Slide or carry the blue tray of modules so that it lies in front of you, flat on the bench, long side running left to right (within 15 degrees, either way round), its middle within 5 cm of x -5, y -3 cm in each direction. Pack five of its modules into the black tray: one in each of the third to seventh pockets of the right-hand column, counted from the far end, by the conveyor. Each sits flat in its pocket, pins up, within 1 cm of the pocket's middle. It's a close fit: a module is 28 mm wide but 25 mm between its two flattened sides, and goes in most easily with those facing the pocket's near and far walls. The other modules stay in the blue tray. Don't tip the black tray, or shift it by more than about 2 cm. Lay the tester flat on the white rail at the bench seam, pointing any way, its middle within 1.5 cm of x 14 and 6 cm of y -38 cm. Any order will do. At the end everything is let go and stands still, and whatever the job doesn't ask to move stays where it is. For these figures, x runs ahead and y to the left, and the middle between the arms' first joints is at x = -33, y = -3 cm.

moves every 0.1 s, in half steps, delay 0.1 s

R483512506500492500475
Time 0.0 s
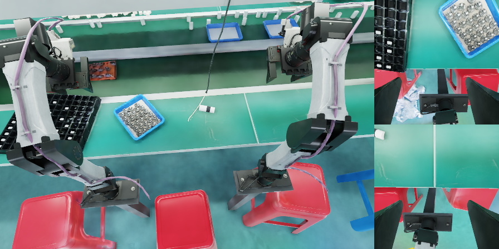C560 R581638376495590544600502508087 L404636363497587549600499507087

R467524511498482498475
R440540520498470498486
R421550526500460496500
R404564531498452496500
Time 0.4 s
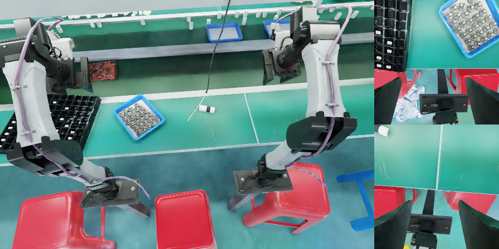C560 R575644378491590541598502518063 L404636363497587549600499507087

R396572532499446494500
R390578533497442494500
R390586533495440493500
R390590533492438495500
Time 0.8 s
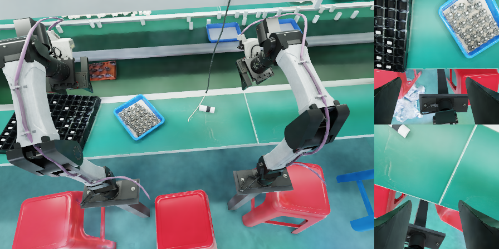C560 R557656384482591537588499547063 L404636363497587549600499507087

R388590533494438495500
R386594531494436497500
R389596527494434497500
R395602524492434497500
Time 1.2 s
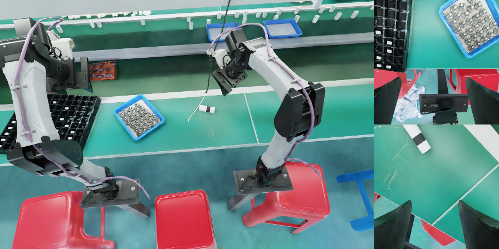C560 R539671391475593527569497573063 L404636363497587549600499507087

R399606522494432497500
R418600520496438500500
R436588516498444502500
R459564512500456504500
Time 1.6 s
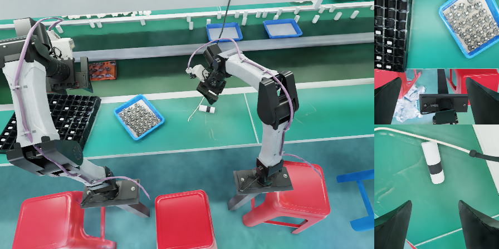C560 R526691394472595513542500591063 L404636363497587549600499507087

R473550505499464506500
R480538498499472506500
R484536494498478504500
R486526495498486504500
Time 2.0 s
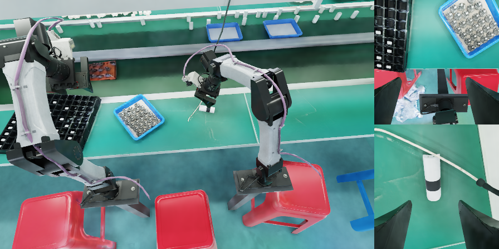C560 R524698395470595509526499596063 L404636363497587549600499507087

R486518495498490504500
R486512495496494504500
R486510495495496506500
R484508494495496506500
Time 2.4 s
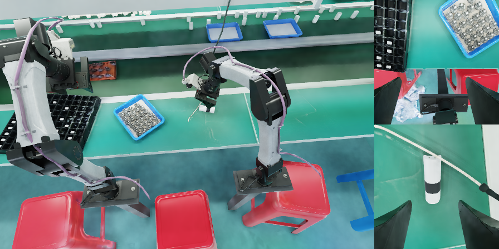C560 R524700395470595508523499597063 L404636363497587549600499507087

R484506494497496506500
R488506497
R490504497
R496504496
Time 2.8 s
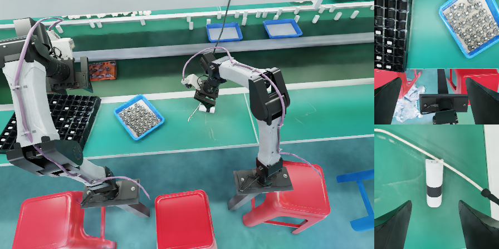C560 R522700395468595507522500598063 L404636363497587549600499507087

R498504498
hold
hold
hold
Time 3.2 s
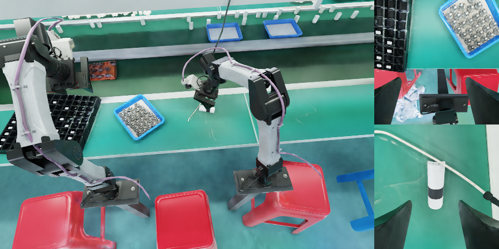C560 R522701395468594506521501598063 L404636363497587549600499507087

R502510500500502498500
R502522498500504498500
R502532498
R504534496
R506528499
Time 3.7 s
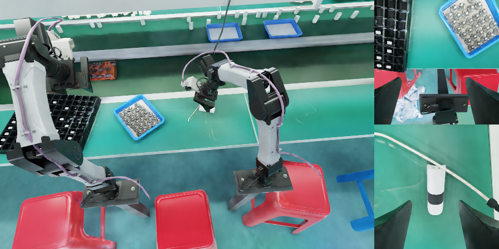C560 R521704395467594507521500598063 L404636363497587549600499507087

R506522501
R504518502
R504518502
R504518500
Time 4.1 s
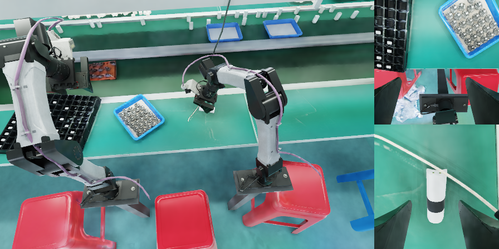C560 R521708395467594507521500598063 L404636363497587549600499507087

R504512500
R504510500
R504510504
R504508502
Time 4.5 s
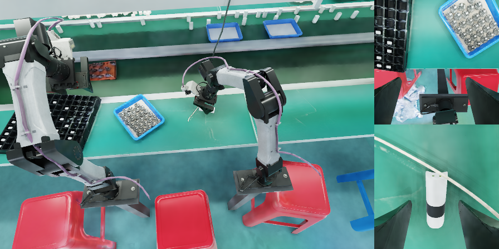C560 R521711395467594507521500598063 L404636363497587549600499507087

R504506500
R504502500
R504500502
R504500502
R504500502
R504500502
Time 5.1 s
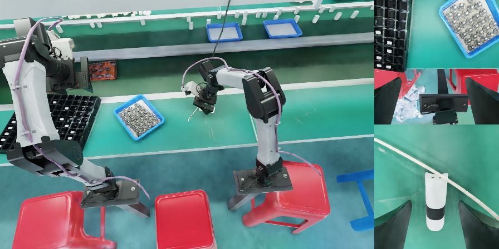C560 R521711395468594506521501598063 L404636363497587549600499507087

R504500502
R504500502
hold
hold
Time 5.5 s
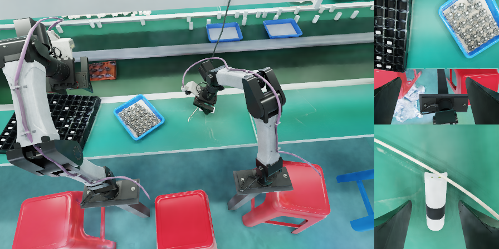C560 R522711395468595507522501597063 L404636363497587549600499507087

hold
hold
hold
R500498502500500502460
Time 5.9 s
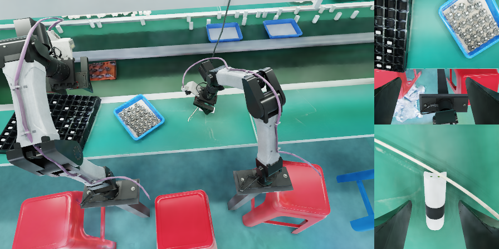C560 R522711395469595507523500597063 L404636363497587549600499507087

R500500500500500502460
R500498500500500502467
R500498500500500502486
R500500500500500502486
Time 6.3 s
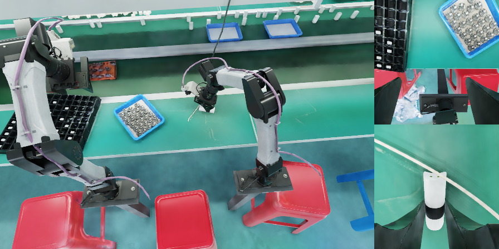C560 R522711395469595507523500597026 L404636363497587549600499507087

R500498500500500502486
R498488500
R498480498
R506458505
R511438511
R542430546506498505490
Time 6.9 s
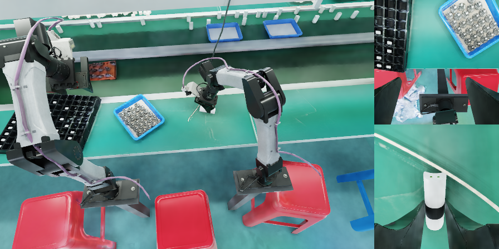C560 R523711393471596503523504597026 L404636363497587549600499507087

R572426582511498507490
R600440603513496507490
R608462601514492505490
R607482593510488505490
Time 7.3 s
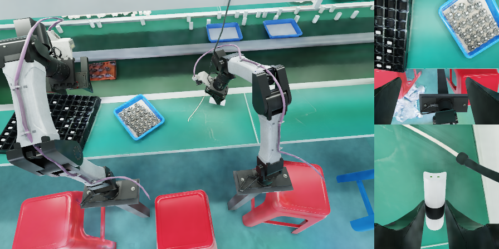C560 R537703402470595505527504596026 L404636363497587549600499507087

R606490587508488505490
R605488591510488505490
R607484595510488505490
R594496586510486505490
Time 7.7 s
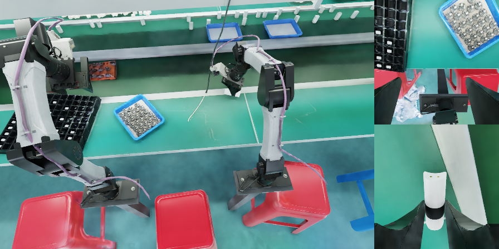C560 R557703415470595504527505596026 L404636363497587549600499507087

R583510577512488503490
R549524551510488503490
R525528533508488503490
R506522519506490503490
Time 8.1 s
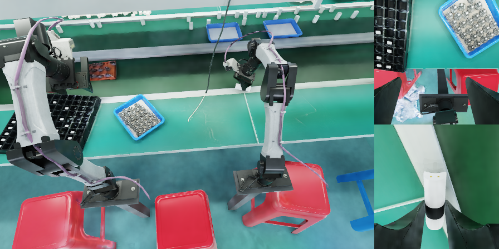C560 R571708425469595505526504597026 L404636363497587549600499507087

R498516518508492503490
R495510514506494503490
R496512504
R496510500
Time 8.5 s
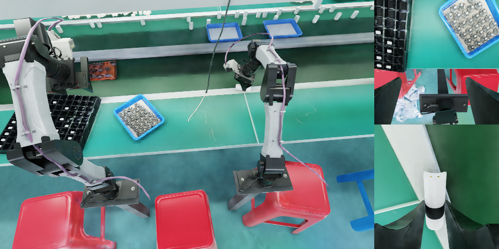C560 R572710427469595507524501597026 L404636363497587549600499507087

R496510498
R496508498
R496506498
R496506498
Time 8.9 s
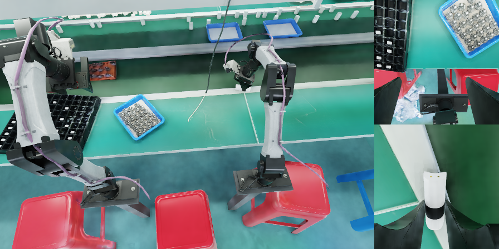C560 R571711427469595507523501597026 L404636363497587549600499507087

R496504500
R496504500
hold
hold
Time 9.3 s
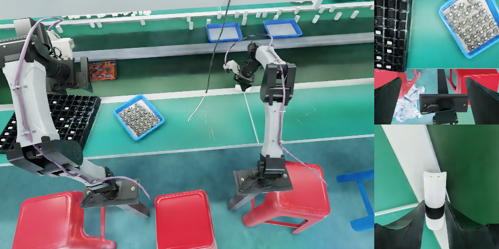C560 R571711427468595506522501597026 L404636363497587549600499507087

hold
R500500500500500502540 L512518517496496500460
R500500500500500502540 L523534534494492497460
R500492502500500500533 L542566563488484497466
R499482506500500500508 L554590580482478496487
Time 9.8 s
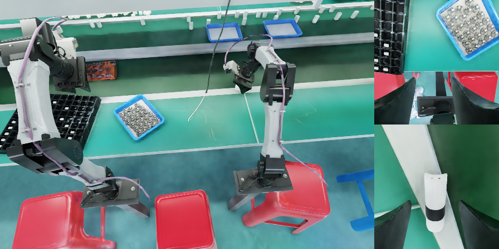C560 R571712427467594506522502598066 L407639367498587549600498508045

R501466508 L560604586478472496493
R502452516 L558608586478468496500
R502436516508502499500 L556608582480466498500
R502430516508502499500 L554608580482466498500
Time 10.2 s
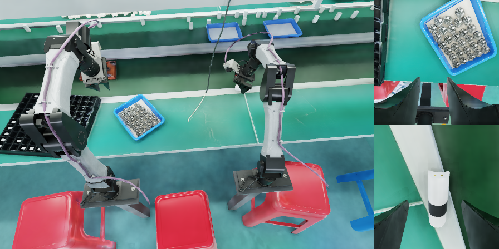C560 R571709427467594503521504598071 L417656383496593538598497518035

R503430510508502499500 L552612578484466498500
R505428513514502499500 L550612579486468499500
R505422490514502499500 L545612575490468499500
R507402471518502498500 L539612570492470499500
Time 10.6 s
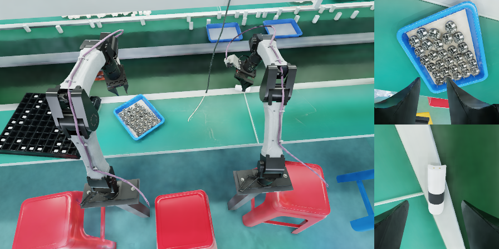C560 R570703427467594504521504598071 L426679394494597524595499532035

R508394463520500498500 L527602549492472499500
R509398471522502498500 L517592534494476499500
R510422477518502498500 L510564523498482500500
R510444477512502499500 L505550511498486500500
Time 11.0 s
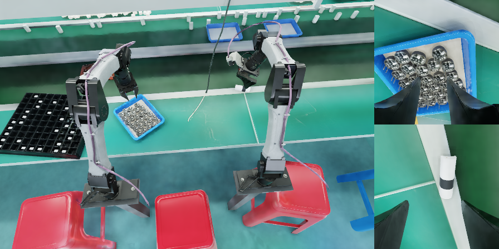C560 R570692421467594509521498598071 L430697401493598516590499544035

R512458485508502499500 L502544500496490502500
R511462493510502499500 L502542496494492501500
R508462499510502499500 L500532496494496501500
R508460499510502499500 L500522496
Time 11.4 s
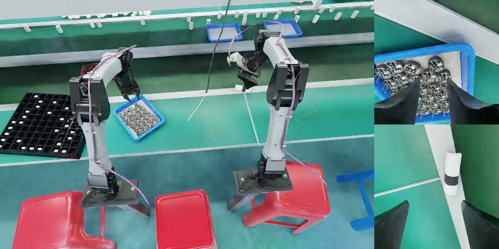C560 R571691419466594509520497598071 L431702402492599515587499549035

R508458501510504499500 L500514498
R508458501510504499500 L500512498
R506466501508502499500 L500512498
R504480500 L500512498
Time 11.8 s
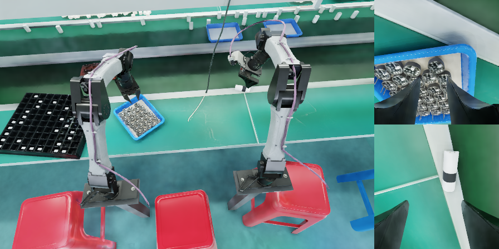C560 R571688419467593513521494598071 L431703402492599515587500549035

R502496498 L500512498
L500510498
L500504498
R502504498
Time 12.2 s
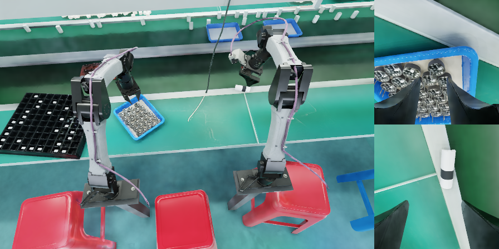C560 R571686419467593514521493598071 L431704402492599514587500549035

hold
hold
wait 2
L506504499
L510512497
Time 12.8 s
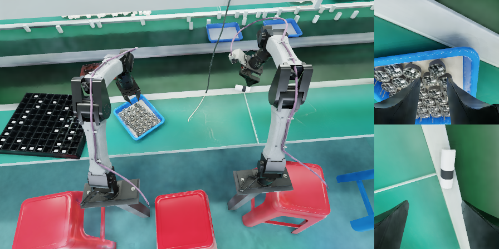C560 R571686419467593514521493598071 L431705402492599514587501549035

L509516495
L504516496
L500512498
L500512500
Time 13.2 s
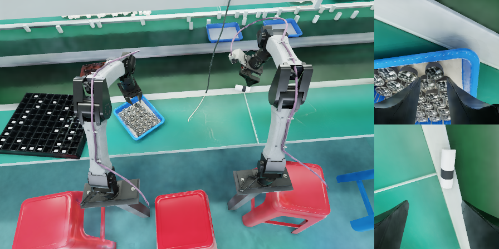C560 R571686419467593514521493597071 L432707401492599514587501549035

L500516500
L500514500
L500514500
L500512502
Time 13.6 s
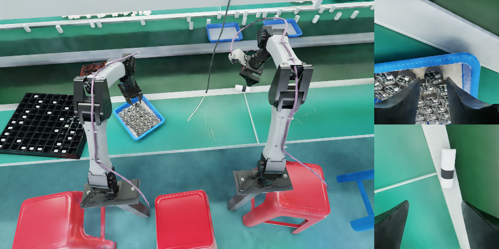C560 R572686419467593514521493597071 L432709402492599514587500549035

L500510502
L500506502
hold
hold
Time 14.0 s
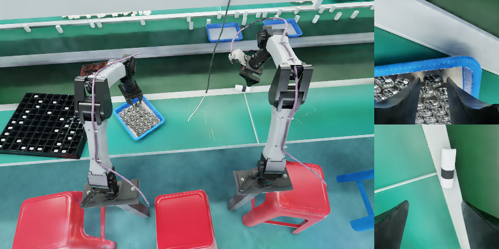C560 R572686419467593514521493597071 L432710402492599514587501549035

hold
L500502500500500500477
L500502500500500500477
L500500500500500500487
L500500500500500500487
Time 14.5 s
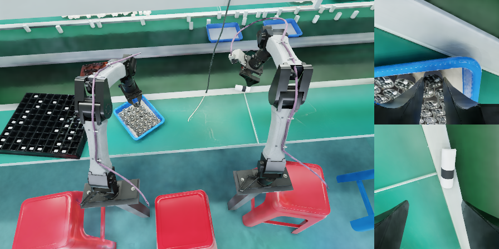C560 R572686419467593514521493597071 L432710402492599514587501549025

L500500500500500500487
L500496502
L500490504
L501484506
L501476508
L501464512
L500454516
L498434516506496501490
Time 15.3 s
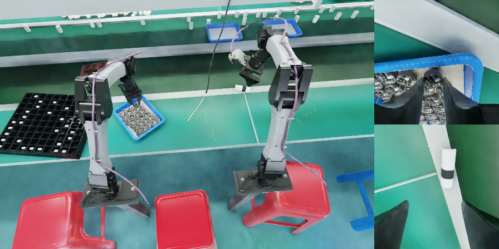C560 R572686419467593514521493597071 L432709401491599512587502549025

L497416514508492501490
L457410510510484499490
L417406504512478499490
L380414496512472499490
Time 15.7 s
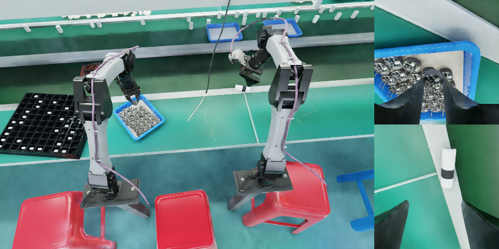C560 R572686419467593514521493597071 L430703400490599508585504552025

L356416495518470500490
L354428491518474500490
L360444476512478501490
L362462470508480501490
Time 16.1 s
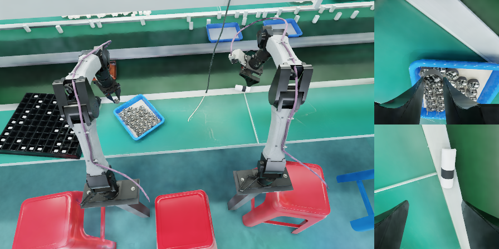C560 R572686419467593514521493597071 L407697398488599509574503567025

L365468468506480501490
L374474473508482501490
L384478478508484501490
L415488489510490501490
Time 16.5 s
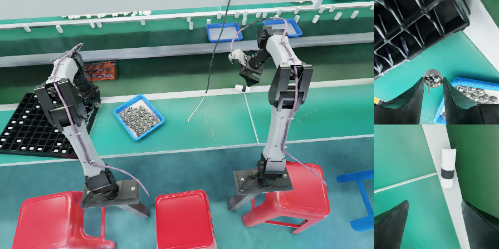C560 R572686419467593514521493597071 L385697392487599506563504577025

L438496500510494501490
L465506505508496499490
L484516502
L492514499
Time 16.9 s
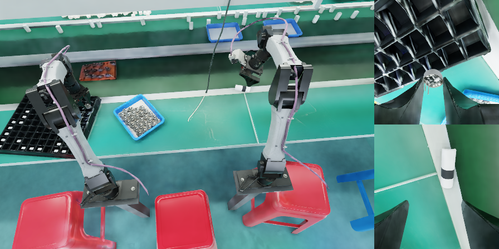C560 R572686419467593514521493597071 L376697392485598509559502581025

L497508494
L497502494
L494500495
L494500495
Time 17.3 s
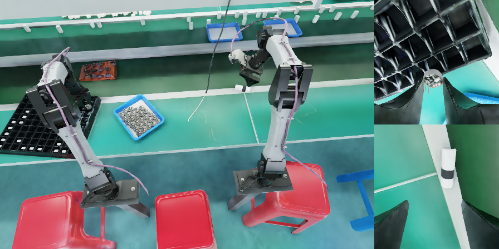C560 R572686419467593514521493597071 L376699392485598509559502581025

L494500497
L496498498
hold
hold
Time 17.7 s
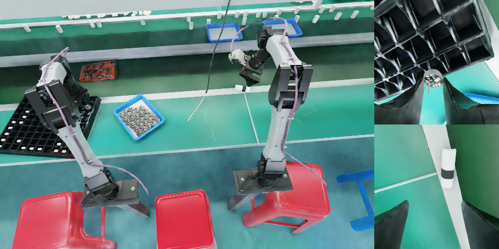C560 R572686419467593514521493597071 L375699391486599509559501581025

hold
hold
hold
hold
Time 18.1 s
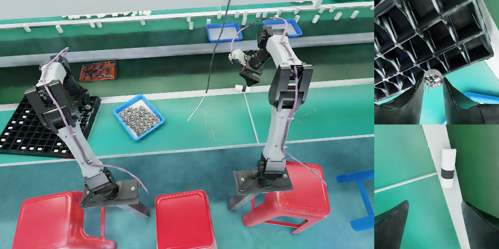C560 R572686419467593514521493597071 L375699391486599509559500581025

L494504499
L492508497
L492516497
L498520498
L500516498
L502518500
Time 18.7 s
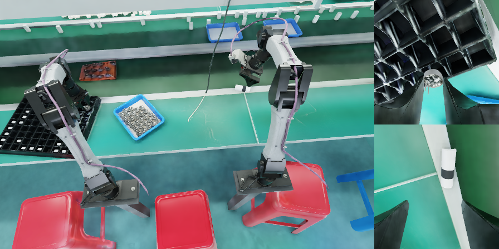C560 R572686419467593514521493597071 L374700391486599510559500581025

L502520500
L500522500
L500520500
L502516500
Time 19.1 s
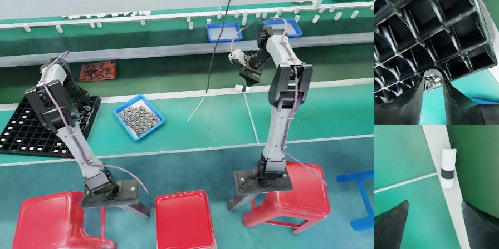C560 R572686419467593514521493597071 L374702391486598510559500581025

L502510498
L502508498
L502508500
L502508500
L502506500
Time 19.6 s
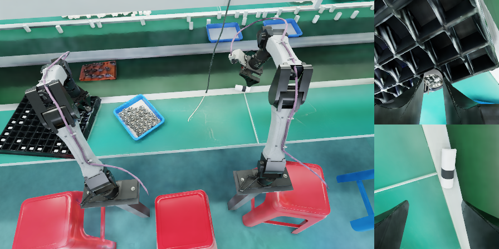C560 R572686419467593514521493597071 L374703391486599510559500581025

L502504500
hold
hold
hold
L502502500500498500514
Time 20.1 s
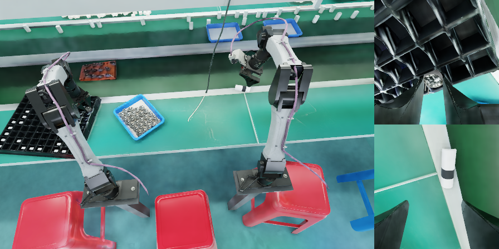C560 R572686419467593514521493597071 L374704391487599510559500581025

L502500500500498500507
hold
hold
hold
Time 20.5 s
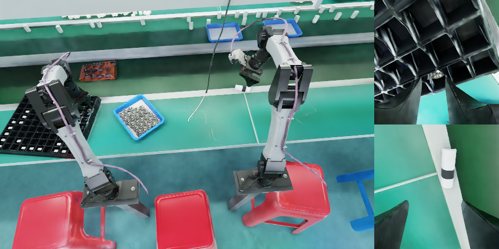C560 R572686419467593514521493597071 L374704391486599509559501581032

hold
hold
L498494502
L498488504
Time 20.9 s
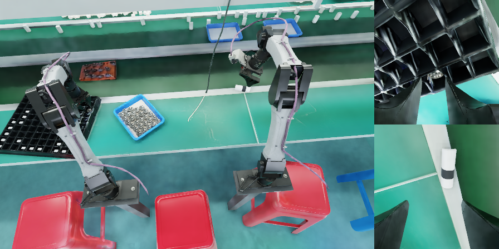C560 R572686419467593514521493597071 L374704391486599509558501581032

L497476506
L495464510
L511444513502512502500
L524430523506522503500
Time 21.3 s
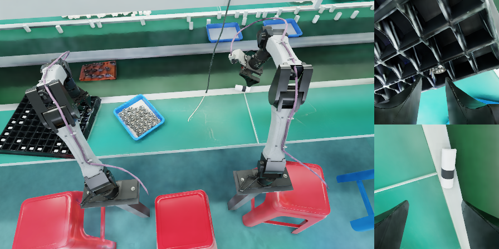C560 R572686419467593514521493597071 L375702390487599506558502581032

L573438532508540503500
L621448540510556503500
L653456538510566503500
L664458529510566501500
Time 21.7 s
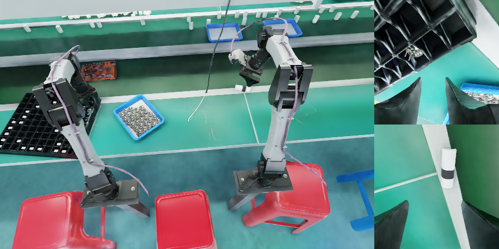C560 R572686419467593514521493597071 L387699393489599507573503569032

L656460528512564501500
L650464527512562501500
L652470527512564501500
L654476528512564499500
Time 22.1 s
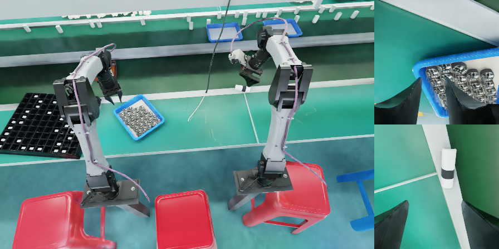C560 R572686419467593514521493597071 L415699397493599510592502540032

L630490527512556499500
L605506531512548499500
L561520528508536499500
L532528523506528501500
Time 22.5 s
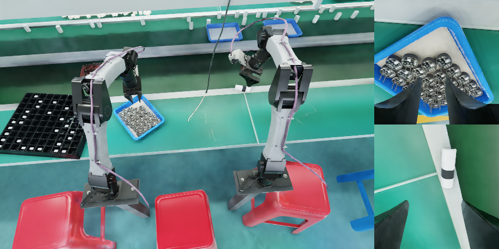C560 R572686419467593514521493597071 L436700399498599513599501512032

L512522519506522501500
L505518513506520501500
L506512503502516500500
L506506499500512500500
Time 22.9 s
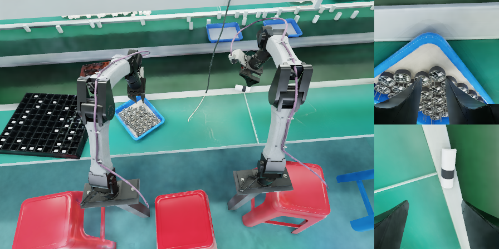C560 R572686419467593514521493597071 L438705402499599516600501504032

L506500501500508500500
L506500503500508500500
L506500503502506500500
L506500503
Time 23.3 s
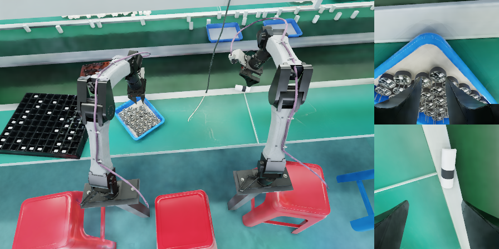C560 R572686419467593514521493597071 L438705401499599516600501501032

L506498503
hold
hold
hold
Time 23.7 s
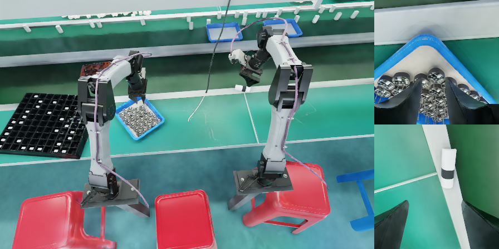C560 R572686419467593514521493597071 L438706402500599516600501499032

hold
L503504494
L507510489
L507512489
L504506496
L502502504
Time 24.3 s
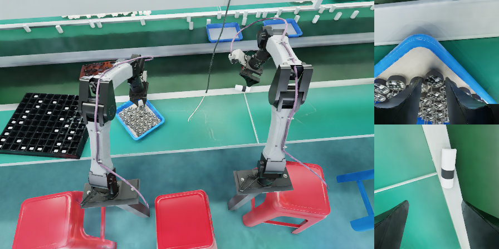C560 R572686419467593514521493597071 L439709400499599515600501498032

L499502506
L499502506
L500502504
L500502504
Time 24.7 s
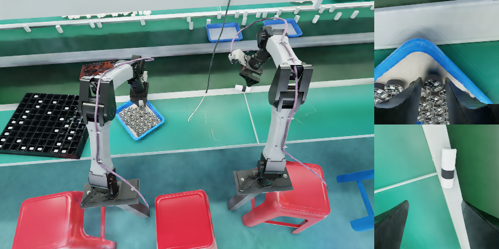C560 R572686419467593514521493597071 L439710400500599516600501498032

hold
L498502496
L499502490
L500500484
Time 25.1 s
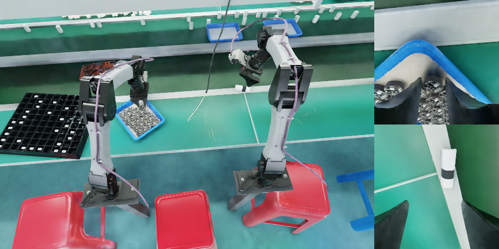C560 R572686419467593514521493597071 L439711400500599516600501498032

L499492486
L499490488
L499490490
L501490494
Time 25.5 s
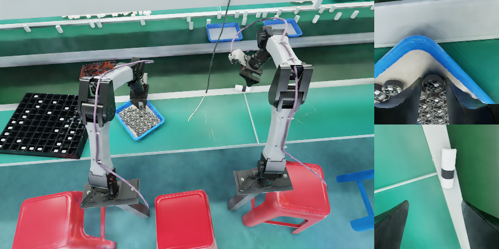C560 R572686419467593514521493597071 L439712399500599516600501498032

L501490494
L501490494
L501490494
L500490496
L500490500
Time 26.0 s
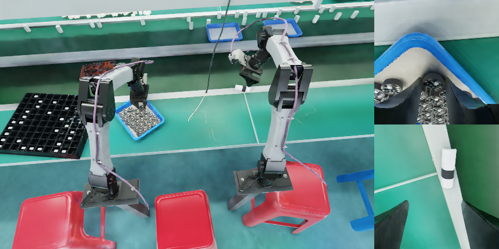C560 R572686419467593514521493597071 L439712398500599516600501498032

L500490500
L500490502
L500490502
L500490502
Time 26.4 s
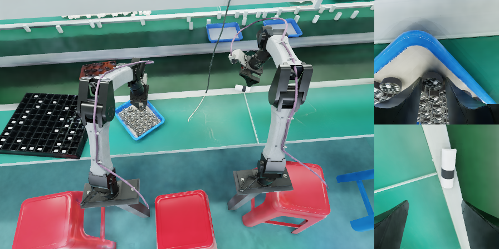C560 R572686419467593514521493597071 L439712398500599516600500499032

L500492504
L500492504
L500496504
L500498504
L500498504
L500498504
L500498504
L500498504
L500498504
L500498504
L500498504
L500498504
L500498504500500500480
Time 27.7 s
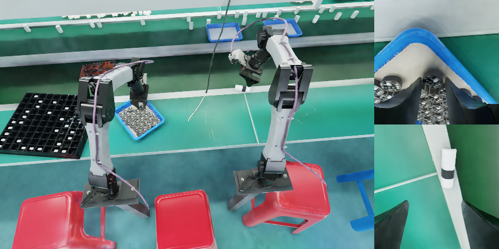C560 R572686419467593514521493597071 L439711398500599516600500499032

L500498504500500500480
L500498504500500500486
L500498504500500500486
L500498502500500500486
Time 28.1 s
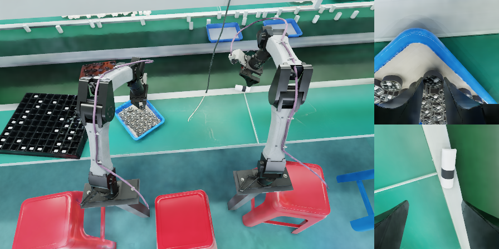C560 R572686419467593514521493597071 L440711398500599516600500499027

L500496504
L499492506
L501488506
L500488504
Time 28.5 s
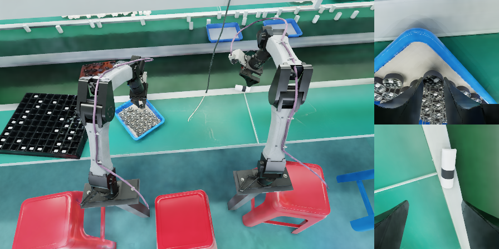C560 R572686419467593514521493597071 L440709399500599517600500499027

L500482500
L500476502
L494452501500492500490
L490430501502484500490
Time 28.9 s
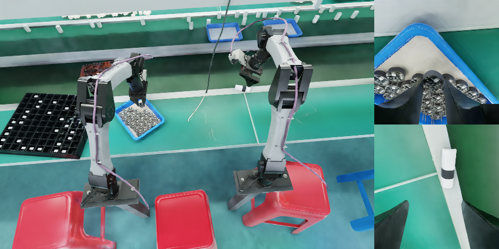C560 R572686419467593514521493597071 L440705398500599515600501499027

L440424496504470498490
L393426489508458499490
L345450480506450501490
L330478467502448500490
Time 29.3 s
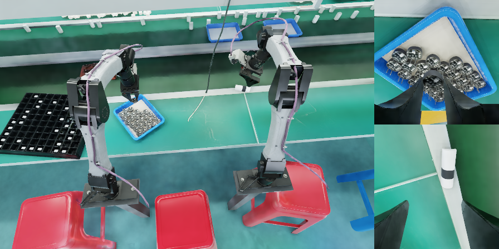C560 R572686419467593514521493597071 L430693398498599517599499514027

L334508451494452501490
L340522448492456501490
L342522452494456499490
L340518454496456500490
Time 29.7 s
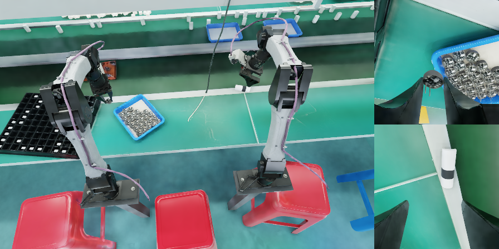C560 R572686419467593514521493597071 L401690392494598516591499542027

L361522460496462500490
L385530466496470500490
L425540482496480500490
L450552493496486500490
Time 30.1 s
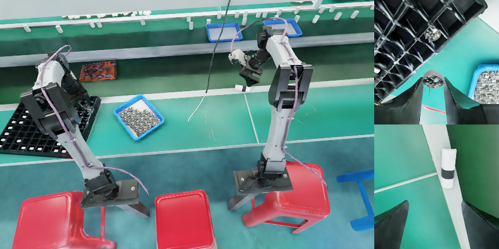C560 R572686419467593514521493597071 L379690385490598515579499562027

L474560497494490499490
L487564493492490497490
L493560485490492497490
L498558478486494495490
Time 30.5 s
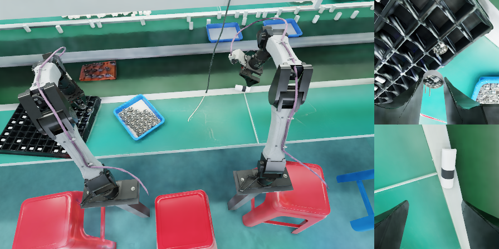C560 R572686419467593514521493597071 L374692387487597518576498565027

L496552478486496495490
L496550479486496495490
L496550479486496495490
L498550480486496495490
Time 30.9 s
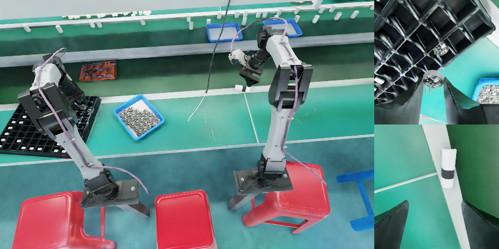C560 R572686419467593514521493597071 L374694387488598518576498565027

L498542484488498497490
L499522490494498499490
L498506496
L498500498
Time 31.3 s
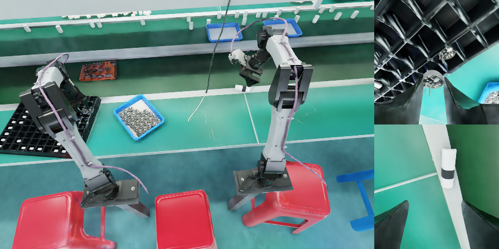C560 R572686419467593514521493597071 L374699385490599512575500566027

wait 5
L500496502
L500496502
L500496502
hold
L498500498
L499504494
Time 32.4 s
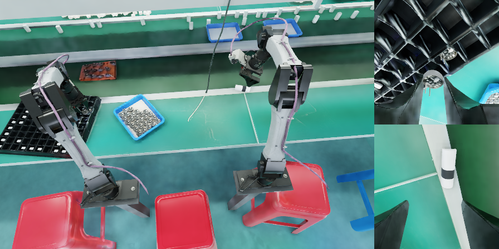C560 R572686419467593514521493597071 L374700384489599512575500567027

L499510492
L501510494
L500506498
L500504500
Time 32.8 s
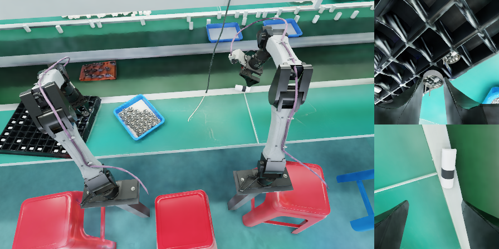C560 R572686419467593514521493597071 L374703384489599512574500567027

L500502502
L498502502
hold
hold
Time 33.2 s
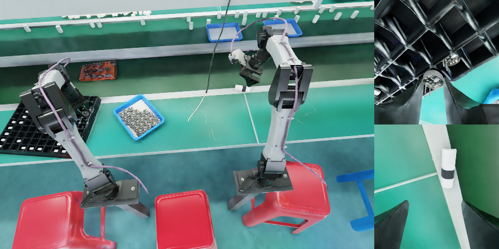C560 R572686419467593514521493597071 L374703384489599512574500567027

hold
hold
L500502500500502500514
L500502500500502500506
hold
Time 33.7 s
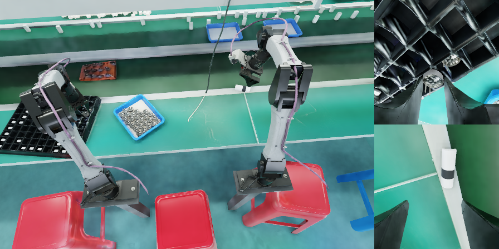C560 R572686419467593514521493597071 L374703384489599512574500567032

hold
hold
hold
hold
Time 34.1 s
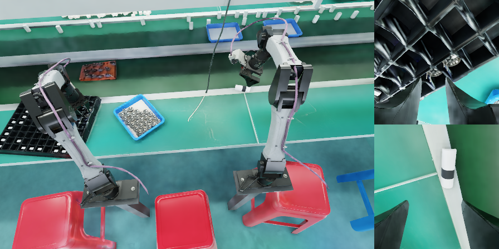C560 R572686419467593514521493597071 L374703384489599512574500567032

L500494502
L500488504
L499476506
L497464508
L508446517504492500500
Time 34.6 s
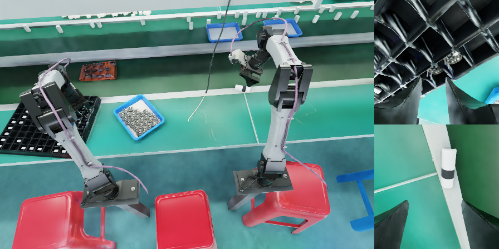C560 R572686419467593514521493597071 L374703383490599510575501567032

L522432524506484503500
L573442534506472503500
L616450544508462505500
L652460550510456505500
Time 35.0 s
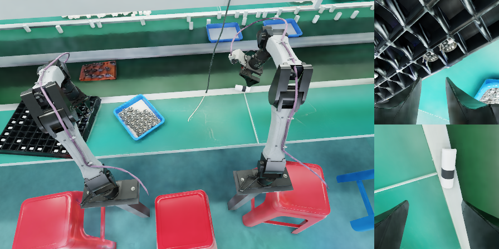C560 R572686419467593514521493597071 L380698384490599507570502572032

L659468542510448505500
L656482530506442505500
L652494525504438502500
L630510523504442502500
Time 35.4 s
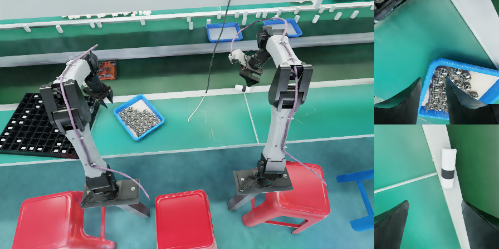C560 R572686419467593514521493597071 L406696391487599508556501583032

L608526523504446502500
L563540512500456504500
L534554505496464504500
L510556501496474504500
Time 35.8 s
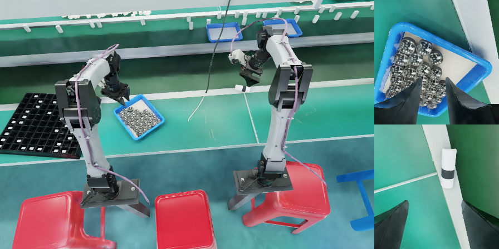C560 R572686419467593514521493597071 L423698394485599507537499593032

L504548498496480504500
L504532496496488504500
L506522497496492504500
L506516497
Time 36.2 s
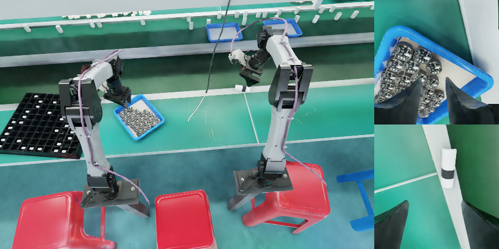C560 R572686419467593514521493597071 L423703395484599505528500596032

L506516497
L506516497
L506516497
L506512497
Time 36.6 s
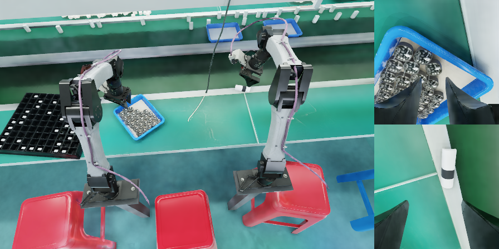C560 R572686419467593514521493597071 L423704395484599504527500596032

L504508498
hold
hold
hold
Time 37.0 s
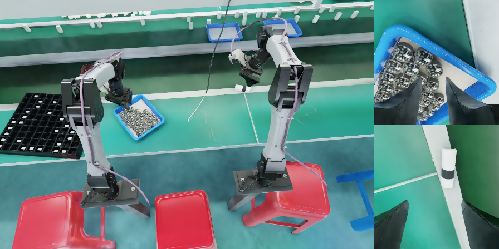C560 R572686419467593514521493597071 L424705394483598503527502596032

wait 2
L502504498
L504510498
L504514498
L502516498
L500514498
L500512498
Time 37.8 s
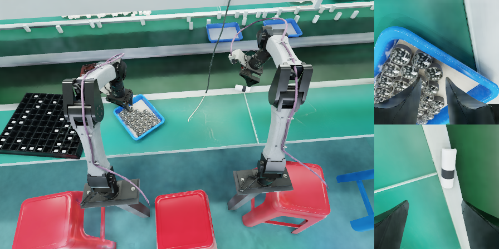C560 R572686419467593514521493597071 L424708394483598503527502596032

L500514500
L500512502
L500510502
L500506502
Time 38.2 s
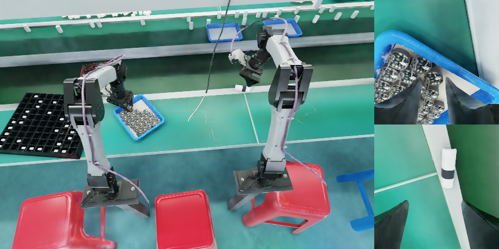C560 R572686419467593514521493597071 L424710394483598503527502596032

hold
hold
hold
L500498502502498498480
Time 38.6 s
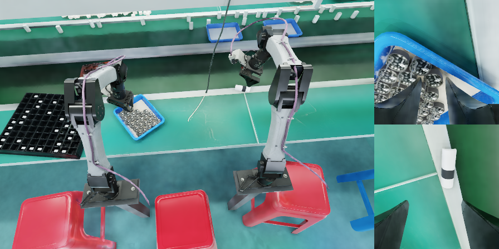C560 R572686419467593514521493597071 L424710394483598503527502596032

L500500500502498498480
L500500498500500500488
L500498498500500500488
L500498498500500498488
L500494502
L500488504
L502482504
L501474506
L501462510
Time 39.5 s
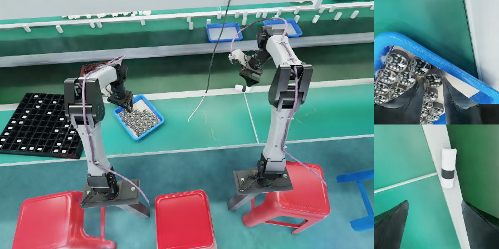C560 R572686419467593514521493597071 L424710394483598502527502596025

L500452516
L496424522508502499490
L490402519510502499490
L441396504512506499490
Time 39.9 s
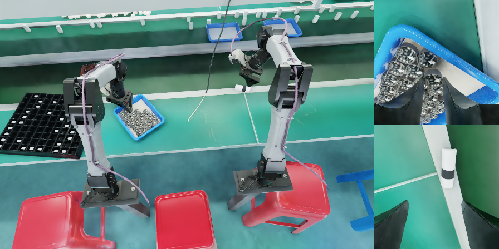C560 R572686419467593514521493597071 L424706392483598498527507596025

L395396487514510497490
L350410469514512497490
L338434451512516499490
L344462436506520499490
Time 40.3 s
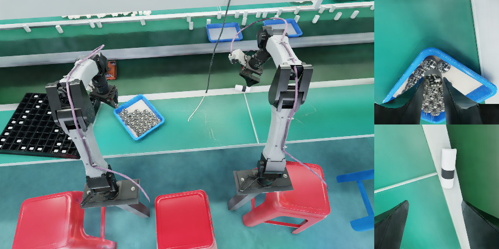C560 R572686419467593514521493597071 L407696389483598501526504597025

L349476438504524498490
L371484447504524498490
L392486457506524499490
L432494473506524499490
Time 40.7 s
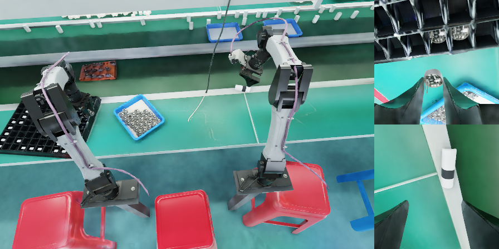C560 R572686419467593514521493597071 L381696378483599501529504596025

L457502486508520499490
L481508492506516499490
L492510497504512498490
L496500500504508498490
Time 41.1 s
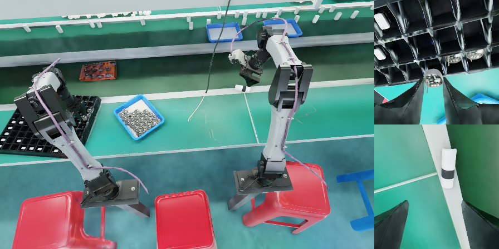C560 R572686419467593514521493597071 L374700375484599503536503593025

L496494502504504498490
L496490502504504498490
L496490504506502499490
L496490504506502499490
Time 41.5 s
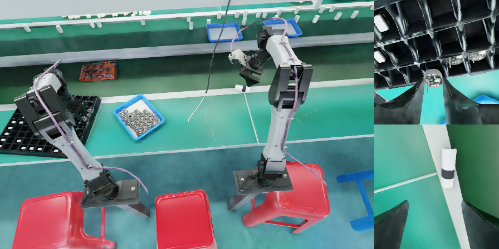C560 R572686419467593514521493597071 L374701375484599503538503593025

L496488504
L496488504
L496488504
L496488504
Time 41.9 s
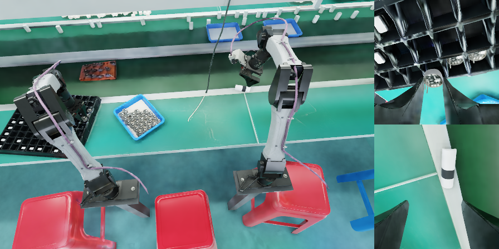C560 R572686419467593514521493597071 L374701375485599504538502592025

L496488504
L498488504
L498488504
L498490504
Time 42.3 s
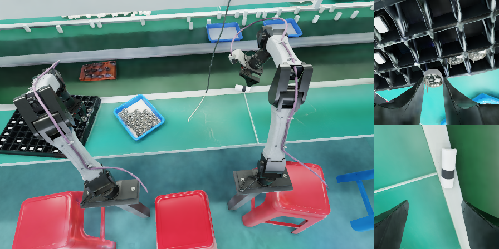C560 R572686419467593514521493597071 L374700375485599505539501592025

L498494504
L498498504
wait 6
L496504500
L494508497
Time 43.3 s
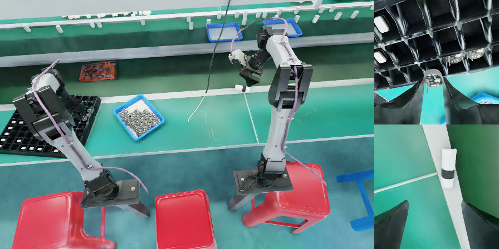C560 R572686419467593514521493597071 L374699375485599506538501592025

L494514495
L499520492
L503522490
L507526487492502495490
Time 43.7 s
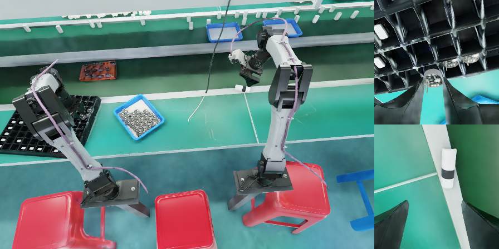C560 R572686419467593514521493597071 L372699377483598509538498592025

L508532483492502495490
L508534485492502495490
L510536483490500495490
L512536479489500493490
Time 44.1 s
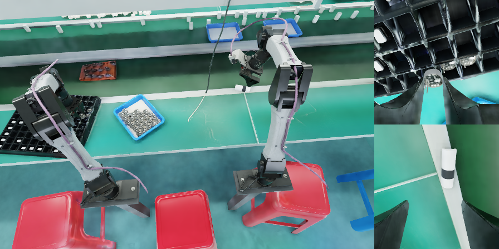C560 R572686419467593514521493597071 L371699378482598510538497592025

L512534479489500493490
L512534479489500493490
L512534479489500493490
L512534479489500493490
L510532481490500495490
L508526485492500495490
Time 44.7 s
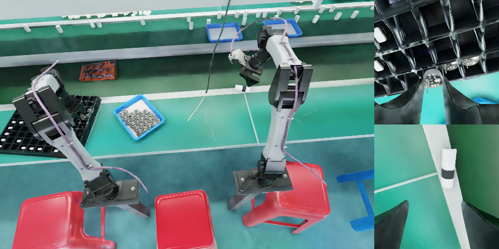C560 R572686419467593514521493597071 L372701377483598508538499592025

L503514492
L500506500
L500502500
hold
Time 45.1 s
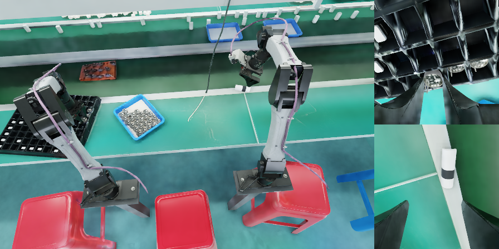C560 R572686419467593514521493597071 L373704375485599506538501592025

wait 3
L500500500500500500514
L500500500500500500506
hold
hold
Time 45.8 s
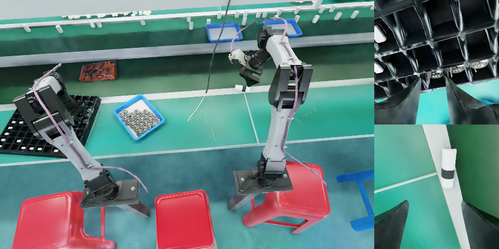C560 R572686419467593514521493597071 L373704375485599506538501592032

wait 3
L498494502
L497486506
L497476506
L495464510
L504442519504512502500
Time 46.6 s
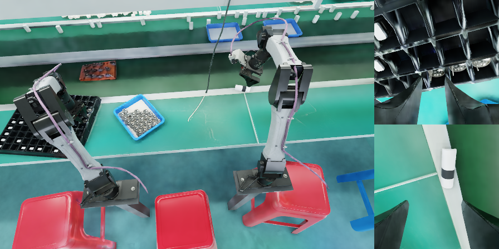C560 R572686419467593514521493597071 L374703374486599504538502592030

L515428526506522503500
L563436537506538503500
L607444551510552505500
L641452557510560503500
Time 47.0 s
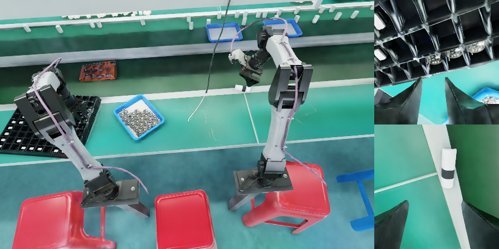C560 R572686419467593514521493597071 L378699376487599503548503588030

L650456549510560503500
L647466539508558501500
L647474535506558501500
L647476533506558501500
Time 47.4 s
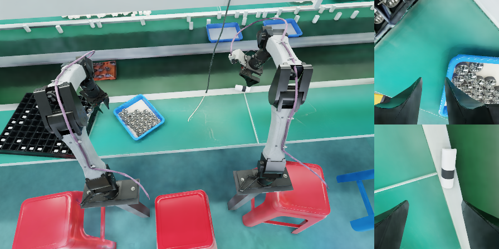C560 R572686419467593514521493597071 L402697385489599509575502567030

L649478537506558501500
L646482543506558501500
L648492549506556499500
L627510541504550498500
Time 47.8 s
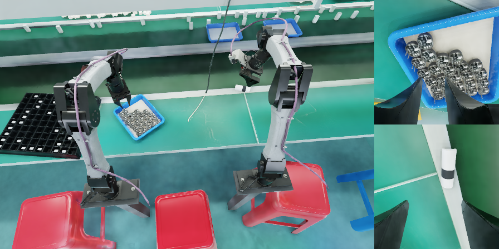C560 R572686419467593514521493597071 L427696390493599514592501539030

L607522533502546498500
L566526525504536500500
L540526524506528499500
L520518516506520499500
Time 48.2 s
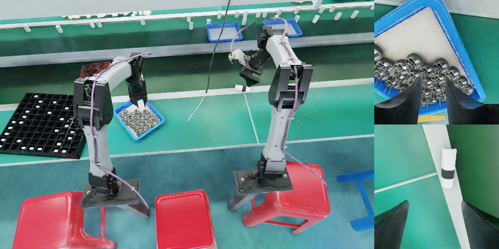C560 R572686419467593514521493597071 L442702394497599514598501517030

L511520507502518500500
L510516499500512502500
L511512495498510502500
L511506495498506500500
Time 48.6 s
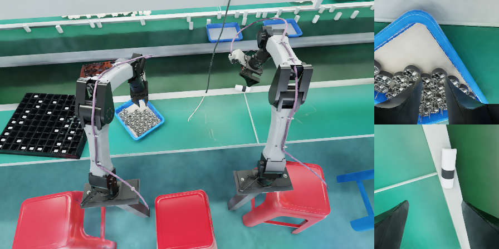C560 R572686419467593514521493597071 L442705396498599517599501511030

L513502495
L512502497
L512502497
L510502497
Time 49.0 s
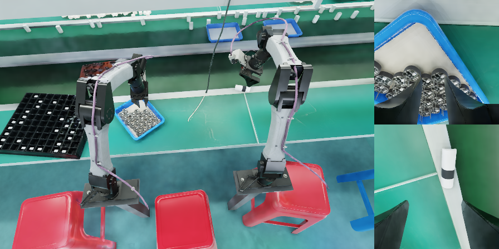C560 R572686419467593514521493597071 L442705396498599517600501510030

L508502497
L504500498
hold
hold
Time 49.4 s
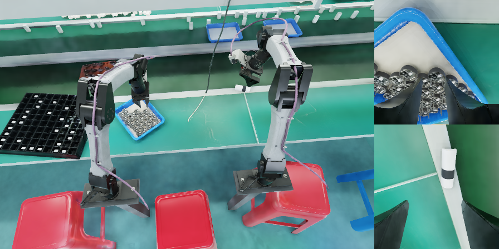C560 R572686419467593514521493597071 L443705396498599516600500509030

hold
L505506494
L509512487
L507516489
L505514494
L500508502
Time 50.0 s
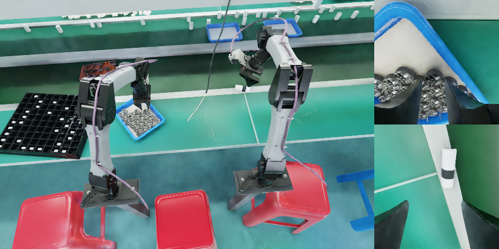C560 R572686419467593514521493597071 L444708394498599515600501507030

L500510502
L500510502
L500510504
L500508502
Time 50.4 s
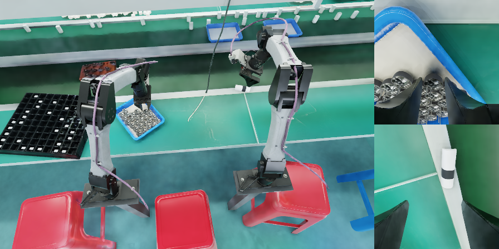C560 R572686419467593514521493597071 L445710395498599517600500507030

L498504502
L500500496
L499500490
L500498484
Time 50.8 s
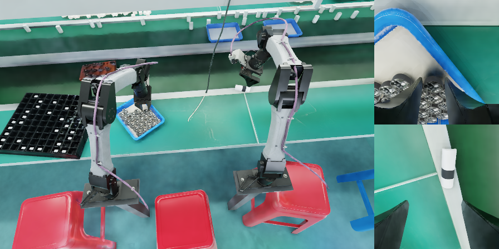C560 R572686419467593514521493597071 L444711394498599516600501507030

L501490486
L501490488
L501490488
L501490490
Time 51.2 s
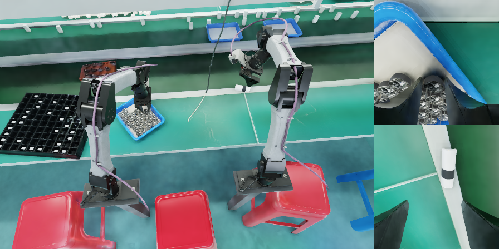C560 R572686419467593514521493597071 L444712393498599516600500507030

L501490490
L501490492
L501490492
L501490494
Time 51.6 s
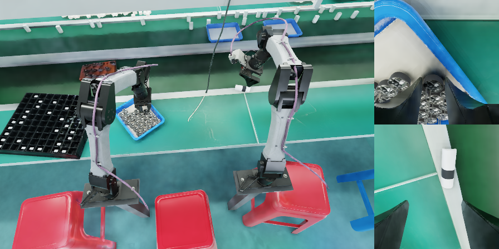C560 R572686419467593514521493597071 L445712393498599516600500507030

L500490498
L500490500
L500490502
L500490502
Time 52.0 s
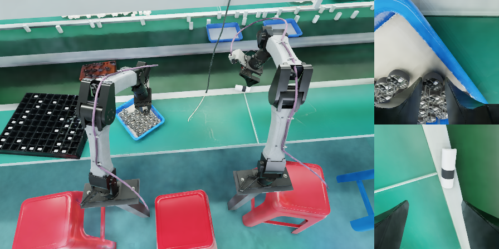C560 R572686419467593514521493597071 L445712392498599515600500508030

L500490504
L500490504
L500492504
L500492504
L500496504
hold
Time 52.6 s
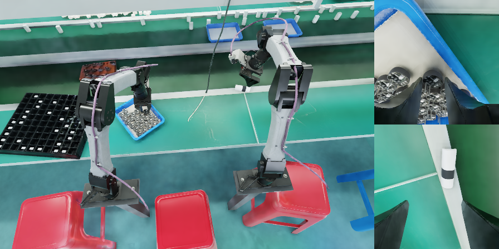C560 R572686419467593514521493597071 L445711392498599516600500508030

hold
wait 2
L500500502500500500482
L500500502500500500482
L500500502500500500486
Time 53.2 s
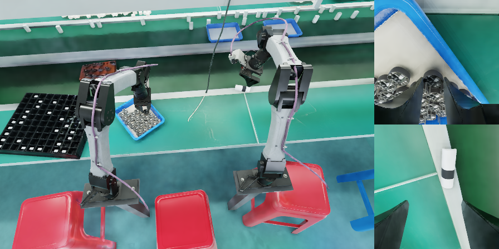C560 R572686419467593514521493597071 L445711392498599516600500508027

L500500504502500500486
L500500504502500500486
L501494506
L501488508
L503482508
L503476512
L503468514
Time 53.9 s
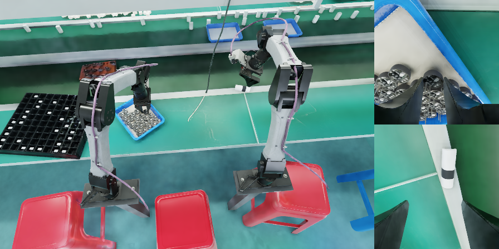C560 R572686419467593514521493597071 L445710391498599515600501508027

L503460514
L501436514506494499490
L495416514506488499490
L451412503508478499490
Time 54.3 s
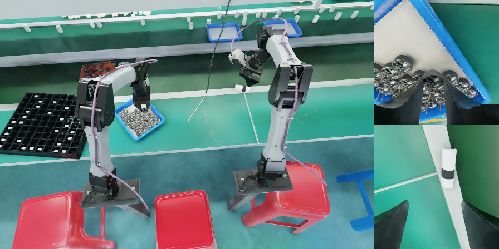C560 R572686419467593514521493597071 L445705390497599512600501509027

L406418493510470499490
L366446478508464499490
L347476460504462500490
L347504446498466502490
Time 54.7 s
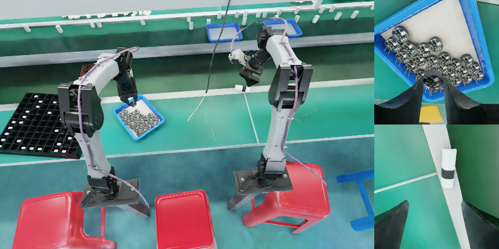C560 R572686419467593514521493597071 L430691388496598517597499525027

L350512449496470502490
L352510449498472500490
L352508451500472500490
L352508449500474500490
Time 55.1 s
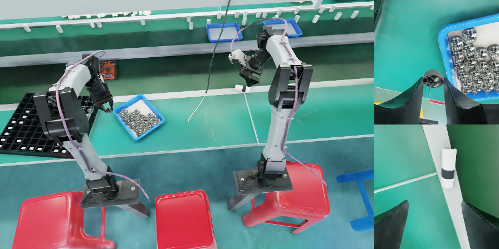C560 R572686419467593514521493597071 L404691380492599514589500546027

L354510449500474500490
L376518455500480500490
L395526461498484500490
L430536475498490498490
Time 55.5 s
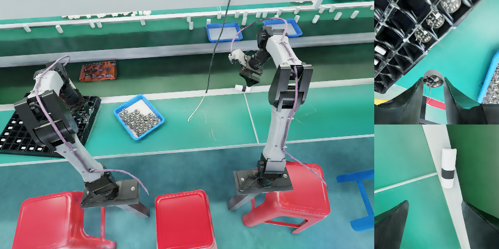C560 R572686419467593514521493597071 L380691372488598514579501562027

L453546483496494498490
L479556490494496495490
L493564487491496493490
L499554488491498493490
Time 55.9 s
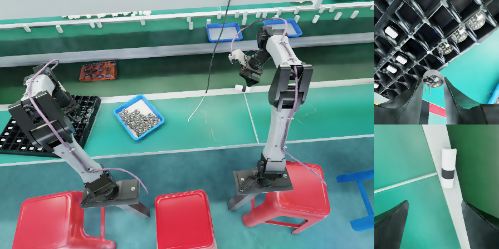C560 R572686419467593514521493597071 L373693370486598516575500566027

L499544488493498493490
L499536490493498493490
L499534490493498493490
L497534490492498495490
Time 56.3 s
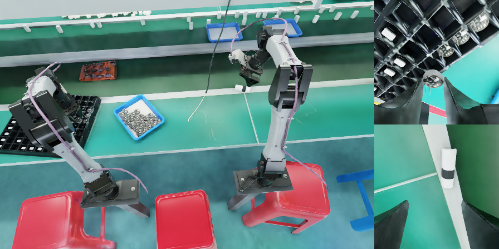C560 R572686419467593514521493597071 L373695370486598515575500566027

L497534490492498495490
L499528490494498495490
L501516494
L500506498
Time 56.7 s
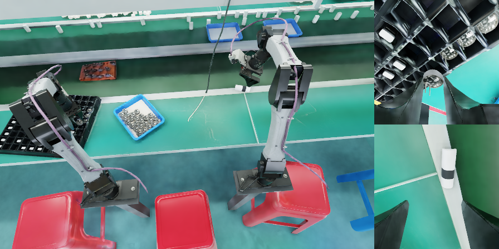C560 R572686419467593514521493597071 L373699369488599512575501566027

hold
hold
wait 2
L500506496
L501510492
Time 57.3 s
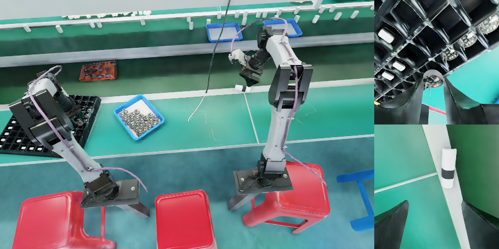C560 R572686419467593514521493597071 L373699369489599512575500567027

L503514492
L500512496
L500506500
L500506500
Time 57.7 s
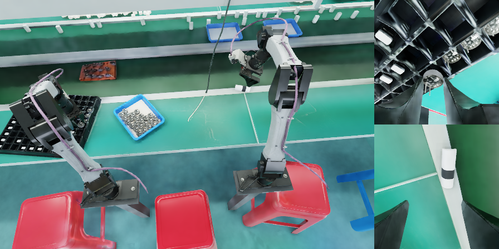C560 R572686419467593514521493597071 L373702368489599512574500567027

L500510500
L500510500
L500510500
L500506500
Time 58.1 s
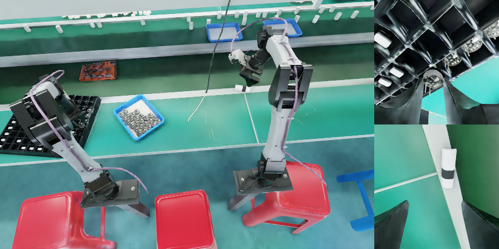C560 R572686419467593514521493597071 L373703368489599512574500567027

hold
hold
hold
L500502500498502500514
L500502500498502500510
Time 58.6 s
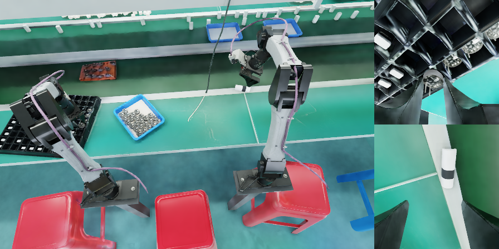C560 R572686419467593514521493597071 L372703368488599512574500567028

L502502500500502500507
L506502503
L506502503
L506502503
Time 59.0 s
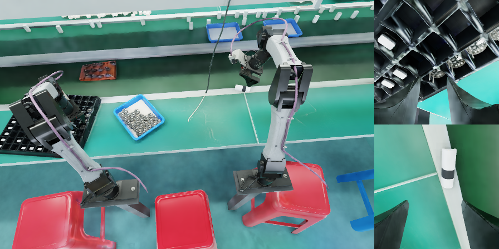C560 R572686419467593514521493597071 L372703368488599512574501567036

L504496504
L503490506
L501478508
L501466508
L512444517502512500500
L521424528506522503500
L563428553509540507500
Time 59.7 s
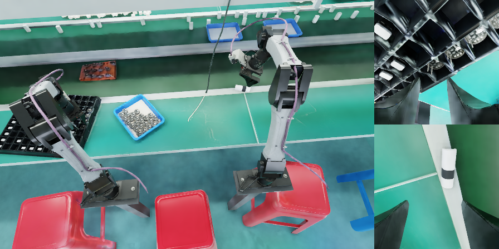C560 R572686419467593514521493597071 L375701366492599508576501565036

L604438567511554507500
L633448574511562507500
L637452572514562505500
L633454572516558506500
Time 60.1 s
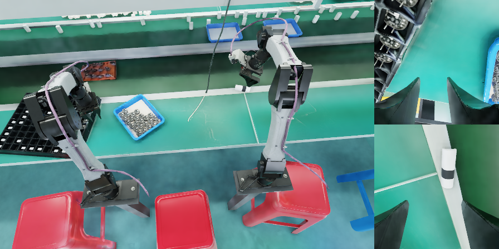C560 R572686419467593514521493597071 L394699375496600509592500539036

L635458572516558504500
L637470572512558503500
L640486570508560501500
L615508556506552501500
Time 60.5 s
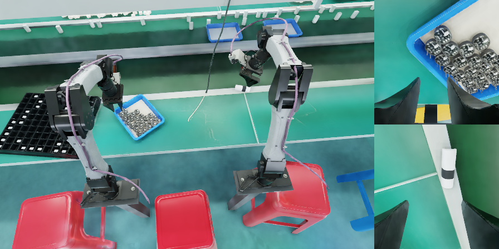C560 R572686419467593514521493597071 L419697386500599514600500505036

L590518547506544501500
L546520539510532501500
L520518536512524501500
L502510524510518501500
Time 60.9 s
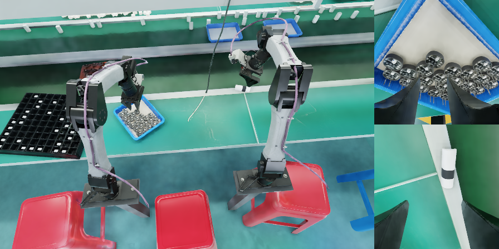C560 R572686419467593514521493597071 L433704391504599513598499482036

L497512512504516502500
L498510502502512502500
L498504502502506502500
L498496502
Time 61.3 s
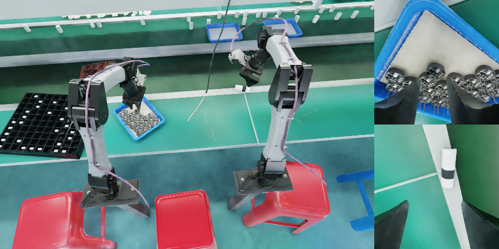C560 R572686419467593514521493597071 L434707393505599515597499475036

L500492504
L500492504
L500492504
L500492504
L500492504
L500492504
L500492504
L498494504
L498494504
L498494502
L502498502
L506502503
L504508500
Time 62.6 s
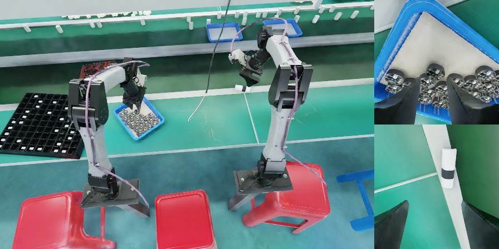C560 R572686419467593514521493597071 L434707393505599516597499474036

L502514498
L498518496
L499520494
L498520496
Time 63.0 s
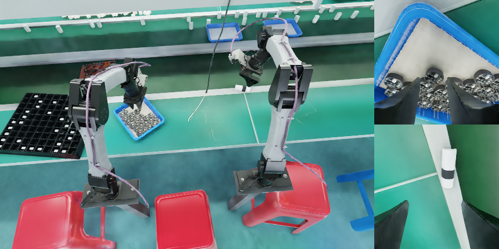C560 R572686419467593514521493597071 L435708394505598517596500473036

L499518494
L498518496
L499518494
L499518494
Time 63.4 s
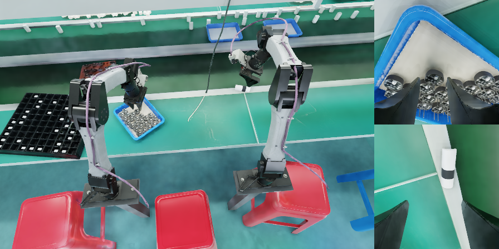C560 R572686419467593514521493597071 L435708394505598518596500473036

L499518492494498501500
L499518492494498501500
L499516494
L499512494
L498506496
hold
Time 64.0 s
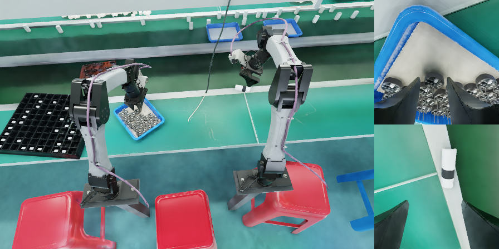C560 R572686419467593514521493597071 L434710394505599516596500473036

hold
L500502498498500500476
L500500498498500500476
L500500498500500500486
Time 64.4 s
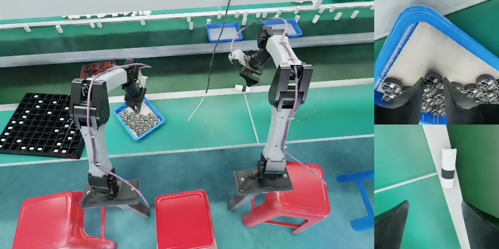C560 R572686419467593514521493597071 L434710394505599516597500474026

L500500498500500500486
L500500498500500500486
L500496500
L500490504
L502484504
L501476508
L502464516
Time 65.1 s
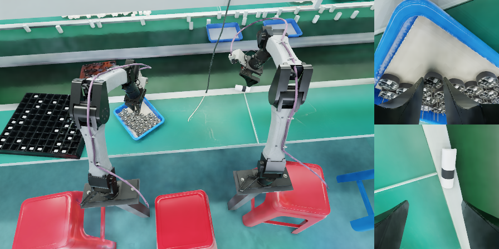C560 R572686419467593514521493597071 L434710392504599514597499474026

L502452522506500499490
L500432524510494499490
L498414524510486499490
L457408506512476499490
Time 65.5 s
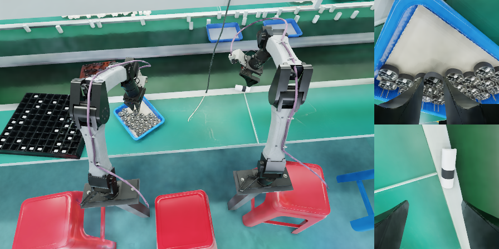C560 R572686419467593514521493597071 L434706391504599510597499475026

L420404494518468498490
L384416474518462498490
L364432454516458500490
L365458444510460501490
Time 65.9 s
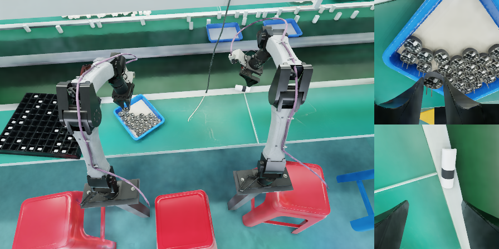C560 R572686419467593514521493597071 L422697387502599512600499491026

L371472441508462501490
L371474445510464501490
L369470446514466503490
L367470448514468503490
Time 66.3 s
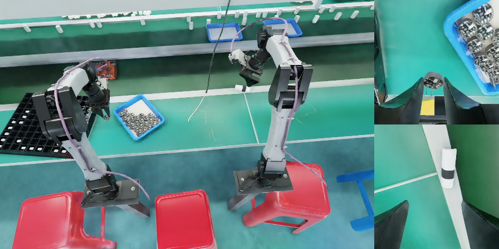C560 R572686419467593514521493597071 L401696375499599510599499515026

L369474446514470505490
L384484452512474505490
L398490457512478505490
L428498475512486505490
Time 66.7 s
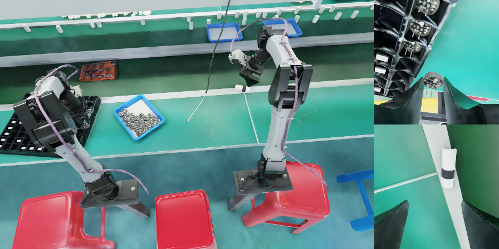C560 R572686419467593514521493597071 L380696365496599510594500535026

L449506485510490505490
L475510493508494503490
L484512498508494503490
L488506499506496503490
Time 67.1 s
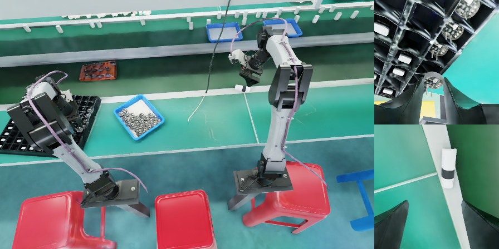C560 R572686419467593514521493597071 L374699362494599512591500541026

L490498499506496501490
L488494501506496503490
L488494503506498503490
L488492503506498503490
L488492503506498503490
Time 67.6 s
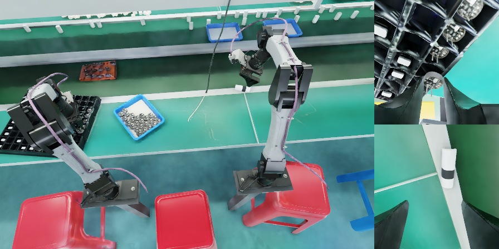C560 R572686419467593514521493597071 L374700362494599513591500541026

L490492501
L496492502
L498492502
L500492502
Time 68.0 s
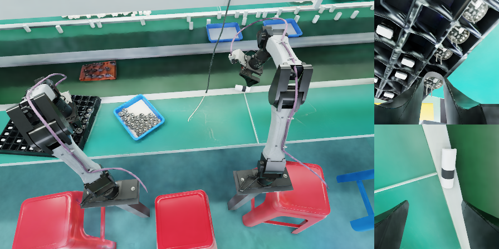C560 R572686419467593514521493597071 L372700362493599513590501543026

L500492502
L500492502
L500494502
L500496502
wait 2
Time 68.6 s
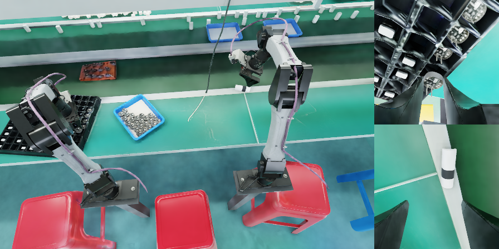C560 R572686419467593514521493597071 L372700362493599514590501543026

hold
L498504498
L496508496
L498512496
L500514496
L500516498
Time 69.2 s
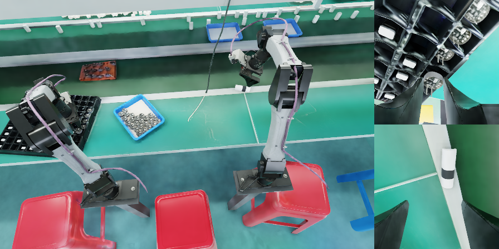C560 R572686419467593514521493597071 L372701361492599515590500543027

L500516500
L500514500
L500514500
L500512498
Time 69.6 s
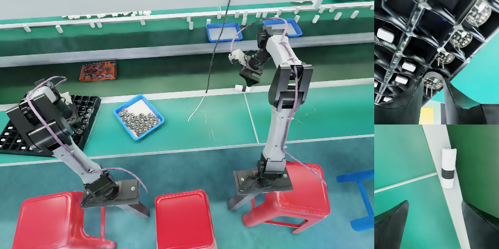C560 R572686419467593514521493597071 L372702362492598516590501543027

L500510498
L502510498
L502510498
L502510498
L502510498
L502510498
L502510498
L502510498
L502508498
L500506498
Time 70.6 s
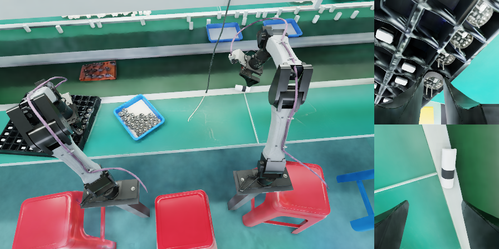C560 R572686419467593514521493597071 L372703361492599515591500543027

hold
hold
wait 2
L500500500500498500514
L500500500500498500508
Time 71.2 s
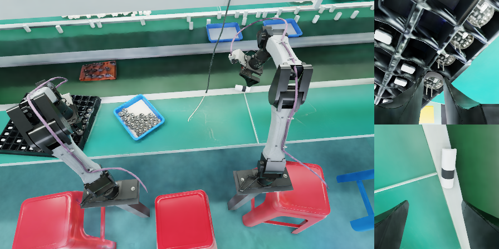C560 R572686419467593514521493597071 L372703361493599515591500542028

L500500500500500500505
L506500503
L504500502
hold
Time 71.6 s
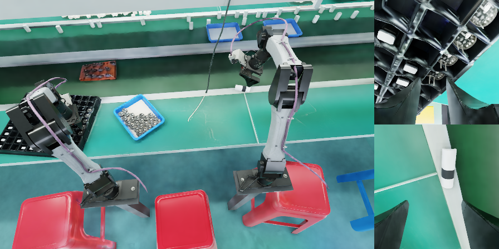C560 R572686419467593514521493597071 L371703361492599515591501543034

hold
L502494502
L499488506
L499476506
L497464510
L502444522504512502500
L508428537508528505500
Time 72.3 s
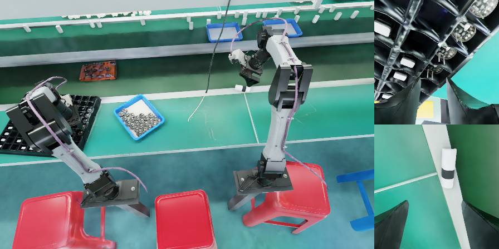C560 R572686419467593514521493597071 L373702359495599512590499543034

L543434567510550505500
L573444592510566505500
L600460609510580505500
L611476614508584503500
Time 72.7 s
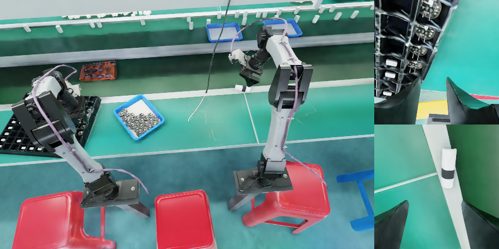C560 R572686419467593514521493597071 L382695369498599514598499519034

L613486610506586503500
L615486610506588501500
L615488610508588501500
L615488612508588501500
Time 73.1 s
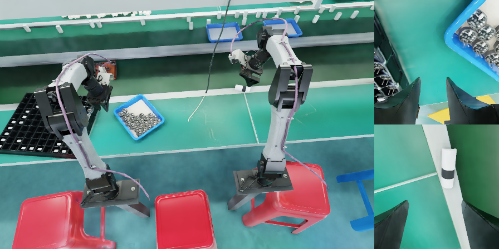C560 R572686419467593514521493597071 L402695386506599513596498473034

L601500599508580501500
L586510587508572501500
L554518558508556501500
L532520539508544501500
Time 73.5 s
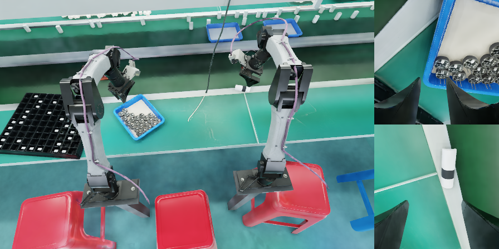C560 R572686419467593514521493597071 L419699401511599510578497438034

L513516525508534501500
L506514523508528499500
L505508515506520501500
L505506507502514500500
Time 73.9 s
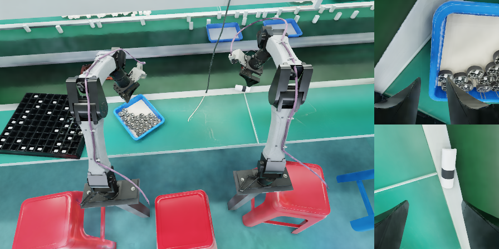C560 R572686419467593514521493597071 L421702404513599510568499427034

L506504503500510500500
L506504503500508500500
L506502503500506500500
L506500503
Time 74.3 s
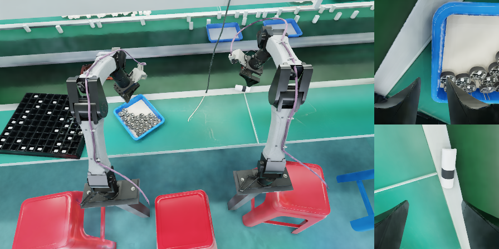C560 R572686419467593514521493597071 L421703404513599510566499425034

L506500503
L504498502
hold
hold
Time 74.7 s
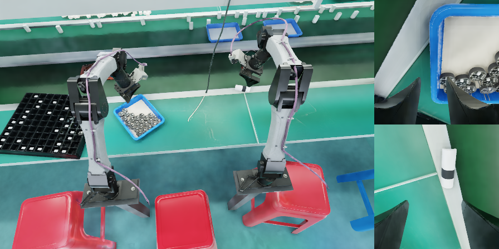C560 R572686419467593514521493597071 L422703404513599509564499423034

L500498502
L500496502
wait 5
L504506502502500500492
L506514505502500500492
L506514503502500500495
L502520496
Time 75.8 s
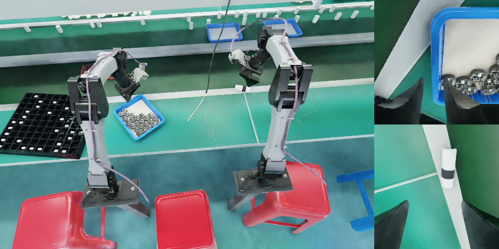C560 R572686419467593514521493597071 L423703405513599511564500423027

L501526494
L499532490
L499536488494500499500
L499534486494500499500
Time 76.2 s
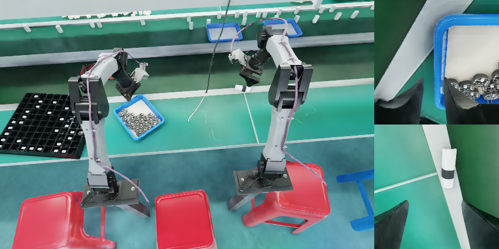C560 R572686419467593514521493597071 L423704407513598512564501423026

L499528486494498499500
L499522486
L499518488
L499518488
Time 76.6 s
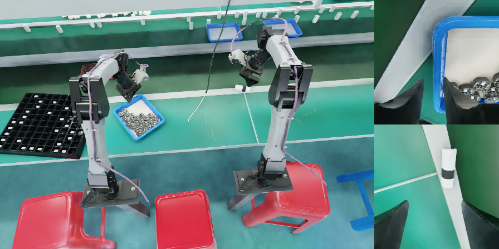C560 R572686419467593514521493597071 L423706406513598512564501423026

L499518488
L499518488
L499512490
L499506494
L498502498
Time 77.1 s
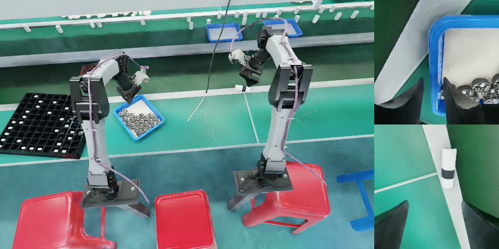C560 R572686419467593514521493597071 L423708405513599510564499423026

hold
hold
hold
L498500500500500500474
L498500500500500500474
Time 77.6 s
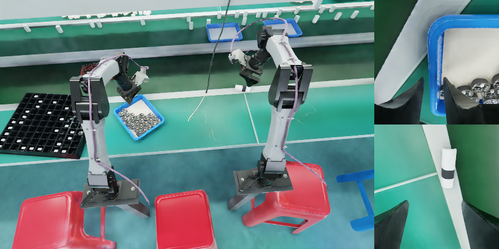C560 R572686419467593514521493597071 L423708405514599510564499423018

L498500500500500500490
L498500500500500500491
L498500500500500500491
L498500500500500500491
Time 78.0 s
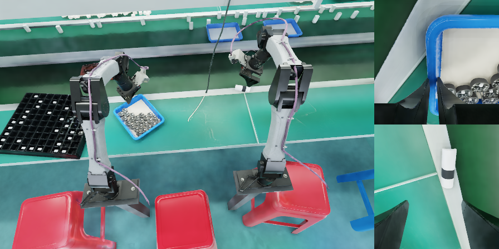C560 R572686419467593514521493597071 L423708405514599510564499423010

L502498498
L507494495
L513494487500494500491
L522494480500488500491
L540494466500476500491
L557494452498466500491
L584494428494450497491
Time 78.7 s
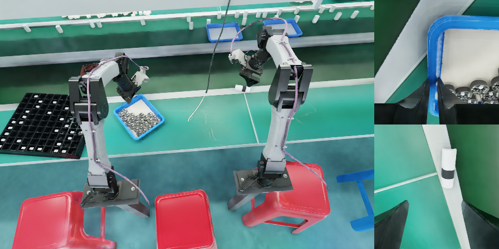C560 R572686419467593514521493597071 L423708404511598514568503426010

L603494418493442493490
L615490413495434491490
L616490411495428491490
L616488411497424490490
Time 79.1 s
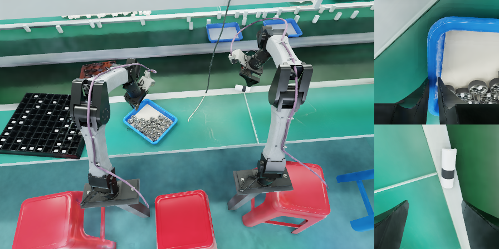C560 R572686419467593514521493597071 L436709393505599515583504445011

L611488415499420492490
L607486418501420492490
L602484422503420494490
L585484438503432494490
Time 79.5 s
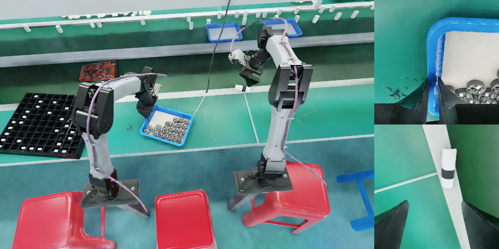C560 R572686419467593514521493597071 L451709379501599514597503475011

L567484455505442494490
L547484471505454494490
L537486476506462497490
L528486485506474497490
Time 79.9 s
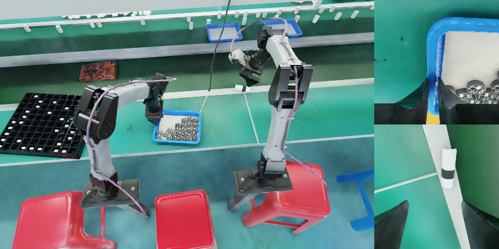C560 R572686419467593514521493597071 L461709372498599514600502498011

L519484492506482497490
L514484497506488499490
L512484499504490498490
L512484499504492498490
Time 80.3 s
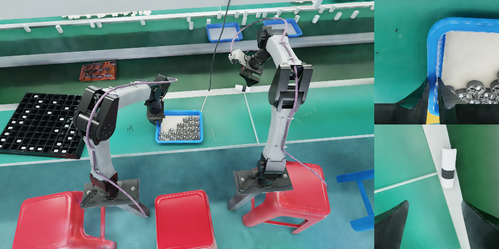C560 R572686419467593514521493597071 L462709370497599514600502504011

L512484499506492497490
L508484501506494499490
L504486502
L501486506
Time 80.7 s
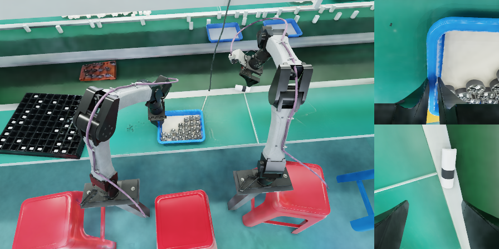C560 R572686419467593514521493597071 L464709369498599514600501508011

L499488508
L497490508
L497492506
L497494506
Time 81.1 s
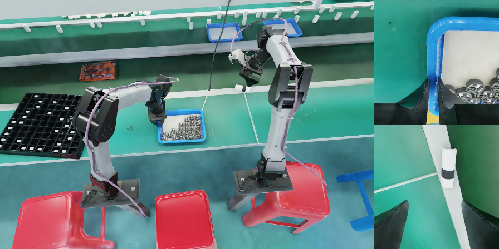C560 R572686419467593514521493597071 L464708369498599515600500508010

L495496506
L495498506
L496498504
L496498504
L496500504
L498500504
L498500504
L498500504
L498500504
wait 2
L500500502500502500527
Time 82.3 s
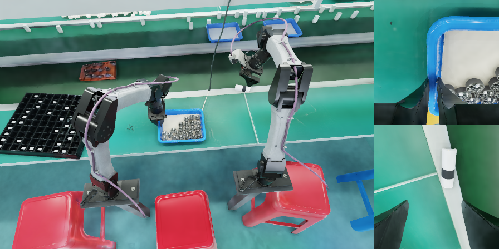C560 R572686419467593514521493597071 L464707369498599516600500508010

L500498502500502500527
L502498500500502500520
L506498499
L508490501
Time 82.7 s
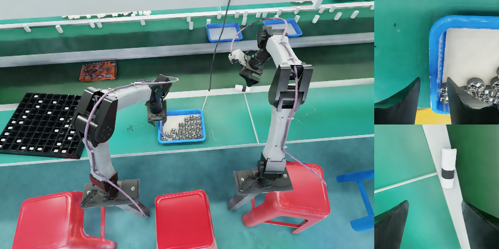C560 R572686419467593514521493597071 L464707370497598517600502508036

L510482505
L508470503
L506462499
L501442490500510496500
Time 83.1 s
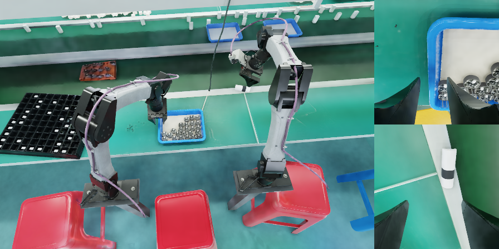C560 R572686419467593514521493597071 L464704371497598518600502508036

L498424484505520494500
L479408446511538493500
L461404410515550493500
L449428386510554497500
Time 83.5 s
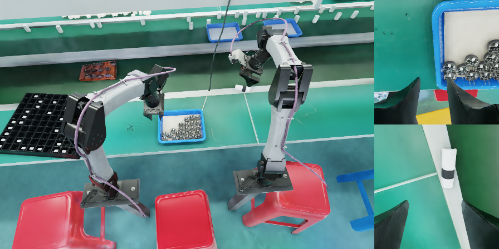C560 R572686419467593514521493597071 L461690368501597524600500497036

L453458385504552500500
L467492408496542504500
L475508425492534503500
L484514442490526503500
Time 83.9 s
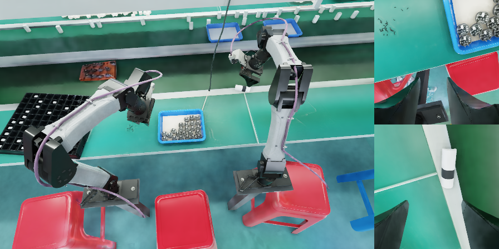C560 R572686419467593514521493597071 L453677354507594534597501476036

L489516449488522503500
L496520459488516501500
L501524468488510501500
L503526472486508501500
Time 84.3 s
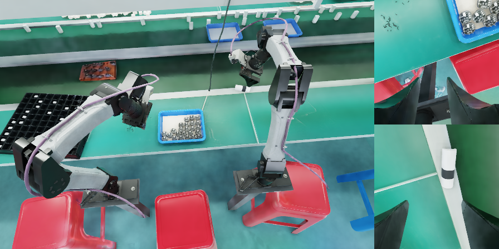C560 R572686419467593514521493597071 L451675350509593535595502468036

L505526474486506501500
L505526474486506501500
L505526474486504501500
L504522480488504499500
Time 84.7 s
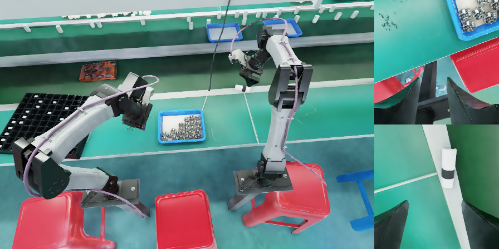C560 R572686419467593514521493597071 L451676349510594533594502466036

L503514488492502499500
L503510492
L500506496
L500506498
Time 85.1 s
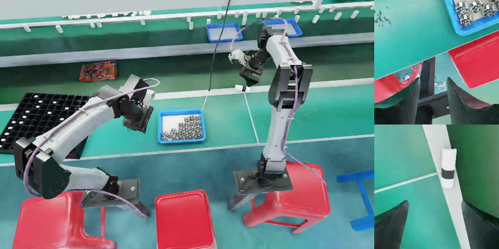C560 R572686419467593514521493597071 L451678347511595530594500465036

L500504500
hold
hold
hold
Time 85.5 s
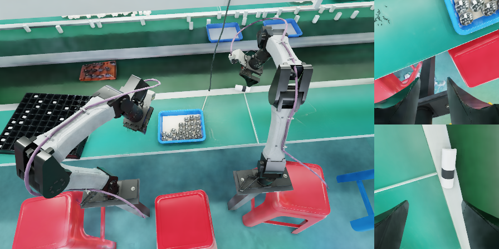C560 R572686419467593514521493597071 L451678347511595529594500465036

hold
hold
hold
hold
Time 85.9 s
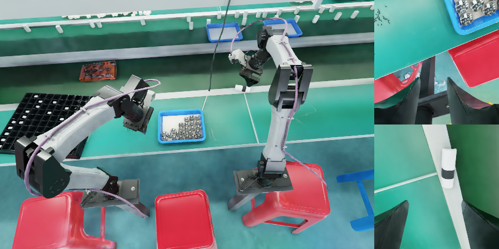C560 R572686419467593514521493597071 L451679346511595529594500465036

hold
hold
hold
hold
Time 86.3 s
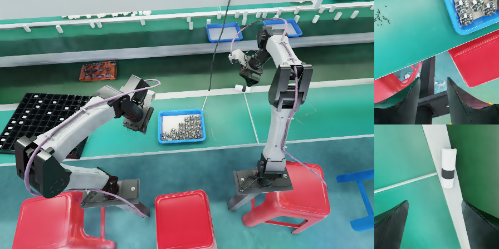C560 R572686419467593514521493597071 L451679346511595529594500465036

hold
hold
hold
hold
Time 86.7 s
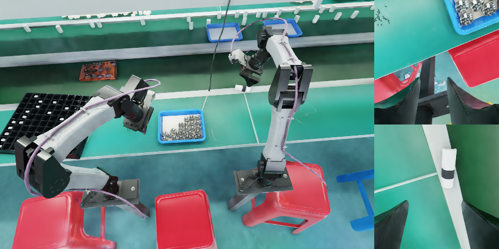C560 R572686419467593514521493597071 L451679346511595529594500465036

done
